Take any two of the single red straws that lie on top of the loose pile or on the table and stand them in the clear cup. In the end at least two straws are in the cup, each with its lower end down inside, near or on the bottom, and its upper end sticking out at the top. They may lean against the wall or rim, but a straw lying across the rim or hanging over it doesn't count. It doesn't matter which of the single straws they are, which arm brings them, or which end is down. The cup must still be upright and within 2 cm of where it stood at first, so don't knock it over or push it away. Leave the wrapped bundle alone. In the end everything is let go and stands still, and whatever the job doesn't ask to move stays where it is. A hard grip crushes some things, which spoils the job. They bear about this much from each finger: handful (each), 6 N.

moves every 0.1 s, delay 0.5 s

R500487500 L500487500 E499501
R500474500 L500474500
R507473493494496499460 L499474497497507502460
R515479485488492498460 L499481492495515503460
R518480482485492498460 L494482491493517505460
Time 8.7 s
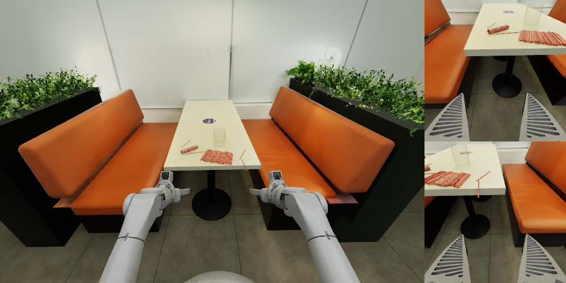C530 R565663415499566575600500501119e555602269 L454662415502565576600500497119e440602269 E500530

R518480479487493498462 L492483490493517506462
R511485491490496498472 L492487496496509504473
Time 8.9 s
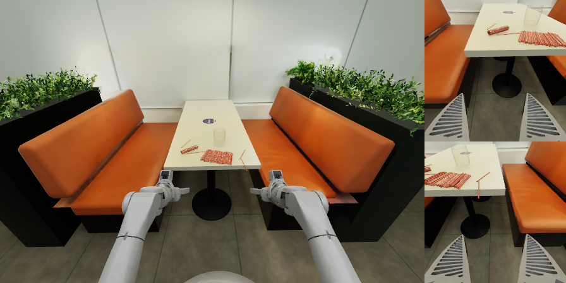C530 R565661415499566575600500501119e555602269 L454659415502565576600500497120e440602269 E500530

R516487482485498496495e586464538 L490487494495509504500
R519484472479498495500e584450548 L498485488492514503500
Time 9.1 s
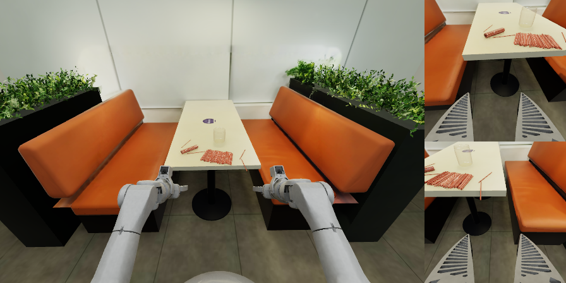C530 R565657412496571571600500505086e558602272 L455655414507567574599500490086e436601271 E500530

R518481464474500495500e574441556 L489479488490515505500
R519478457470502495500e584420560 L488478487489514506500
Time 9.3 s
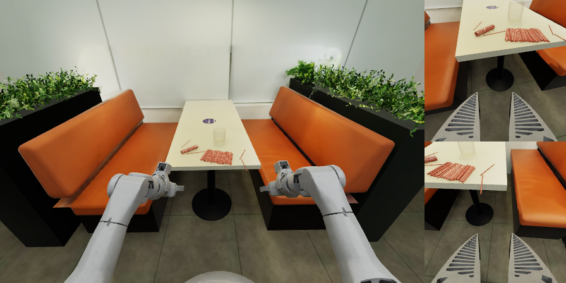C530 R567654408492577564599501511053e566600278 L455652411515571568597502477053e427597275 E500530

R516476453467506494500e592394564 L483476486488510507500
R521475451464511494500e586375568 L476474482485508509500e453388544
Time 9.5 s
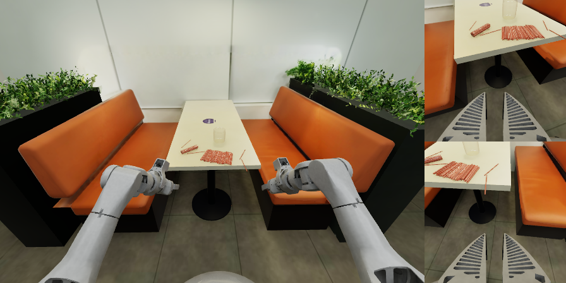C530 R565652408490579561599502514034e575598281 L454650410518574565595503470035e420593278 E500530

R534479447461520492500e571364569 L470470477481503510500e469381549
R548482447460529490500e551359567 L463464476478497510500e485374551
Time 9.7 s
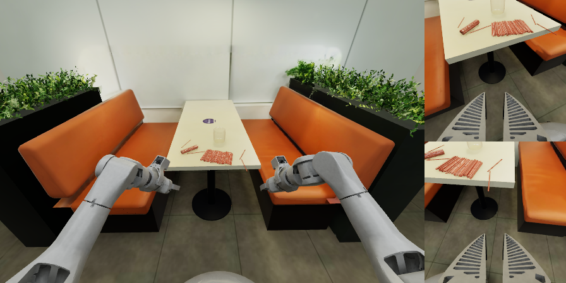C530 R563652406489582556599502516035e582595285 L455648406524579557591502459036e413587283 E500530

R558482456463534488500e534370558 L460462479479489510500e499386547
R562481466468536487500e518384549 L458459484480482510500e510401541
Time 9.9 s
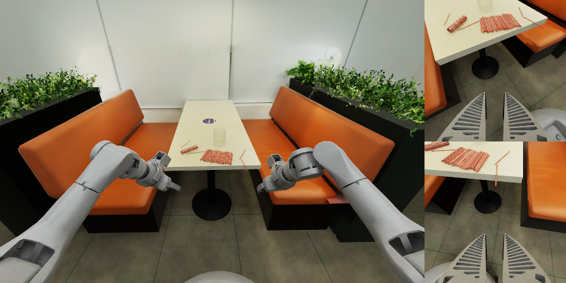C530 R556651403486586549598504522035e589589291 L458645403528583549587501450036e405576289 E500530

R561478481476535487500e509402538 L462461486482477510500e517422535
R552474497484530488500e501422529 L467464489484474510500e521436530
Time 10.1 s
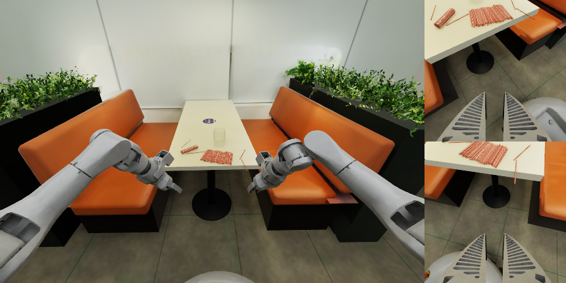C530 R545649398482590540595506529035e595580299 L459645398528587540583499444036e400563296 E500530

R537473510492521491500e497444520 L473470489485472510500e522446526
R515475521500510496500e495466512 L477474490487472509500e523452523
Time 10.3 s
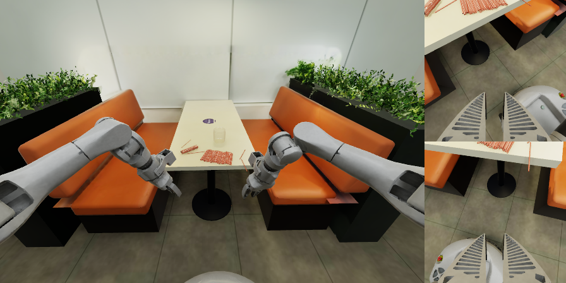C530 R539650390483595526596509528035e599569307 L459644393525593529582496442036e398549303 E500530

R500488512502502499500 L480478492488471509500e522459518
R498495505 L483480496491472509500e523459516
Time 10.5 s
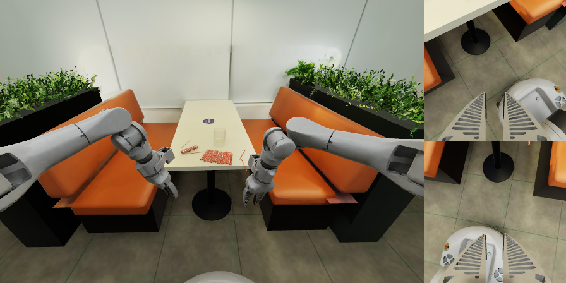C530 R542651382489599511598509517035e601557313 L456641389519596520585494448036e399538309 E500530

R499498502 L489494504496483506500e517474511
Re499483503 L497502517503495502500
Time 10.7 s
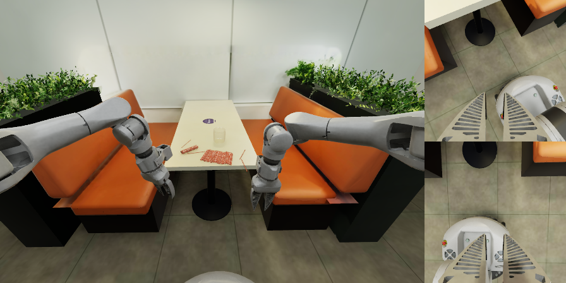C530 R551649378498600500600502499035e602545318 L453639385514598514590493458036e402530313 E500530

Re498480504 L500516506
R498492509 L499521500
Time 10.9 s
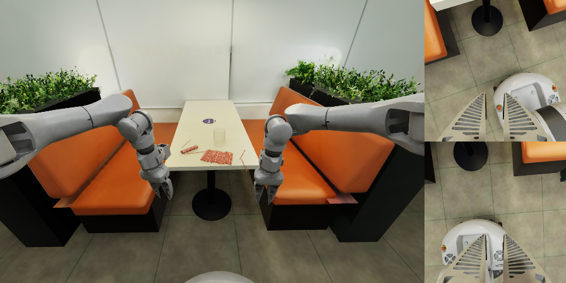C530 R553645382500600501600500494035e601539320 L450637380506600504597495476036e407522318 E500530

L499517500e508497505
R503502499 L500513501e510492505
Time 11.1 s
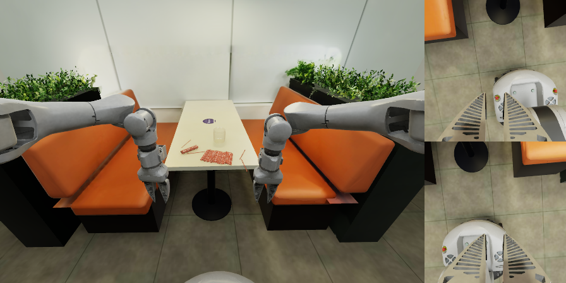C530 R553645382500600501600500494035e601538320 L447636379501600499599499489036e409518320 E500530

R502502499e498484503 L501500509
Re497482504 L500499506
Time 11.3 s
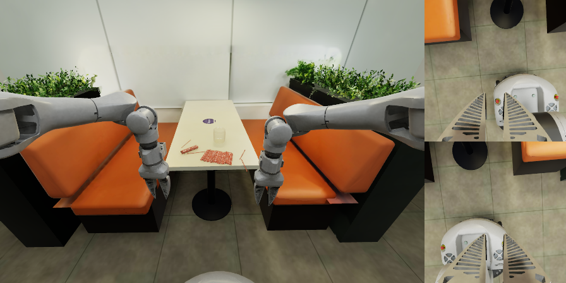C530 R553646381500600500600500494035e601536321 L447637381500600501600500491036e411517320 E500530

R498494506 L498501503
L499500503e504495502
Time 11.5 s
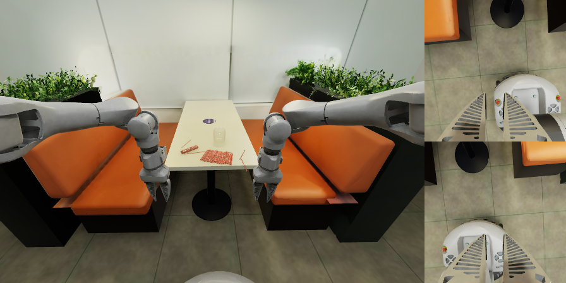C530 R552644383500600502600500494035e600535321 L447642380500600500600500491036e412518321 E500530

R502501499 L499500502e504495502
R501501499 L500496505
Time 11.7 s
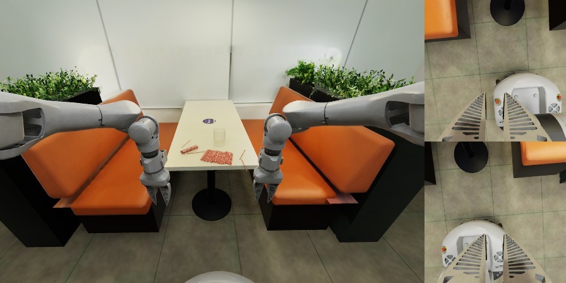C530 R553645382500600501600500494035e600534321 L447644380501600500600499491036e413517322 E500530

L501498503
hold
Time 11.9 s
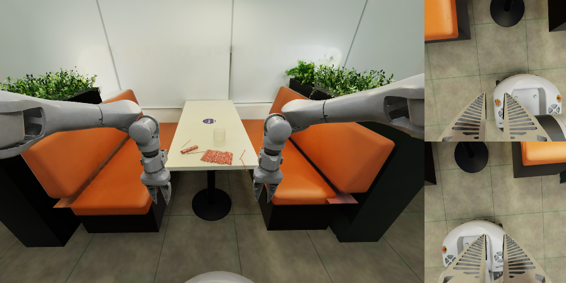C530 R552644383500600502600500494035e600531322 L447644381501600501600500491036e414516322 E500530

hold
hold
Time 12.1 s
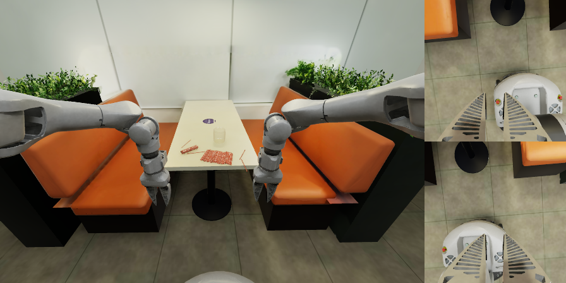C530 R553644383500600502600500494035e600531322 L447645380500600500600500491036e414516322 E500530

hold
B505502499
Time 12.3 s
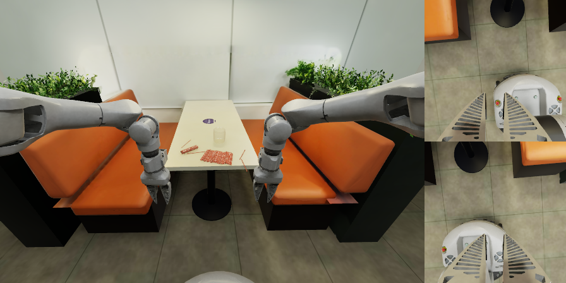C530 R553644383500600501600500494035e600530322 L447644381500600501600500491036e414515322 E500530

B509504497
B514505496
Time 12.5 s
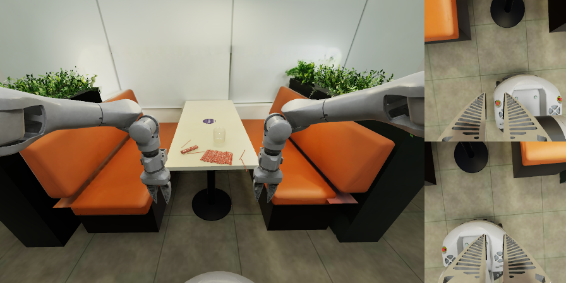C530 R553644383500600501600500494035e600530322 L447644381500600501600500491036e414515322 E500530

B517507495
B519508495
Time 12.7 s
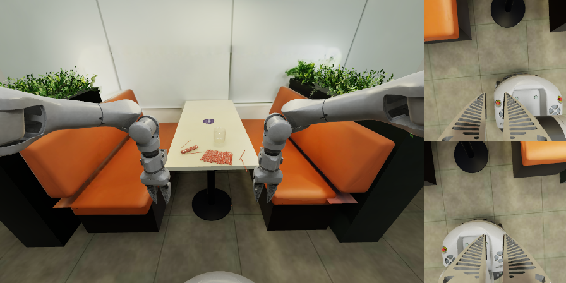C530 R553644383500600501600500494035e600530322 L447644381500600501600500491036e414515323 E500530

B520509494
B520509494
B520509494
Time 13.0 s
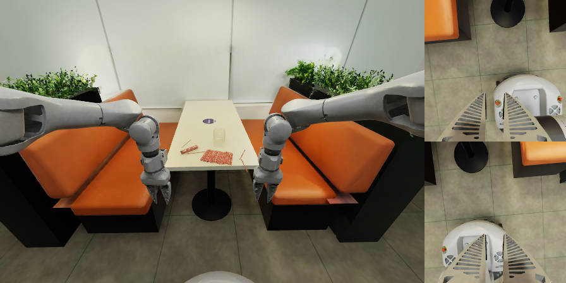C530 R553644383500600501600500494035e600530322 L447644381500600501600500491036e415515323 E500530

B520509494
B520509494
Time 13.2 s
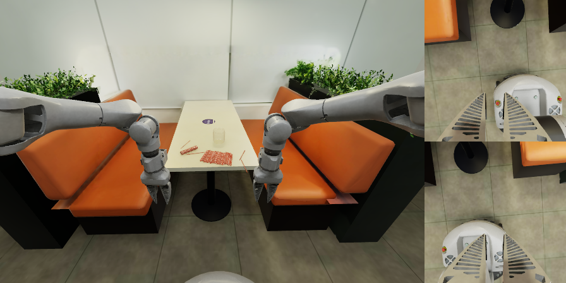C530 R553644383500600501600500494035e600530322 L447644381500600501600500491036e415515323 E500530

B521509494
B521509494
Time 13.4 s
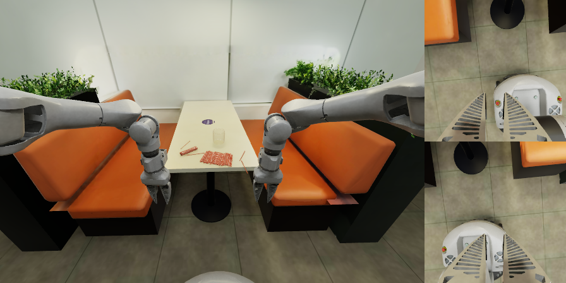C530 R553644383500600501600500494035e600530322 L447644381500600501600500491036e415515323 E500530

B521509494
B520509494
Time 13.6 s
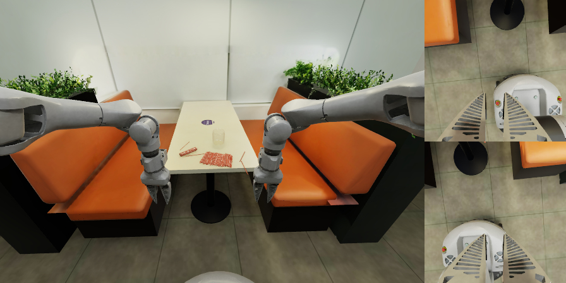C530 R553644383500600501600500494035e600530322 L447644381500600501600500491036e415515323 E500530

B520509494
B520509494
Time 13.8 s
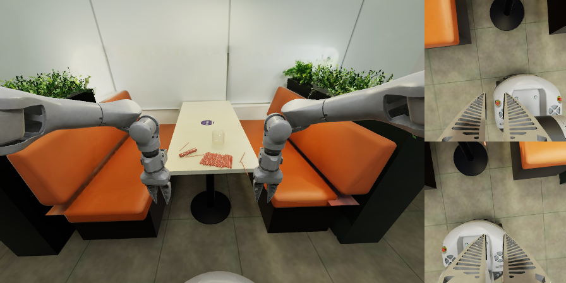C530 R553644383500600501600500494035e600530322 L447644381500600501600500491036e415515323 E500530

B520509494
B520509493
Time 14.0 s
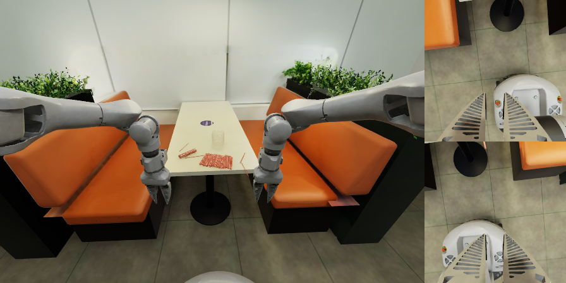C530 R553644383500600501600500494035e600530322 L447644381500600501600500491036e415515323 E500530

B520509493
B520509494
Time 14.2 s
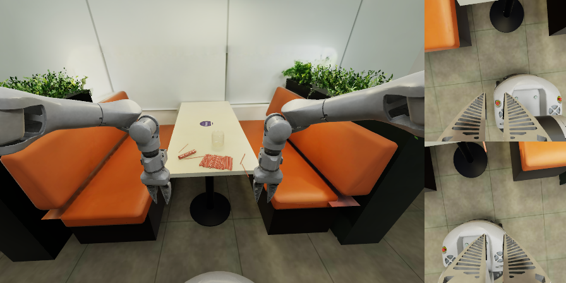C530 R553644383500600501600500494035e600530322 L447644381500600501600500491036e415515323 E500530

B520509494
B520509494
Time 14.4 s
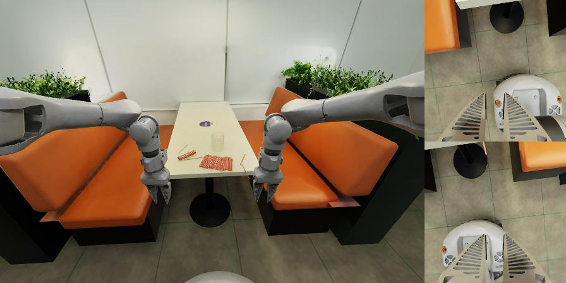C530 R553644383500600501600500494035e600530322 L447644381500600501600500491036e415515323 E500530

B520509494
B520509494
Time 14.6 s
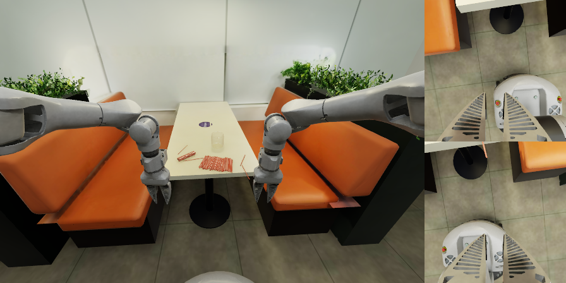C530 R553644383500600501600500494035e600530322 L447644381500600501600500491036e415515323 E500530

B521509494
B521509494
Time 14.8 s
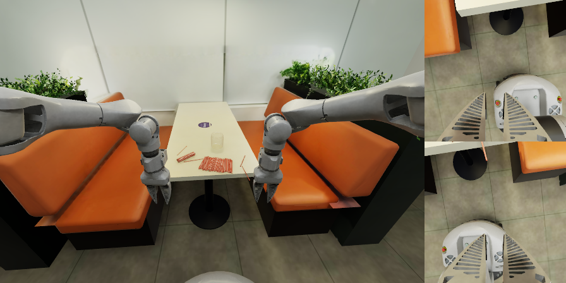C530 R553644383500600501600500494035e600530322 L447644381500600501600500491036e415515323 E500530

B521509494
B520509494
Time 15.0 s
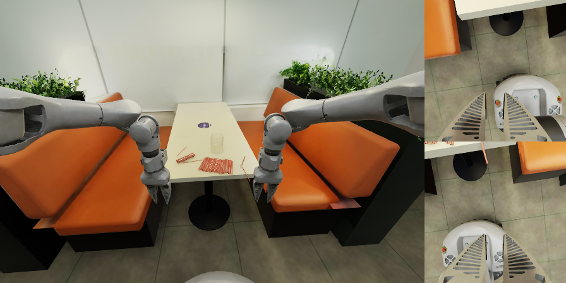C530 R553644383500600501600500494035e600530322 L447644381500600501600500491036e415515323 E500530

B520509494
B520509494
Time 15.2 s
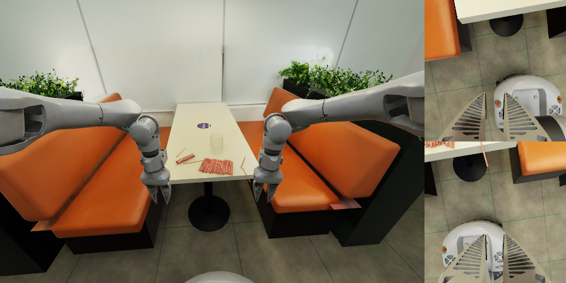C530 R553644383500600501600500494035e600530322 L447644381500600501600500491036e415515323 E500530

B520509494
B520509494
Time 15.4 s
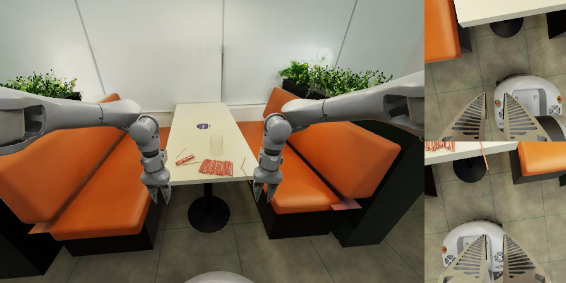C530 R553644383500600501600500494035e600530322 L447644381500600501600500491036e415515323 E500530

B520509494
B520509494
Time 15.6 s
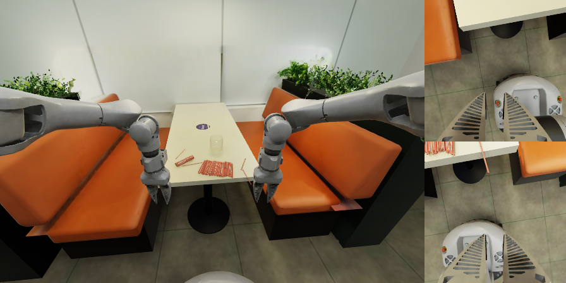C530 R553644383500600501600500494035e600530322 L447644381500600501600500491036e415515323 E500530

B520509494
B520509494
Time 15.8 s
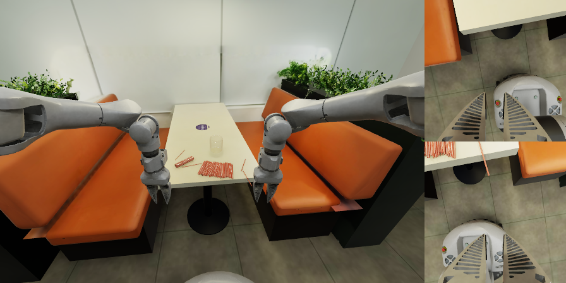C530 R553644383500600501600500494035e600530322 L447644381500600501600500491036e415515323 E500530

B520509494
B520509494
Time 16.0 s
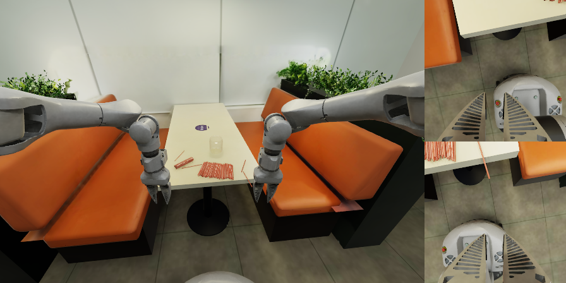C530 R553644383500600501600500494035e600530322 L447644381500600501600500491036e415515323 E500530

B520509494
B520509494
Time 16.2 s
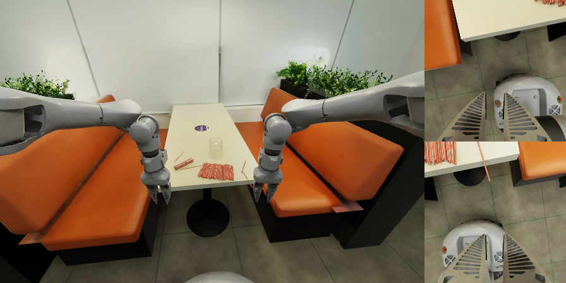C530 R553644383500600501600500494035e600530322 L447644381500600501600500491036e415515323 E500530

B520509494
B520509494
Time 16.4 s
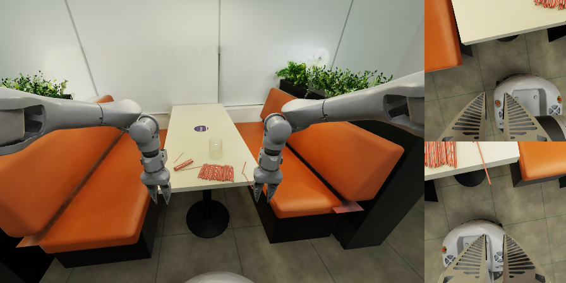C530 R553644383500600501600500494035e600530322 L447644381500600501600500491036e415515323 E500530

B520509494
B520509493
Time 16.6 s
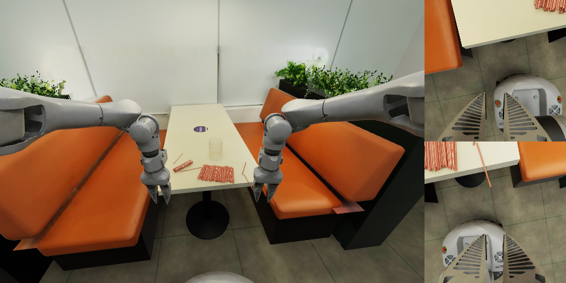C530 R553644383500600501600500494035e600530322 L447644381500600501600500491036e415515323 E500530

B520509494
B520509494
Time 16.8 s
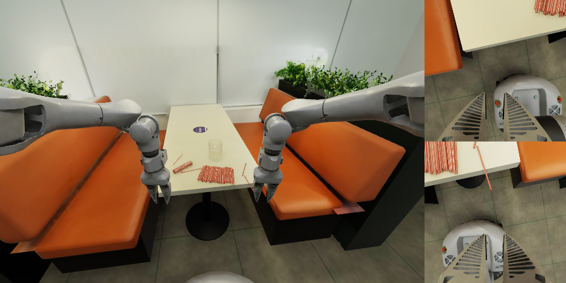C530 R553644383500600501600500494035e600530322 L447644381500600501600500491036e415515323 E500530

B520509494
B520510494
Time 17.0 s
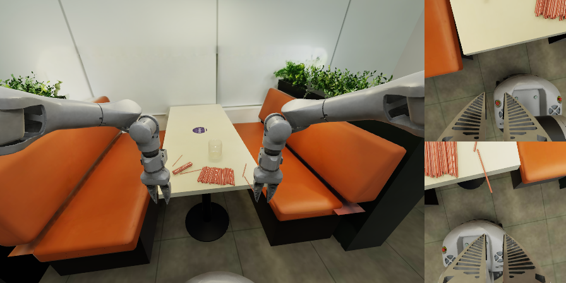C530 R553644383500600501600500494035e600530322 L447644381500600501600500491036e415515323 E500530

B520510494
B520510494
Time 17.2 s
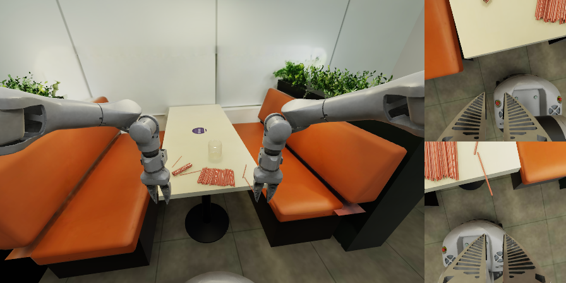C530 R553644383500600501600500494035e600530322 L447644381500600501600500491036e415515323 E500530

B521509494
B521509494
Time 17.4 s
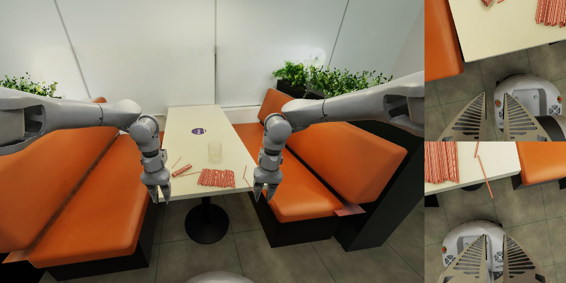C530 R553644383500600501600500494035e600530322 L447644381500600501600500491036e415515323 E500530

B521509494
B520509493
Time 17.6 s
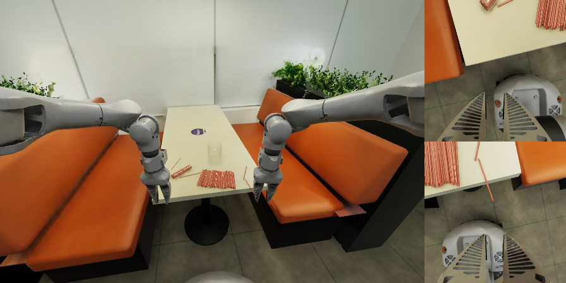C530 R553644383500600501600500494035e600530322 L447644381500600501600500491036e415515323 E500530

B520509493
B520509494
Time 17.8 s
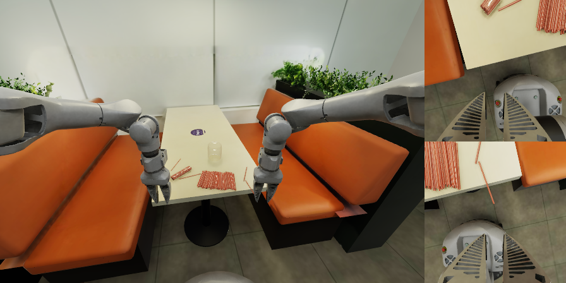C530 R553644383500600501600500494035e600530322 L447644381500600501600500491036e415515323 E500530

B520509494
B520509494
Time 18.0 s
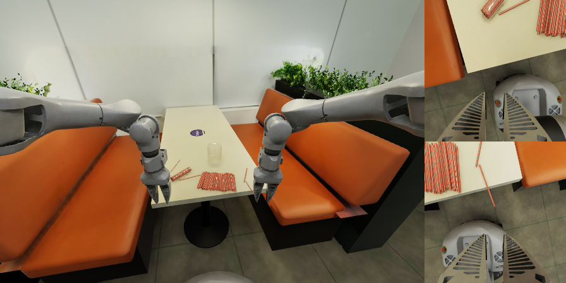C530 R553644383500600501600500494035e600530322 L447644381500600501600500491036e415515323 E500530

B520509494
B520509494
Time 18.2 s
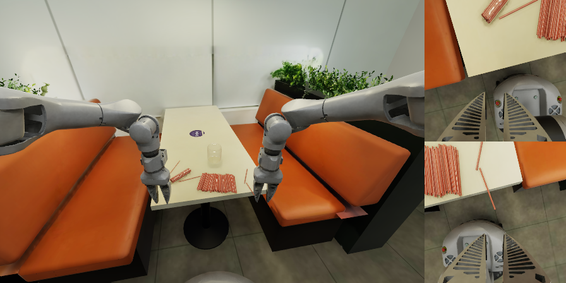C530 R553644383500600501600500494035e600530322 L447644381500600501600500491036e415515323 E500530

B520509494
B520509494
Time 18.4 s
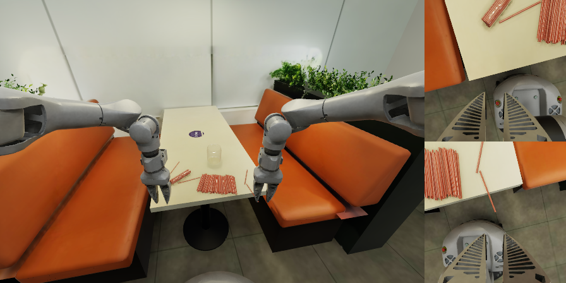C530 R553644383500600501600500494035e600530322 L447644381500600501600500491036e415515323 E500530

B520509494
B520509494
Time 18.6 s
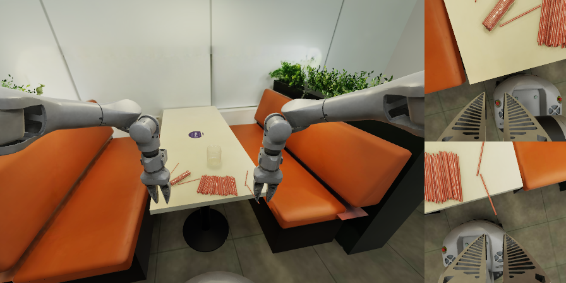C530 R553644383500600501600500494035e600530322 L447644381500600501600500491036e415515323 E500530

B520509494
B520510494
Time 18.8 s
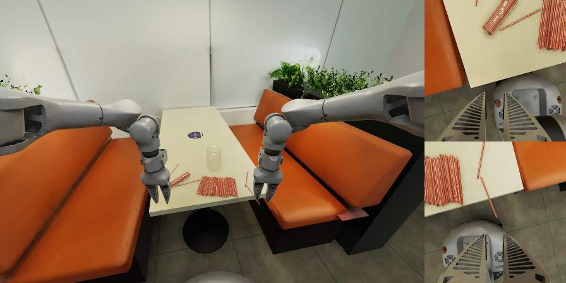C530 R553644383500600501600500494035e600530322 L447644381500600501600500491036e415515323 E500530

B520510494
B520510494
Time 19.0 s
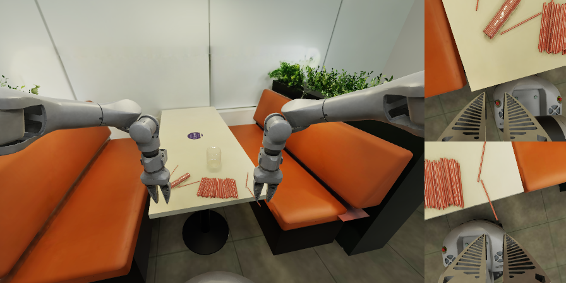C530 R553644383500600501600500494035e600530322 L447644381500600501600500491036e415515323 E500530

B520509494
B520509494
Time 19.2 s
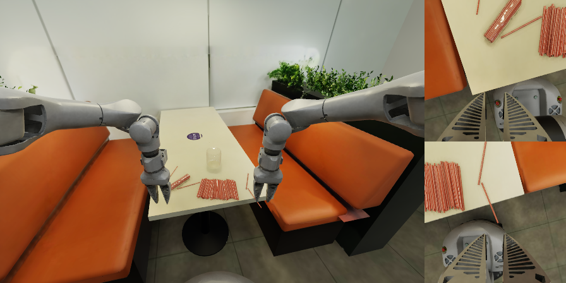C530 R553644383500600501600500494035e600530322 L447644381500600501600500491036e415515323 E500530

B520509494
B520509494
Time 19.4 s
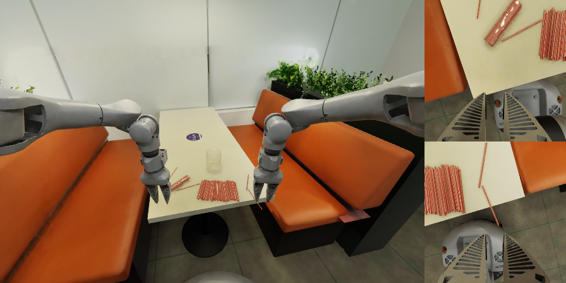C530 R553644383500600501600500494035e600530322 L447644381500600501600500491036e415515323 E500530

B520509494
B520509494
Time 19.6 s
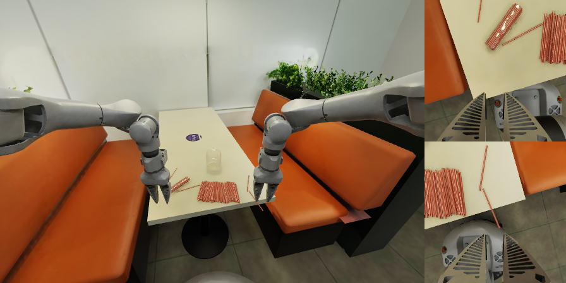C530 R553644383500600501600500494035e600530322 L447644381500600501600500491036e415515323 E500530

B520509494
B520509494
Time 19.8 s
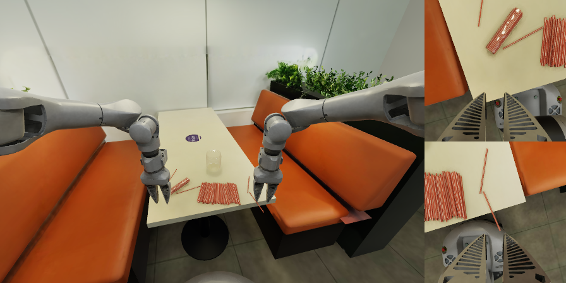C530 R553644383500600501600500494035e599530322 L447644381500600501600500491036e415515323 E500530

B520509494
B520509494
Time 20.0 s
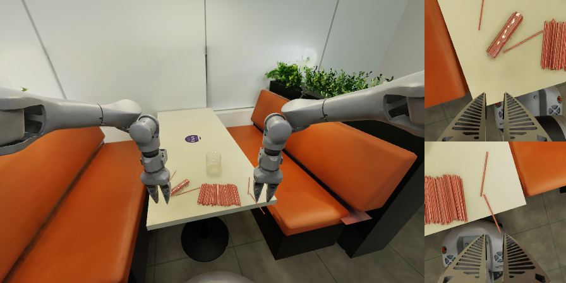C530 R553644383500600501600500494035e600530322 L447644381500600501600500491036e415515323 E500530

B520509494
B520510493
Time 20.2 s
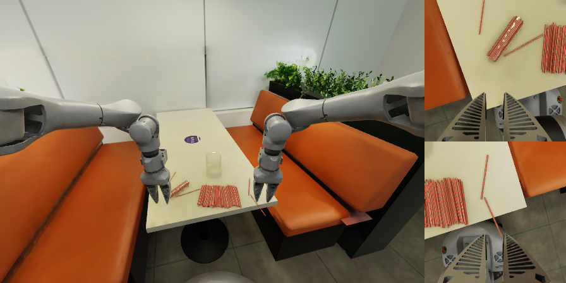C530 R553644383500600501600500494035e600530322 L447644381500600501600500491036e415515323 E500530

B520510494
B520510494
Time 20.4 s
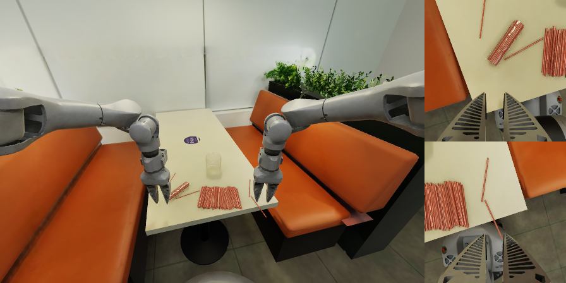C530 R553644383500600501600500494035e600530322 L447644381500600501600500491036e415515323 E500530

B520509494
B520509494
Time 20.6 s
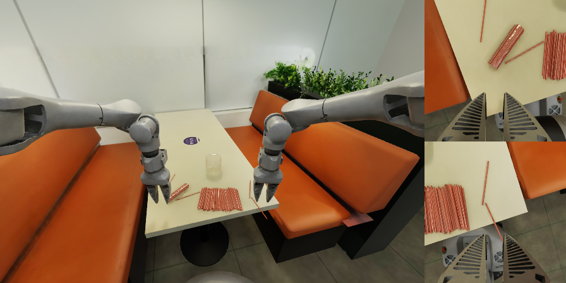C530 R553644383500600501600500494035e600530322 L447644381500600501600500491036e415515323 E500530

B520509494
B520509494
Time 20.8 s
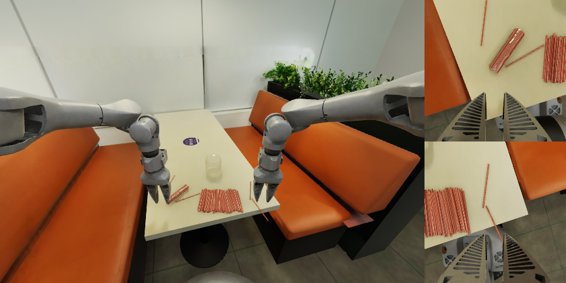C530 R553644383500600501600500494035e600530322 L447644381500600501600500491036e415515323 E500530

B520509494
B520509494
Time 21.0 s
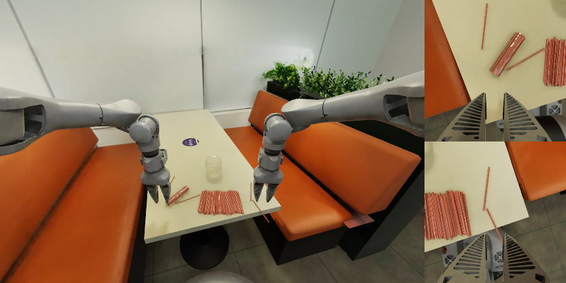C530 R553644383500600501600500494035e600530322 L447644381500600501600500491036e415515323 E500530

B519509494
B519509494
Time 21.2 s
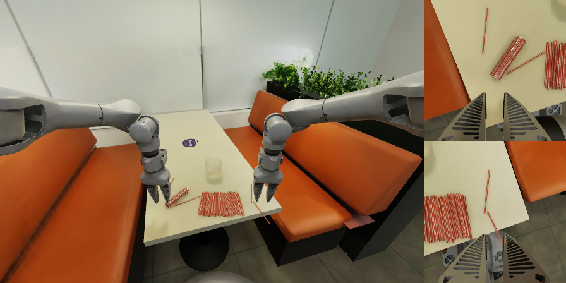C530 R553644383500600501600500494035e600530322 L447644381500600501600500491036e415515323 E500530

B519509494
B520510494
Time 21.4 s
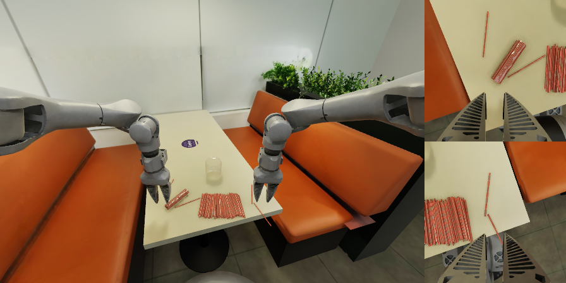C530 R553644383500600501600500494035e600530322 L447644381500600501600500491036e415515323 E500530

B520510493
B520510494
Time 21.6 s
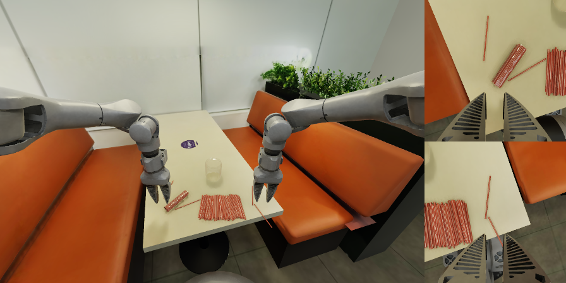C530 R553644383500600501600500494035e600530322 L447644381500600501600500491036e415515323 E500530

B520509494
B520509494
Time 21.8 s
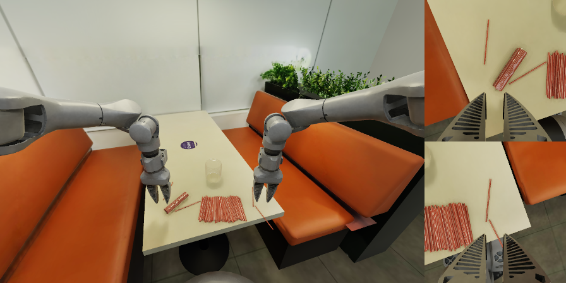C530 R553644383500600501600500494035e600530322 L447644381500600501600500491036e415515323 E500530

B520509494
B520509494
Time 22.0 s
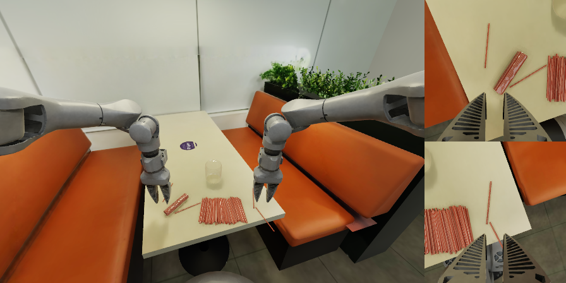C530 R553644383500600501600500494035e600530322 L447644381500600501600500491036e415515323 E500530

B520509494
B520509494
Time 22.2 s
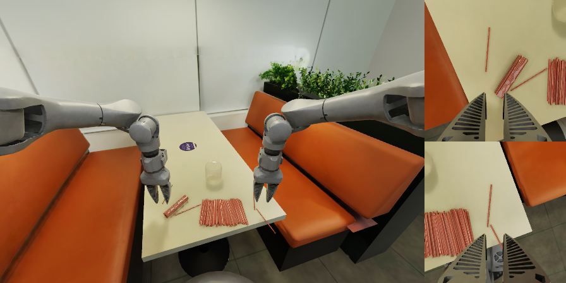C530 R553644383500600501600500494035e600530322 L447644381500600501600500491036e415515323 E500530

B520509494
B520510494
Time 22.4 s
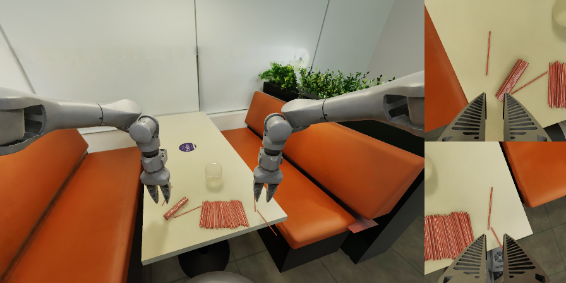C530 R553644383500600501600500494035e600530322 L447644381500600501600500491036e415515323 E500530

B520510494
B520510494
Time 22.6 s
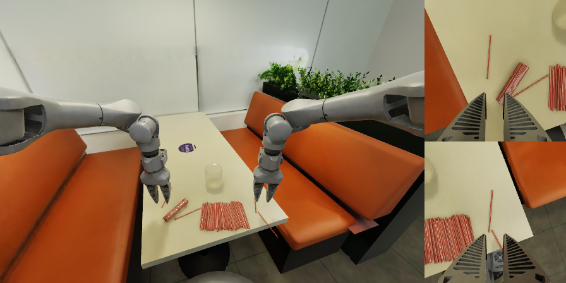C530 R553644383500600501600500494035e600530322 L447644381500600501600500491036e415515323 E500530

B520509493
B520509494
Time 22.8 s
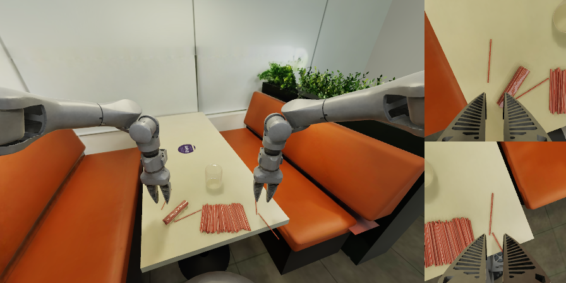C530 R553644383500600501600500494035e600530322 L447644381500600501600500491036e415515323 E500530

B520509494
B519509494
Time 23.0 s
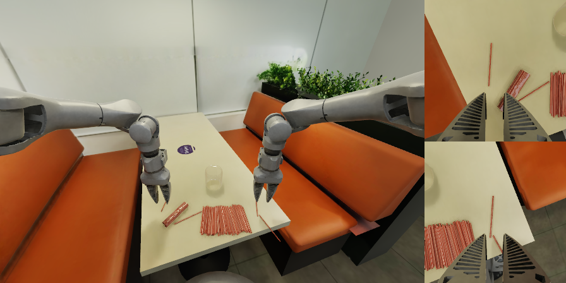C530 R553644383500600501600500494035e600530322 L447644381500600501600500491036e415515323 E500530

B519509494
B519509494
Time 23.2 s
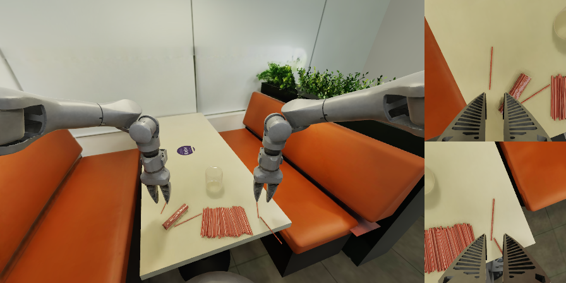C530 R553644383500600501600500494035e600530322 L447644381500600501600500491036e415515323 E500530

B520510494
B520510494
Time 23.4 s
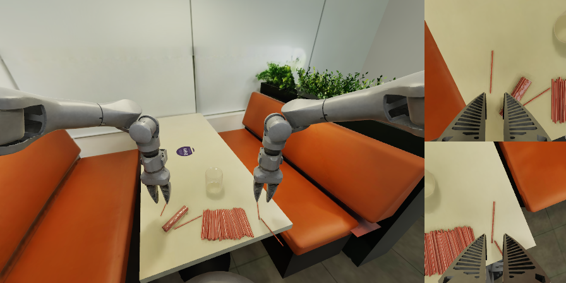C530 R553644383500600501600500494035e600530322 L447644381500600501600500491036e415515323 E500530

B520510494
B520509494
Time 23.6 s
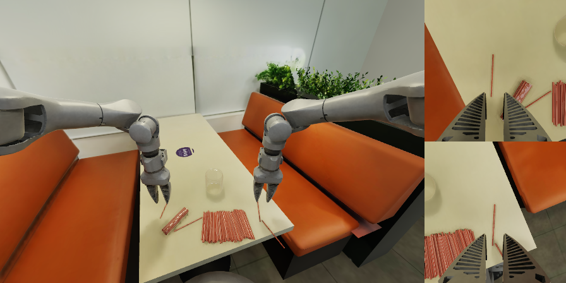C530 R553644383500600501600500494035e600530322 L447644381500600501600500491036e415515323 E500530

B520509494
B520509494
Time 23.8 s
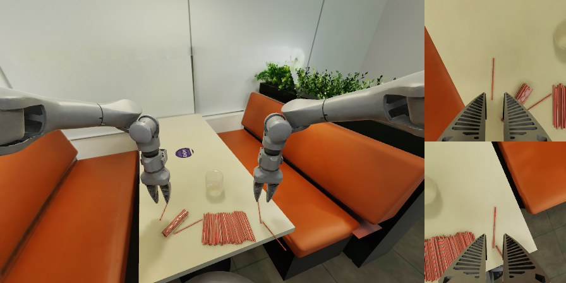C530 R553644383500600501600500494035e599530322 L447644381500600501600500491036e415515323 E500530

B520509494
B520509494
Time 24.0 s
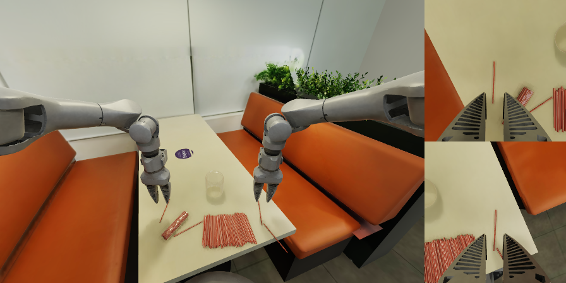C530 R553644383500600501600500494035e600530322 L447644381500600501600500491036e415515323 E500530

B520510493
B520510494
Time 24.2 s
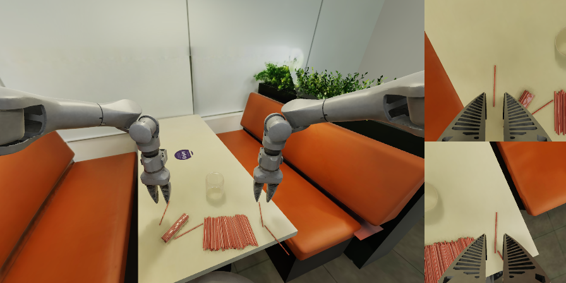C530 R553644383500600501600500494035e600530322 L447644381500600501600500491036e415515323 E500530

B515508495
B510506497
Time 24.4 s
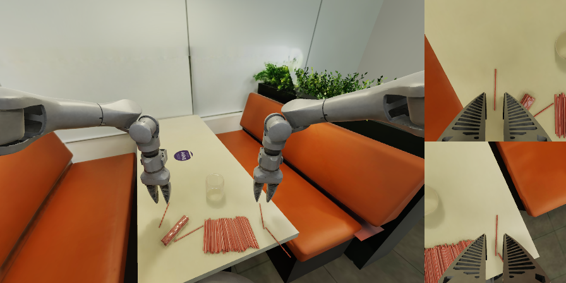C530 R553644383500600501600500494035e600530322 L447644381500600501600500491036e415515323 E500530

B506504499
hold
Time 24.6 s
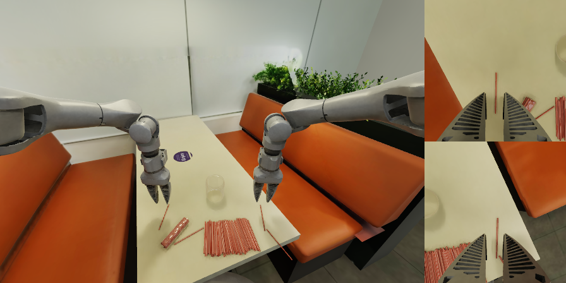C530 R553644383500600501600500494035e600530322 L447644381500600501600500491036e415515323 E500530

hold
hold
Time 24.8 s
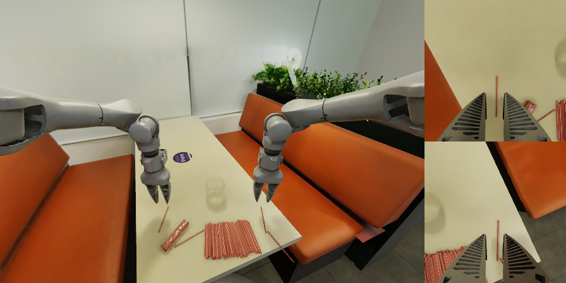C530 R553644383500600501600500494035e600530322 L447644381500600501600500491036e415515322 E500530

hold
R504509502500502500488 L502509504500500500488
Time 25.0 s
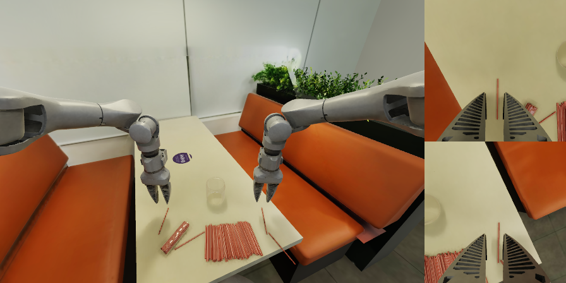C530 R553644383500600501600500494035e600530322 L447644381500600501600500491036e415515322 E500530

R508519503500504501488 L505518508500500500488
R509526501499503500500 L506525506499501500495
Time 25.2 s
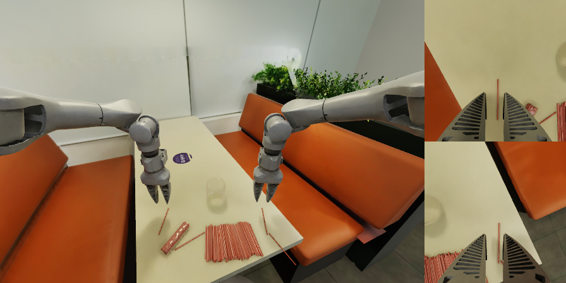C530 R553644383500600501600500494035e599530322 L447644381500600501600500491036e415515323 E500530

R508528500499502500500 L505526503
R503528498 L503527499
R502528496 L502528498
R501521496 L501521498
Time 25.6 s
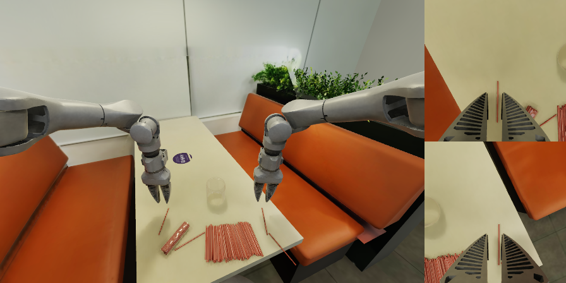C530 R553646384500600502600501492025e599531322 L448646383500600502600500492026e416516324 E500530

R501515497 L501513499
R501510498 L501508500
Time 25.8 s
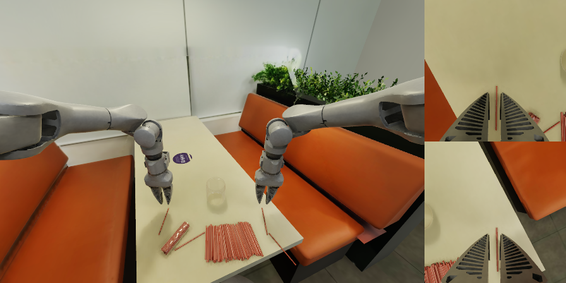C530 R555652385499600502599501489022e599535322 L449652385501600502600500491023e420520326 E500530

R501508498 L500506500
R501507498 L500505500
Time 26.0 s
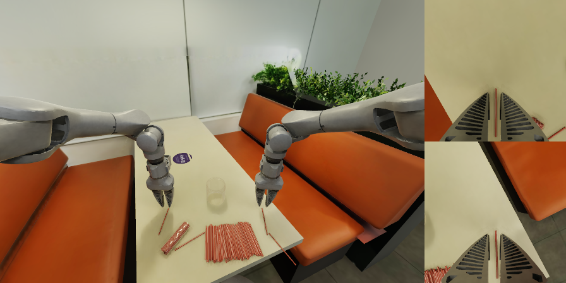C530 R555656385499600502599501489022e598537322 L449656385500600501600500491023e422522327 E500530

R501506498 L500504500
R501505498499501499490 L500504500500500500490
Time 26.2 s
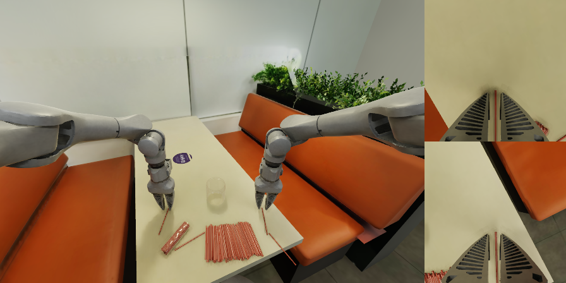C530 R555659385499600502599501490022e597539322 L449659385500600501600500491023e423524327 E500530

R502504498500501499491 L500503500500500500490
R501504497 L500503500
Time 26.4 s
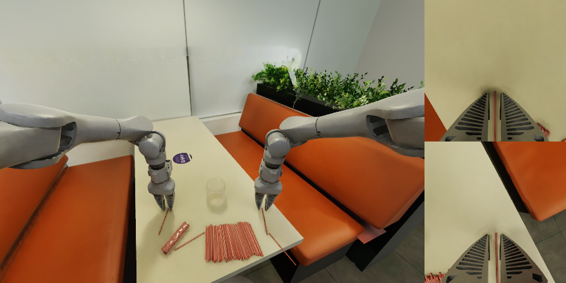C530 R555660385499600502599501489022e596539322 L449660385500600501600500491023e424525327 E500530

R501503497 L500503500
R502503499 L499502500
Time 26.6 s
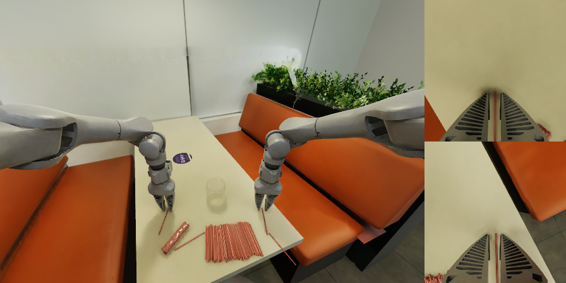C530 R555661385499600502599501489022e596540322 L449661385501600501600500491023e424525328 E500530

R502503498 L499503500
R501503498 L499503499
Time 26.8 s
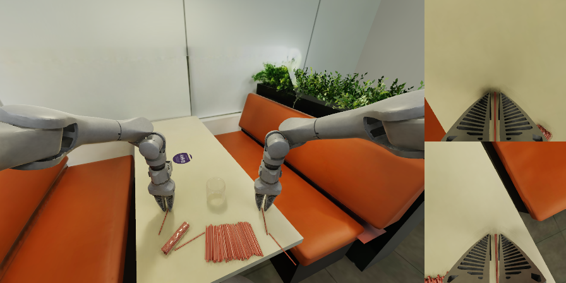C530 R555661385500600502599501489014e596540322 L449661385501600501600499491014e424526328 E500530

R501503498 L499503499
R501503498 L499503500
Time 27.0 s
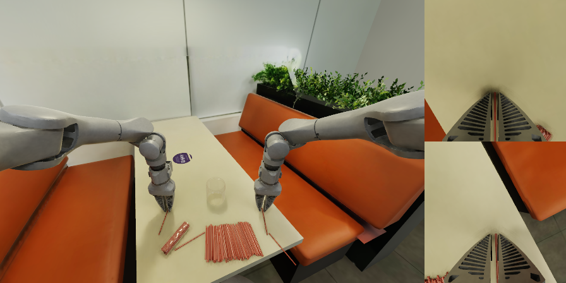C530 R555662384500600502599501489012e596540322 L450661385501600501600499491012e424526328 E500530

R501503498 L499503499
R501503498 L499503499
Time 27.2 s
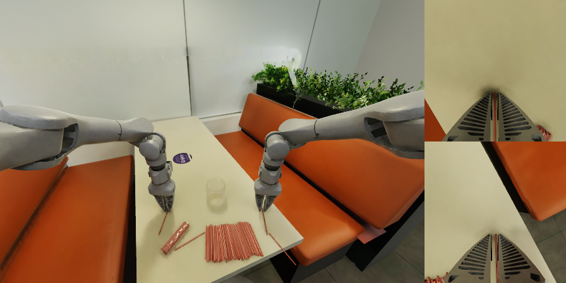C530 R556662385500600502599501488012e596540322 L450661385501600501600499491012e424526328 E500530

R501503498 L499503499
R501503498 L499502500
R501503498 L499502500
R501503498499500500494 L499503499500500500495
R501503498499500500494 L499503499500500500495
R499503498 L499503499
R499503497 L499502499
R499496497 L500496499
R499490498 L500490499501500500500
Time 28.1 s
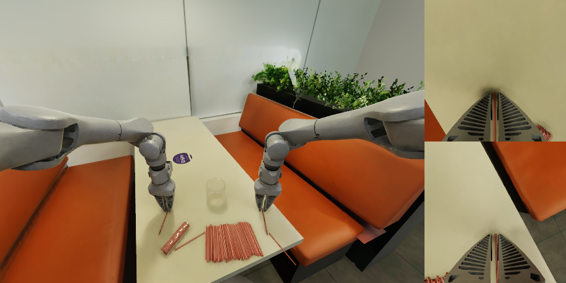C530 R556662385500600502599500488010e596540322 L450662385501600501600499491009e424526328 E500530

R495480500504500500500 L505480500504500499500
R492473502508499500500 L508472502507500499500
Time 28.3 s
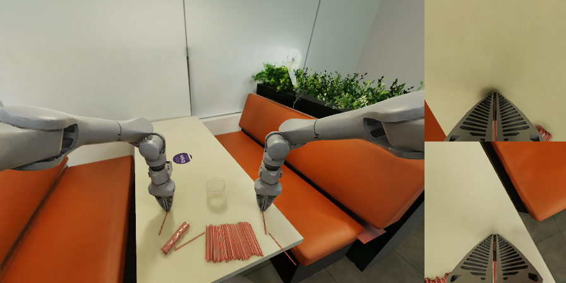C530 R556662385500600502599500488002e596541322 L450662385501600501600499491003e424526328 E500530

R492474504510500499500 L510474502510500499500
R492478505510501499500 L511479502511499498500
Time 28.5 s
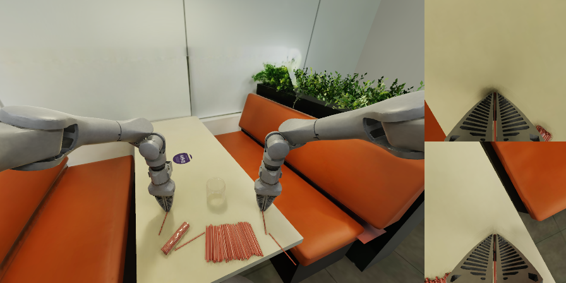C530 R556662385500600501599500488002e596540322 L449662385501600501600499491003e424526327 E500530

R494488503506500500500 L506488502506499499500
R499495502 L500495502
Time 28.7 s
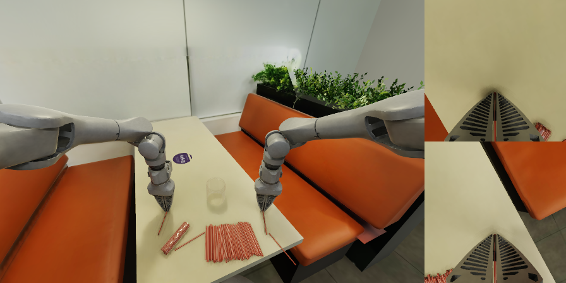C530 R555659384500600503599500489002e598538322 L450659384500600503600500490003e420523326 E500530

R501498502 L500498502
R500498502 L501498501
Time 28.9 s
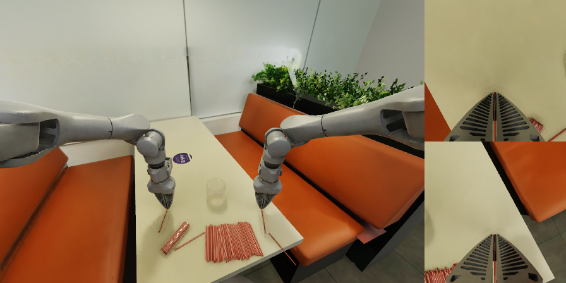C530 R554655384501600508599500489002e602535320 L451654384501600507600500490003e415521323 E500530

R499499501 L501498501
L501498501
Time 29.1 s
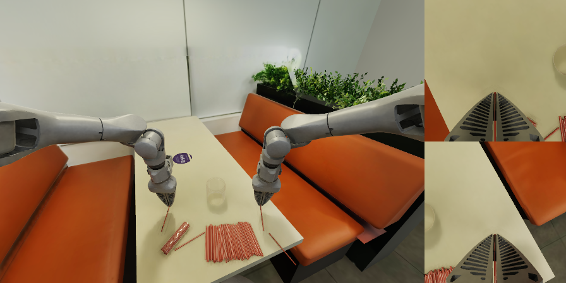C530 R552652384501599514599500489002e604533319 L453651384502599514600500491003e410520320 E500530

hold
hold
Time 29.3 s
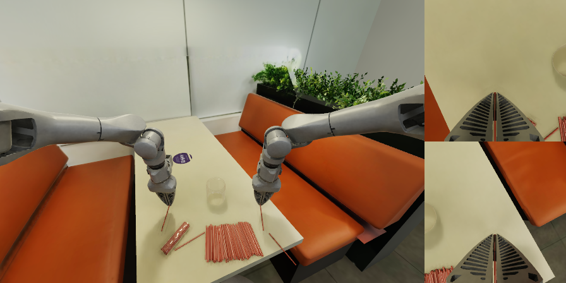C530 R552651384501599514599500489002e605532318 L453651384502599514600500491003e410519320 E500530

hold
hold
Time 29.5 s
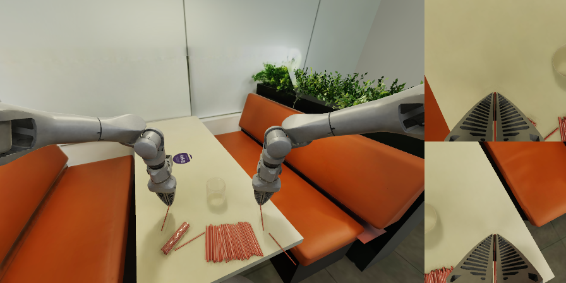C530 R552651385501599514599500489002e605532318 L453651385501599515600500491003e410519320 E500530

hold
R492489505504497502500 L504495502502502499500
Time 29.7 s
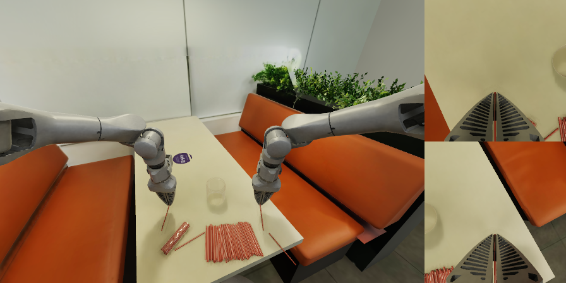C530 R552651385501599515599500489002e605532318 L453650385502599515600500491003e409519320 E500530

R484478510507494503500 L507491504503503498500
R480473512509493504500 L508489505504503498500
R478472513509493505500 L508488506504503498500
R478473512509493505500e507484496 L509488506504503498500
R479473513509493504500e506485496 L508489506504503498500
R479472513509493504500 L509489505503503497500e497491497
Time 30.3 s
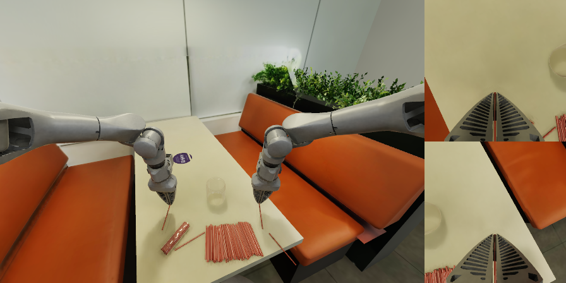C530 R549647386499598519600503494002e607530317 L455649385504599517599498489003e408518319 E500530

R478473512509493504500 L509489505503503498500e498490497
R478474511509493504500 L508486507505503498500
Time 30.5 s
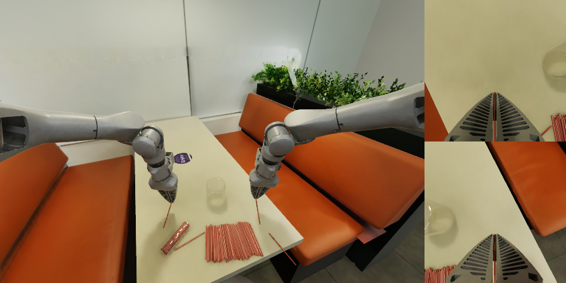C530 R545642389494597526600506499002e609528316 L457646386505598519599497487003e407518318 E500530

R478475511509493505500 L509488506504503498500
R478476510508493505500 L508489505504503498500
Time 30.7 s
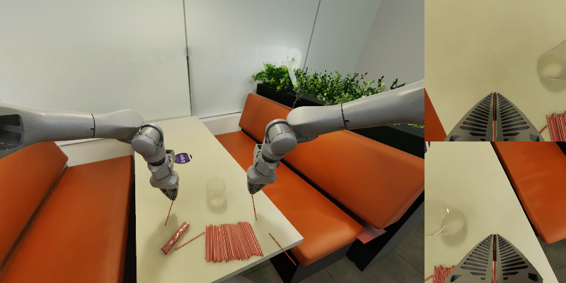C530 R542638390491595530600508504002e610526315 L458644387507598521599496485003e406517317 E500530

R479477510508493504500 L509489505504503498500
R478478511509493504500 L509490505504503498500
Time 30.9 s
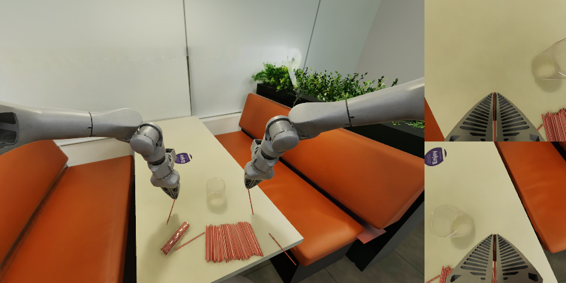C530 R537633393487593535599510510002e611524314 L460642387509597522598495483003e405515316 E500530

R478478510509493505500 L509489506504503498500
R478479510508493505500 L509489505503503498500
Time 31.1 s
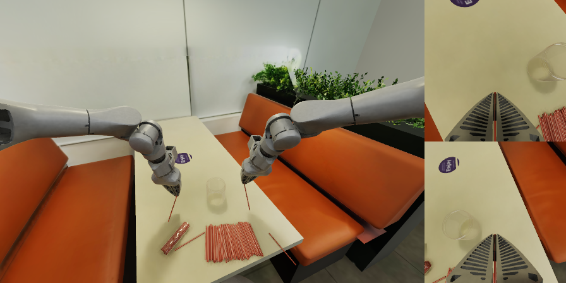C530 R533628395482590541598512516002e612523313 L462640388511596525598494481003e405514315 E500530

R479480510508493504500 L508490505504503498500
R479482510509493504500 L508490504504503498500
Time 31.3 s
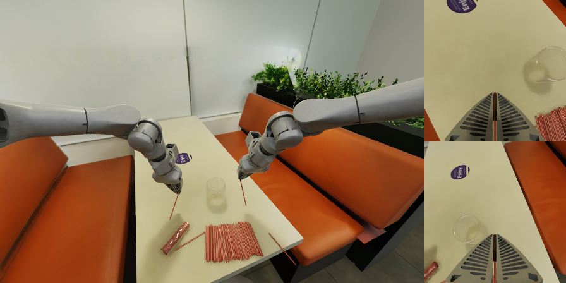C530 R529624397477587545597514522002e614523312 L464637389513595528597493479003e404514314 E500530

R478483509509493504500e504510497 L509490504503503498500
R478487508508493505500e503513497 L509490505504503498500
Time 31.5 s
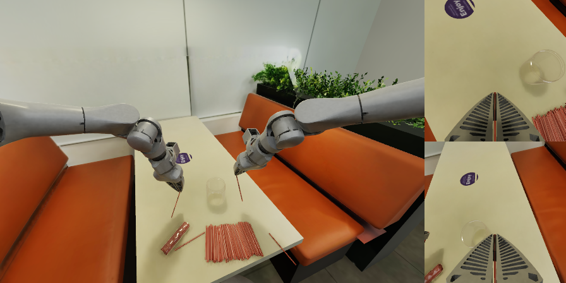C530 R524620399472583549595515528002e614522312 L466635390515594530597492477003e403513314 E500530

R480494505507493504500 L509490505504503498500
R480494507507493504500 L509490504503503498500
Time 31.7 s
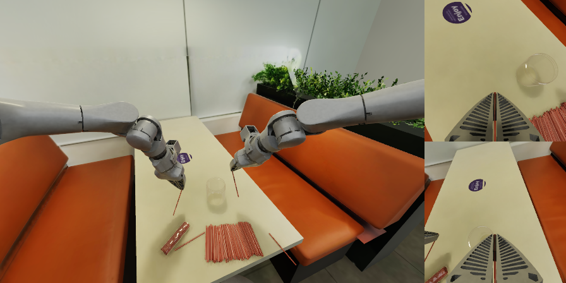C530 R520616401467579552593516534002e615522311 L468633391517593532596491475003e402513313 E500530

R479494507508492504500 L509490505504503498500
R481497508508493504500 L509491505504504498500
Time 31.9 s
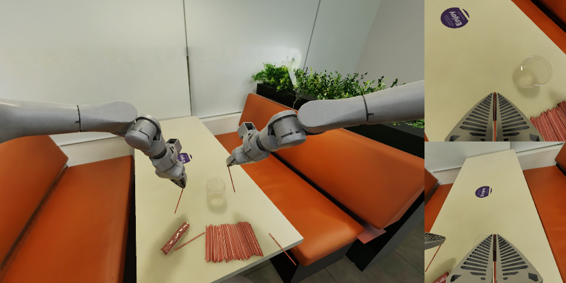C530 R516611404462574556590516540002e616523310 L470631392519592534596490473003e401512312 E500530

R482501507507493504500 L509491504504503497500
R483507506507493504500 L508491504503503498500
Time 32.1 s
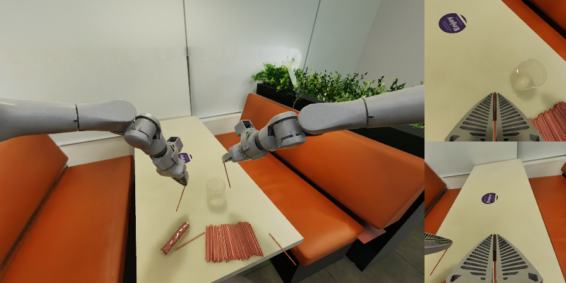C530 R511608406457569558588516546002e616525310 L472629393521591536595489470003e401512311 E500530

R484511506508494504500e497523500 L509492504503503498500
R487517503507494504500e498526498 L509492504504503498500
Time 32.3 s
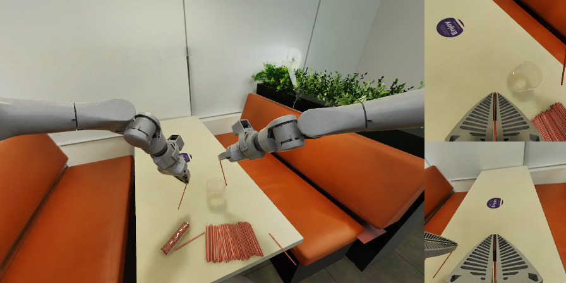C530 R507606407452564560584515552002e616527310 L474627394524590537594489468003e400512311 E500530

R489520500507493505500 L509492503504503498500
R493523497507493504500 L509493503503503498500
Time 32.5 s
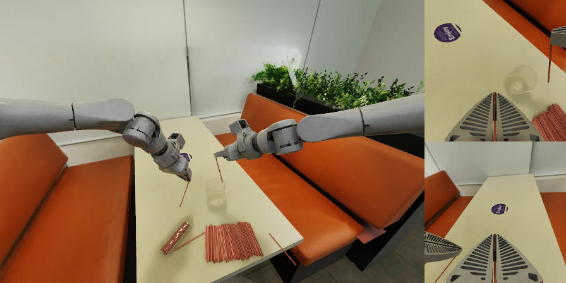C530 R503604409446559561581514557002e616529310 L476625395526588539593488465003e399512310 E500530

R497527494507494504500 L509493503503503498500
R499527492507494504500 L509493504504503498500
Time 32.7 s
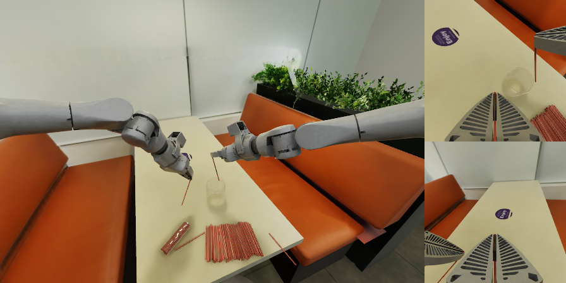C530 R499605411442553561577512563002e615532310 L478623395528587541592487464003e399512309 E500530

R502529490507493504500 L509493503504503498500
R503529489507493504500 L509494502503503498500
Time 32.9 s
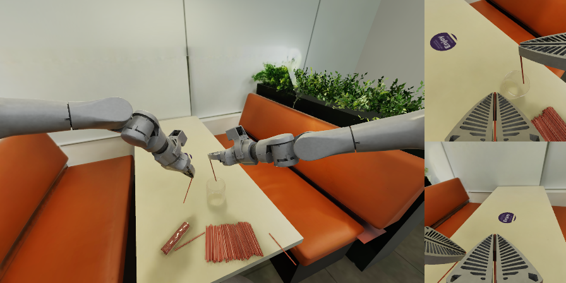C530 R496607411437547561573510567002e615537310 L480621396531585543591487461003e398511309 E500530

R504530489507494504500 L509495503503504498500
R503535490506495503500 L509495503503504498500
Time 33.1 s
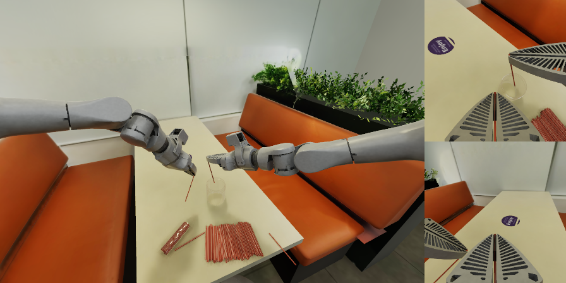C530 R495610411432542560569508572002e615541309 L482619397533584544590486459003e398511308 E500530

R503539491505495503500 L509495503503503498500
R501529494502497502500e488529492 L509495503503503498500
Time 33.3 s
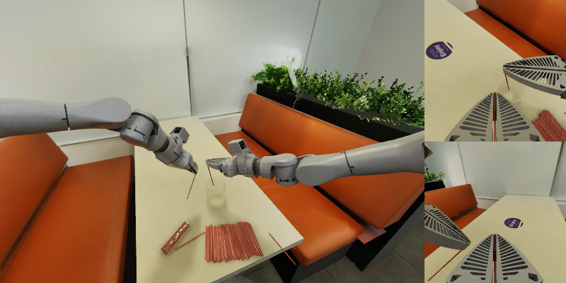C530 R494615409428536559565505576002e614546307 L483617398535582546589486457003e397511308 E500530

R500519497e493518494 L509496502503503498500
R501515497 L509496502504503498500e497508498
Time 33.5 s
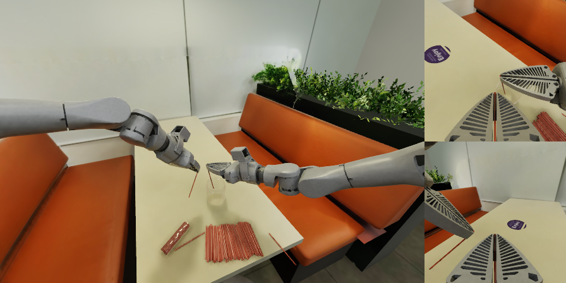C530 R495619407424530557561502580002e613552306 L485615399537580547588486454003e397511307 E500530

R501510499 L510496503504503498500e497508498
R500504501500500500514 L509501500502503498500
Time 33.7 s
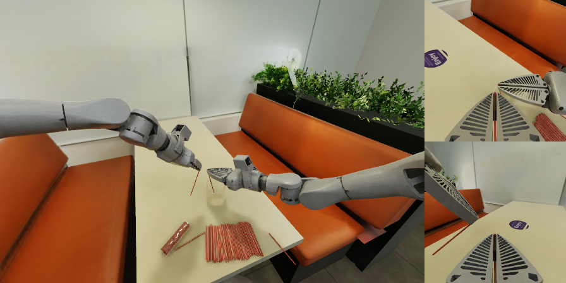C530 R496627405420525555556499583002e611559304 L488613400540578548586486451003e397512307 E500530

R500502501500501500514 L509498501502503498500
R509494496500501500507 L509497503503503498500
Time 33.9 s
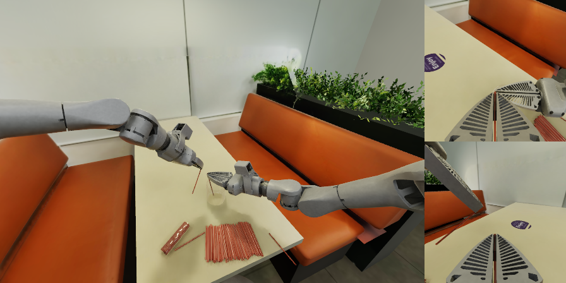C530 R495629405419524554556499583002e609563303 L489612400542577549585485450003e396512307 E500530

R519486491 L509497503504503498500
R536480498500502500521 L509498502503503498500
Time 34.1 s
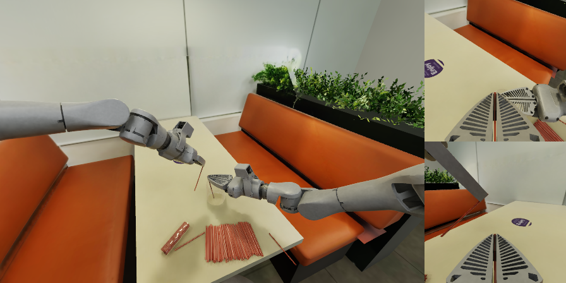C530 R496632404420525554556500583002e608564303 L491610402544574551584486448003e396513306 E500530

R545477505500503500521 L509498502503503497500
R548479516500504499510 L514496505505505496500
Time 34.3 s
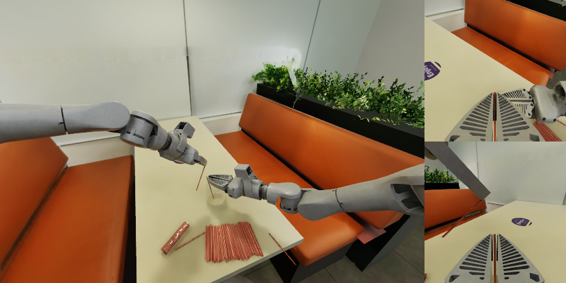C530 R496632405420524554556499583015e609564303 L494609402547572551582485445003e396514306 E500530

R548482524500505499500 L518495507507506496500
R546487531500505500500e508498491 L519497508508506496500
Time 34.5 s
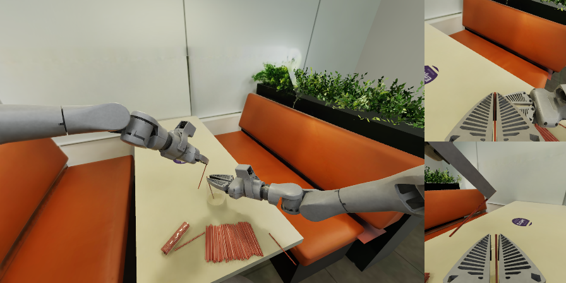C530 R497631402419524554556500583015e611563302 L495608403548570552581486444003e396514306 E500530

R545489537500506500500e502503495 L520500507507506495500
R543501535498506499500 L519506506507507495500
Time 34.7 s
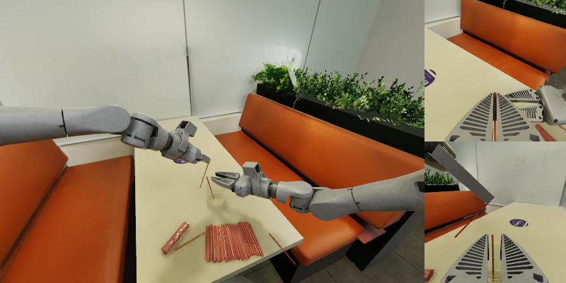C530 R504626402420524555556500583030e616559299 L497607403551568553580486442003e395515306 E500530

R540501537498505499500 L518510505507507495500
R531500534499505499500 L515515503507506495500
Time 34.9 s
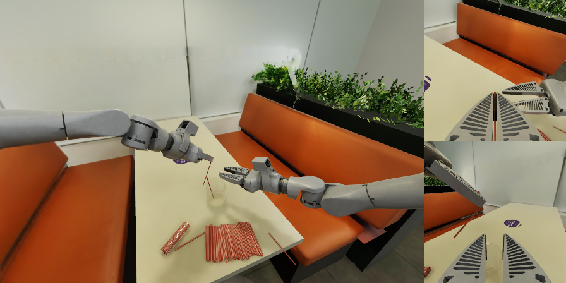C530 R513622405421524557558500581035e619556296 L500605404555564554577486438003e395516306 E500530

R523502528500504499500 L513519502507506495500
R516502520 L508525498506506496500
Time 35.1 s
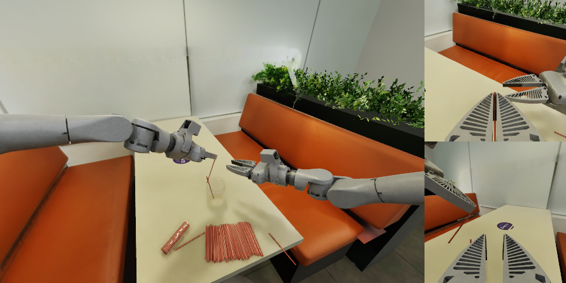C530 R522617412423523559561499579035e620555295 L505604406559559555574487434003e396518307 E500530

R512503515499502500500 L505528495507506496500
R508503510 L501529492507507495500e503534498
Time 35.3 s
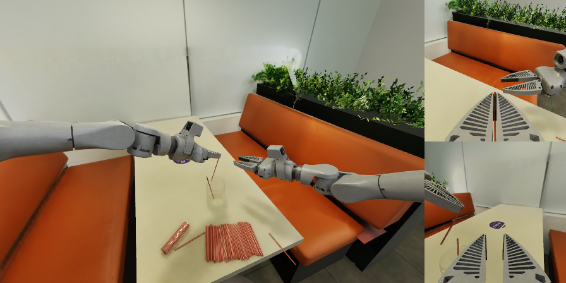C530 R530617419425524562564500577035e620556295 L509604408565553555570489429003e397521308 E500530

R505503506 L498531489506507495500e504535497
R503503503 L495537486506506496500
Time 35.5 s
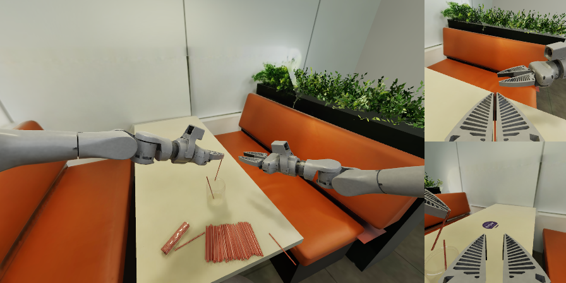C530 R536616425427524564566499575035e618556297 L512605409569547555566491425003e398525310 E500530

R502503501 L496534487507506496500
R502503501 L497537489505506496500
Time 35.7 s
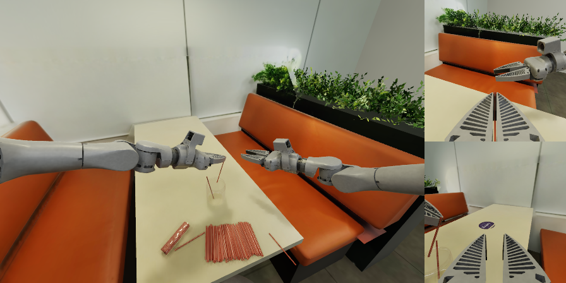C530 R539616429428524565567499575035e617557299 L514609409573542554562493422003e399529310 E500530

R501503501 L498541489504505497500
R502503501 L500531492502503499500
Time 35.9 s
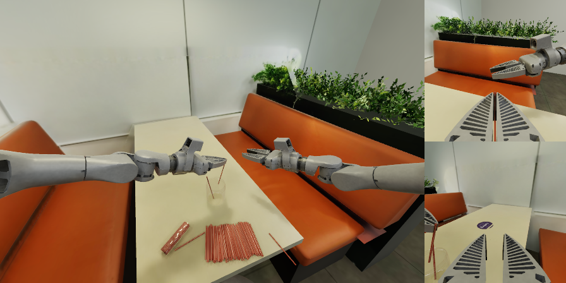C530 R541615431428524565567499574035e616557299 L514614408578534552557496418003e400537310 E500530

R501503501 L501520495
R501502501 L501511497
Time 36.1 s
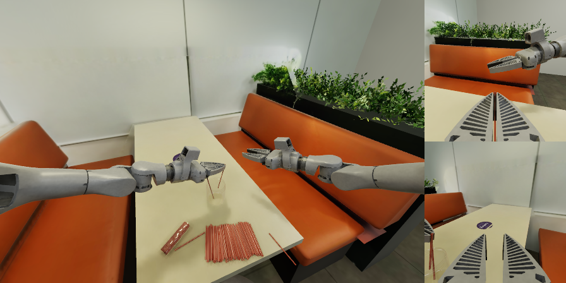C530 R541615431428524565567499574035e616558300 L513618406581530551554498416003e401542310 E500530

L500509497
L500506497
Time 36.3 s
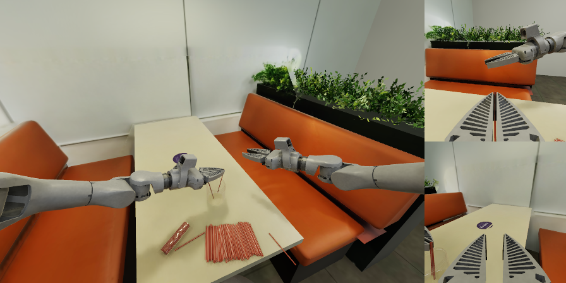C530 R541615431428524565567499574035e616558300 L512625405583525549551500414003e404548311 E500530

L500505498
L500504498
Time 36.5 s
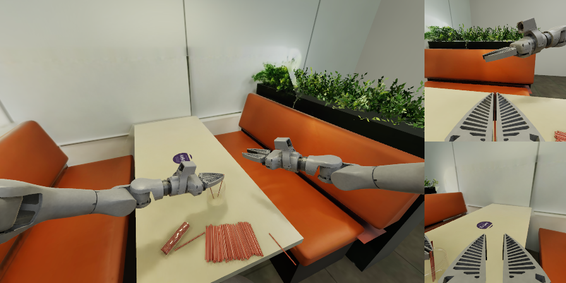C530 R541616431428525565567499574035e616558300 L512630404584524548550500413003e407552311 E500530

L500504498
L500504498
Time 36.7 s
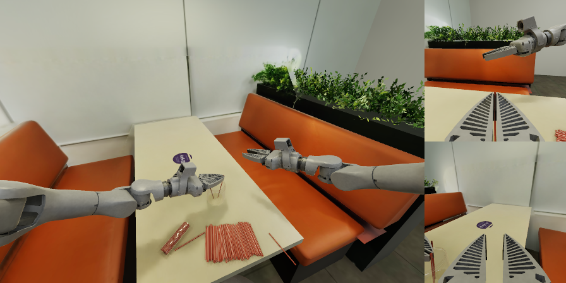C530 R541616431428525565567499574035e616558300 L512631404584524548550500413003e408553312 E500530

L500504498
L500503498
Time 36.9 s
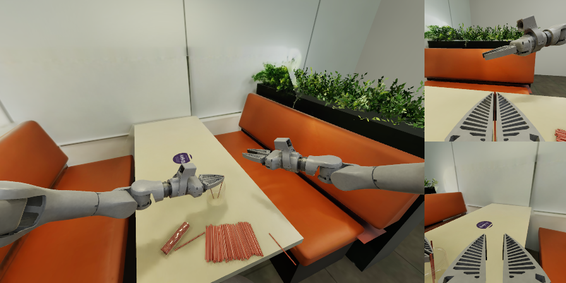C530 R541616431428525565567499574035e616558300 L512631404584524548550500413003e408554312 E500530

L500502499
L500501499
hold
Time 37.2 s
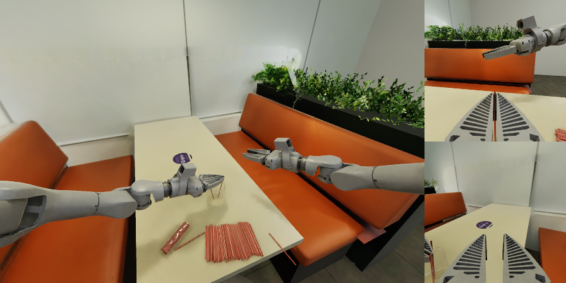C530 R541616431429525565567499574035e616558300 L512632403584524548549500413003e408554312 E500530

hold
L500500500500500500514
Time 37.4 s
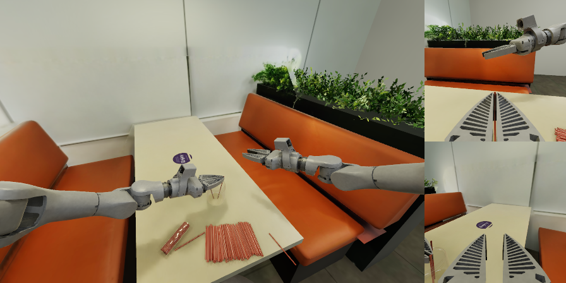C530 R541616431429525565567499574035e616558300 L512632403584525548549500413003e408554312 E500530

L500500500500500500514
L500500500500500500507
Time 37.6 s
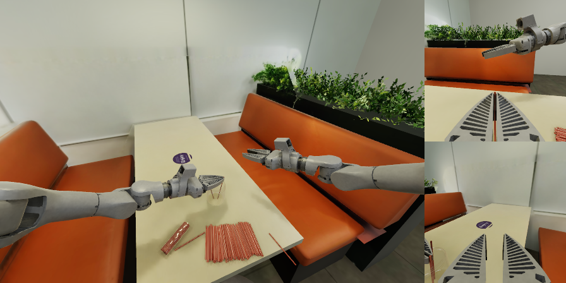C530 R541616431429525565567499574035e616558300 L512632403584525548549500413003e408554312 E500530

hold
hold
hold
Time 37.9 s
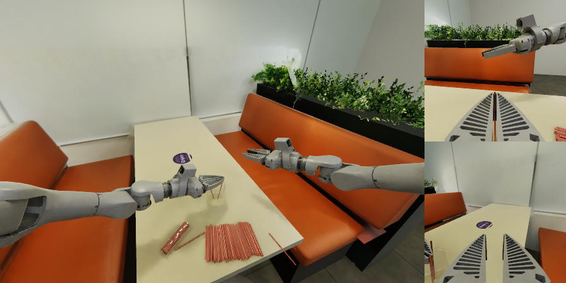C530 R541616431429525565567499574035e616558300 L512632403584525548549500413006e408554312 E500530

L490493494
L480486488
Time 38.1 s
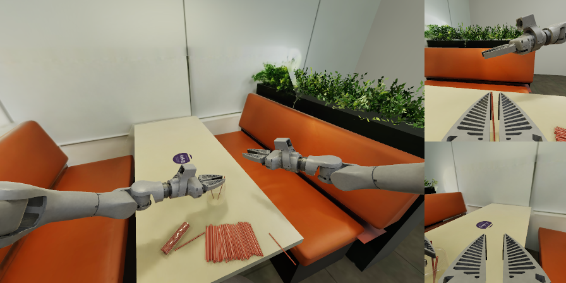C530 R541616431429525565567499574035e616558300 L512632403584525548549500413015e408554312 E500530

L466478483500499500525
L457472479500499500525
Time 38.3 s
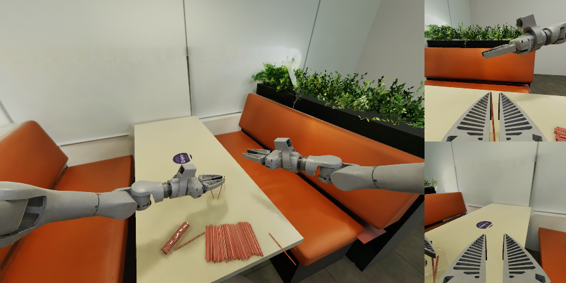C530 R541616431429525565567499574035e616558300 L512632403584525548549500413016e407554311 E500530

L460475482500499500512
L467480487
L477486490
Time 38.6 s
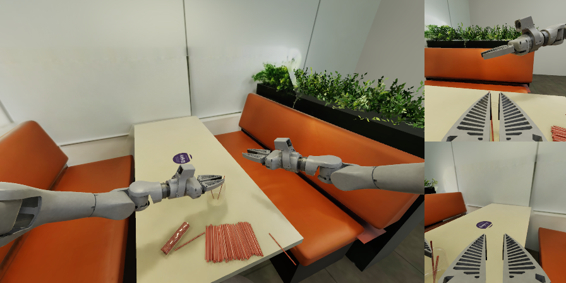C530 R541616431429525565567499574035e616558300 L510631401585524547549500413016e405552310 E500530

L483489493
L490493495
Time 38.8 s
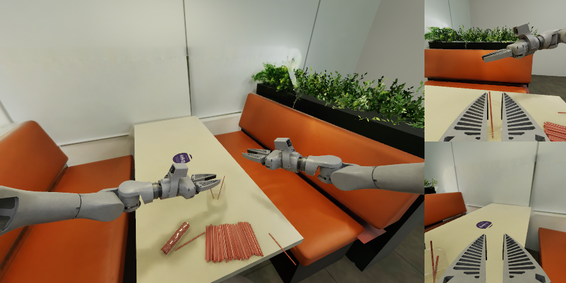C530 R541616431429525565567499574035e616558300 L503626396585524548549500413033e399548305 E500530

L493495497
L497497499
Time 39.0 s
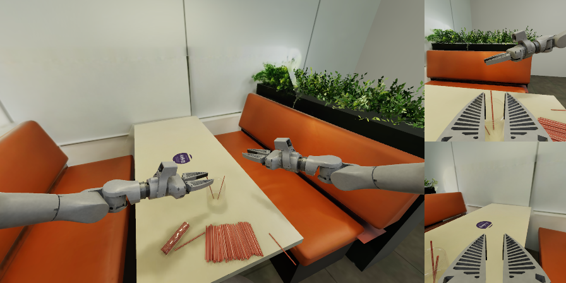C530 R541616431429525565567499574035e616558300 L496621393584524548550500413039e393544300 E500530

hold
hold
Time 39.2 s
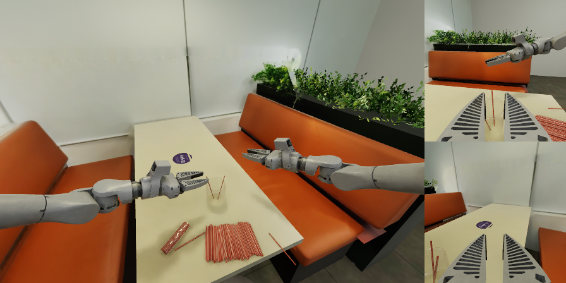C530 R541616431429525565567499574035e616558300 L492619391584524548550500413039e391541297 E500530

hold
hold
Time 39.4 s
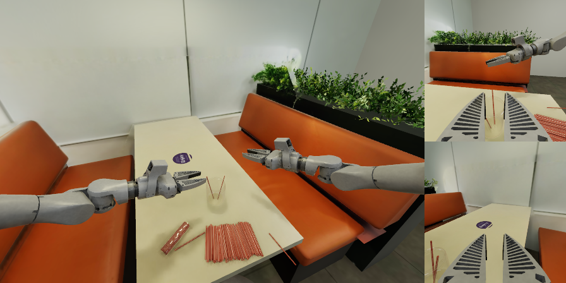C530 R541616431429525565567499574035e616558300 L490617390584524548550500413039e389540296 E500530

hold
hold
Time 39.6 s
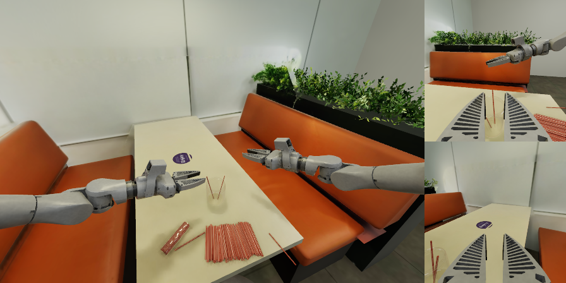C530 R541616431429525565567499574035e616558300 L489617390584524548550500413039e389540295 E500530

hold
hold
hold
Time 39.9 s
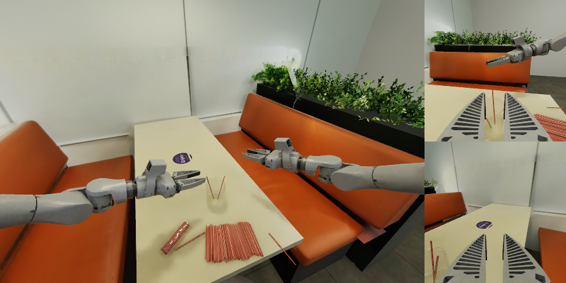C530 R541616431429525565567499574035e616558300 L489617390584524548550500413039e389540295 E500530

hold
hold
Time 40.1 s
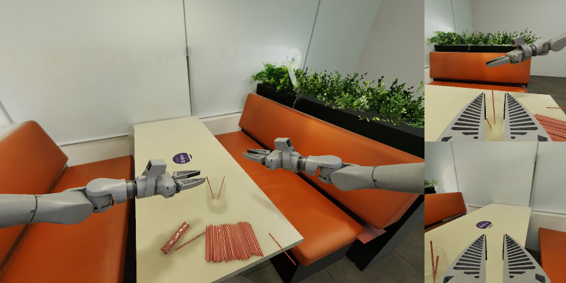C530 R541616431429525565567499574035e616558300 L489617390584524548550500413039e389540295 E500530

hold
hold
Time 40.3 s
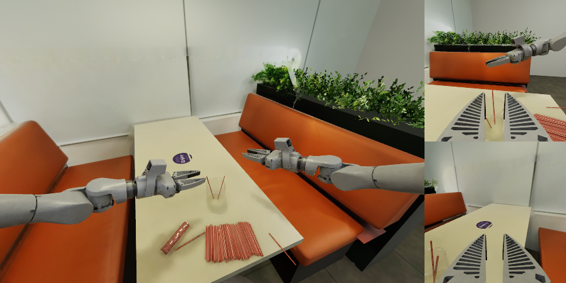C530 R541616431429525565567499574035e616558300 L489617390584524548550500413039e389540295 E500530

done
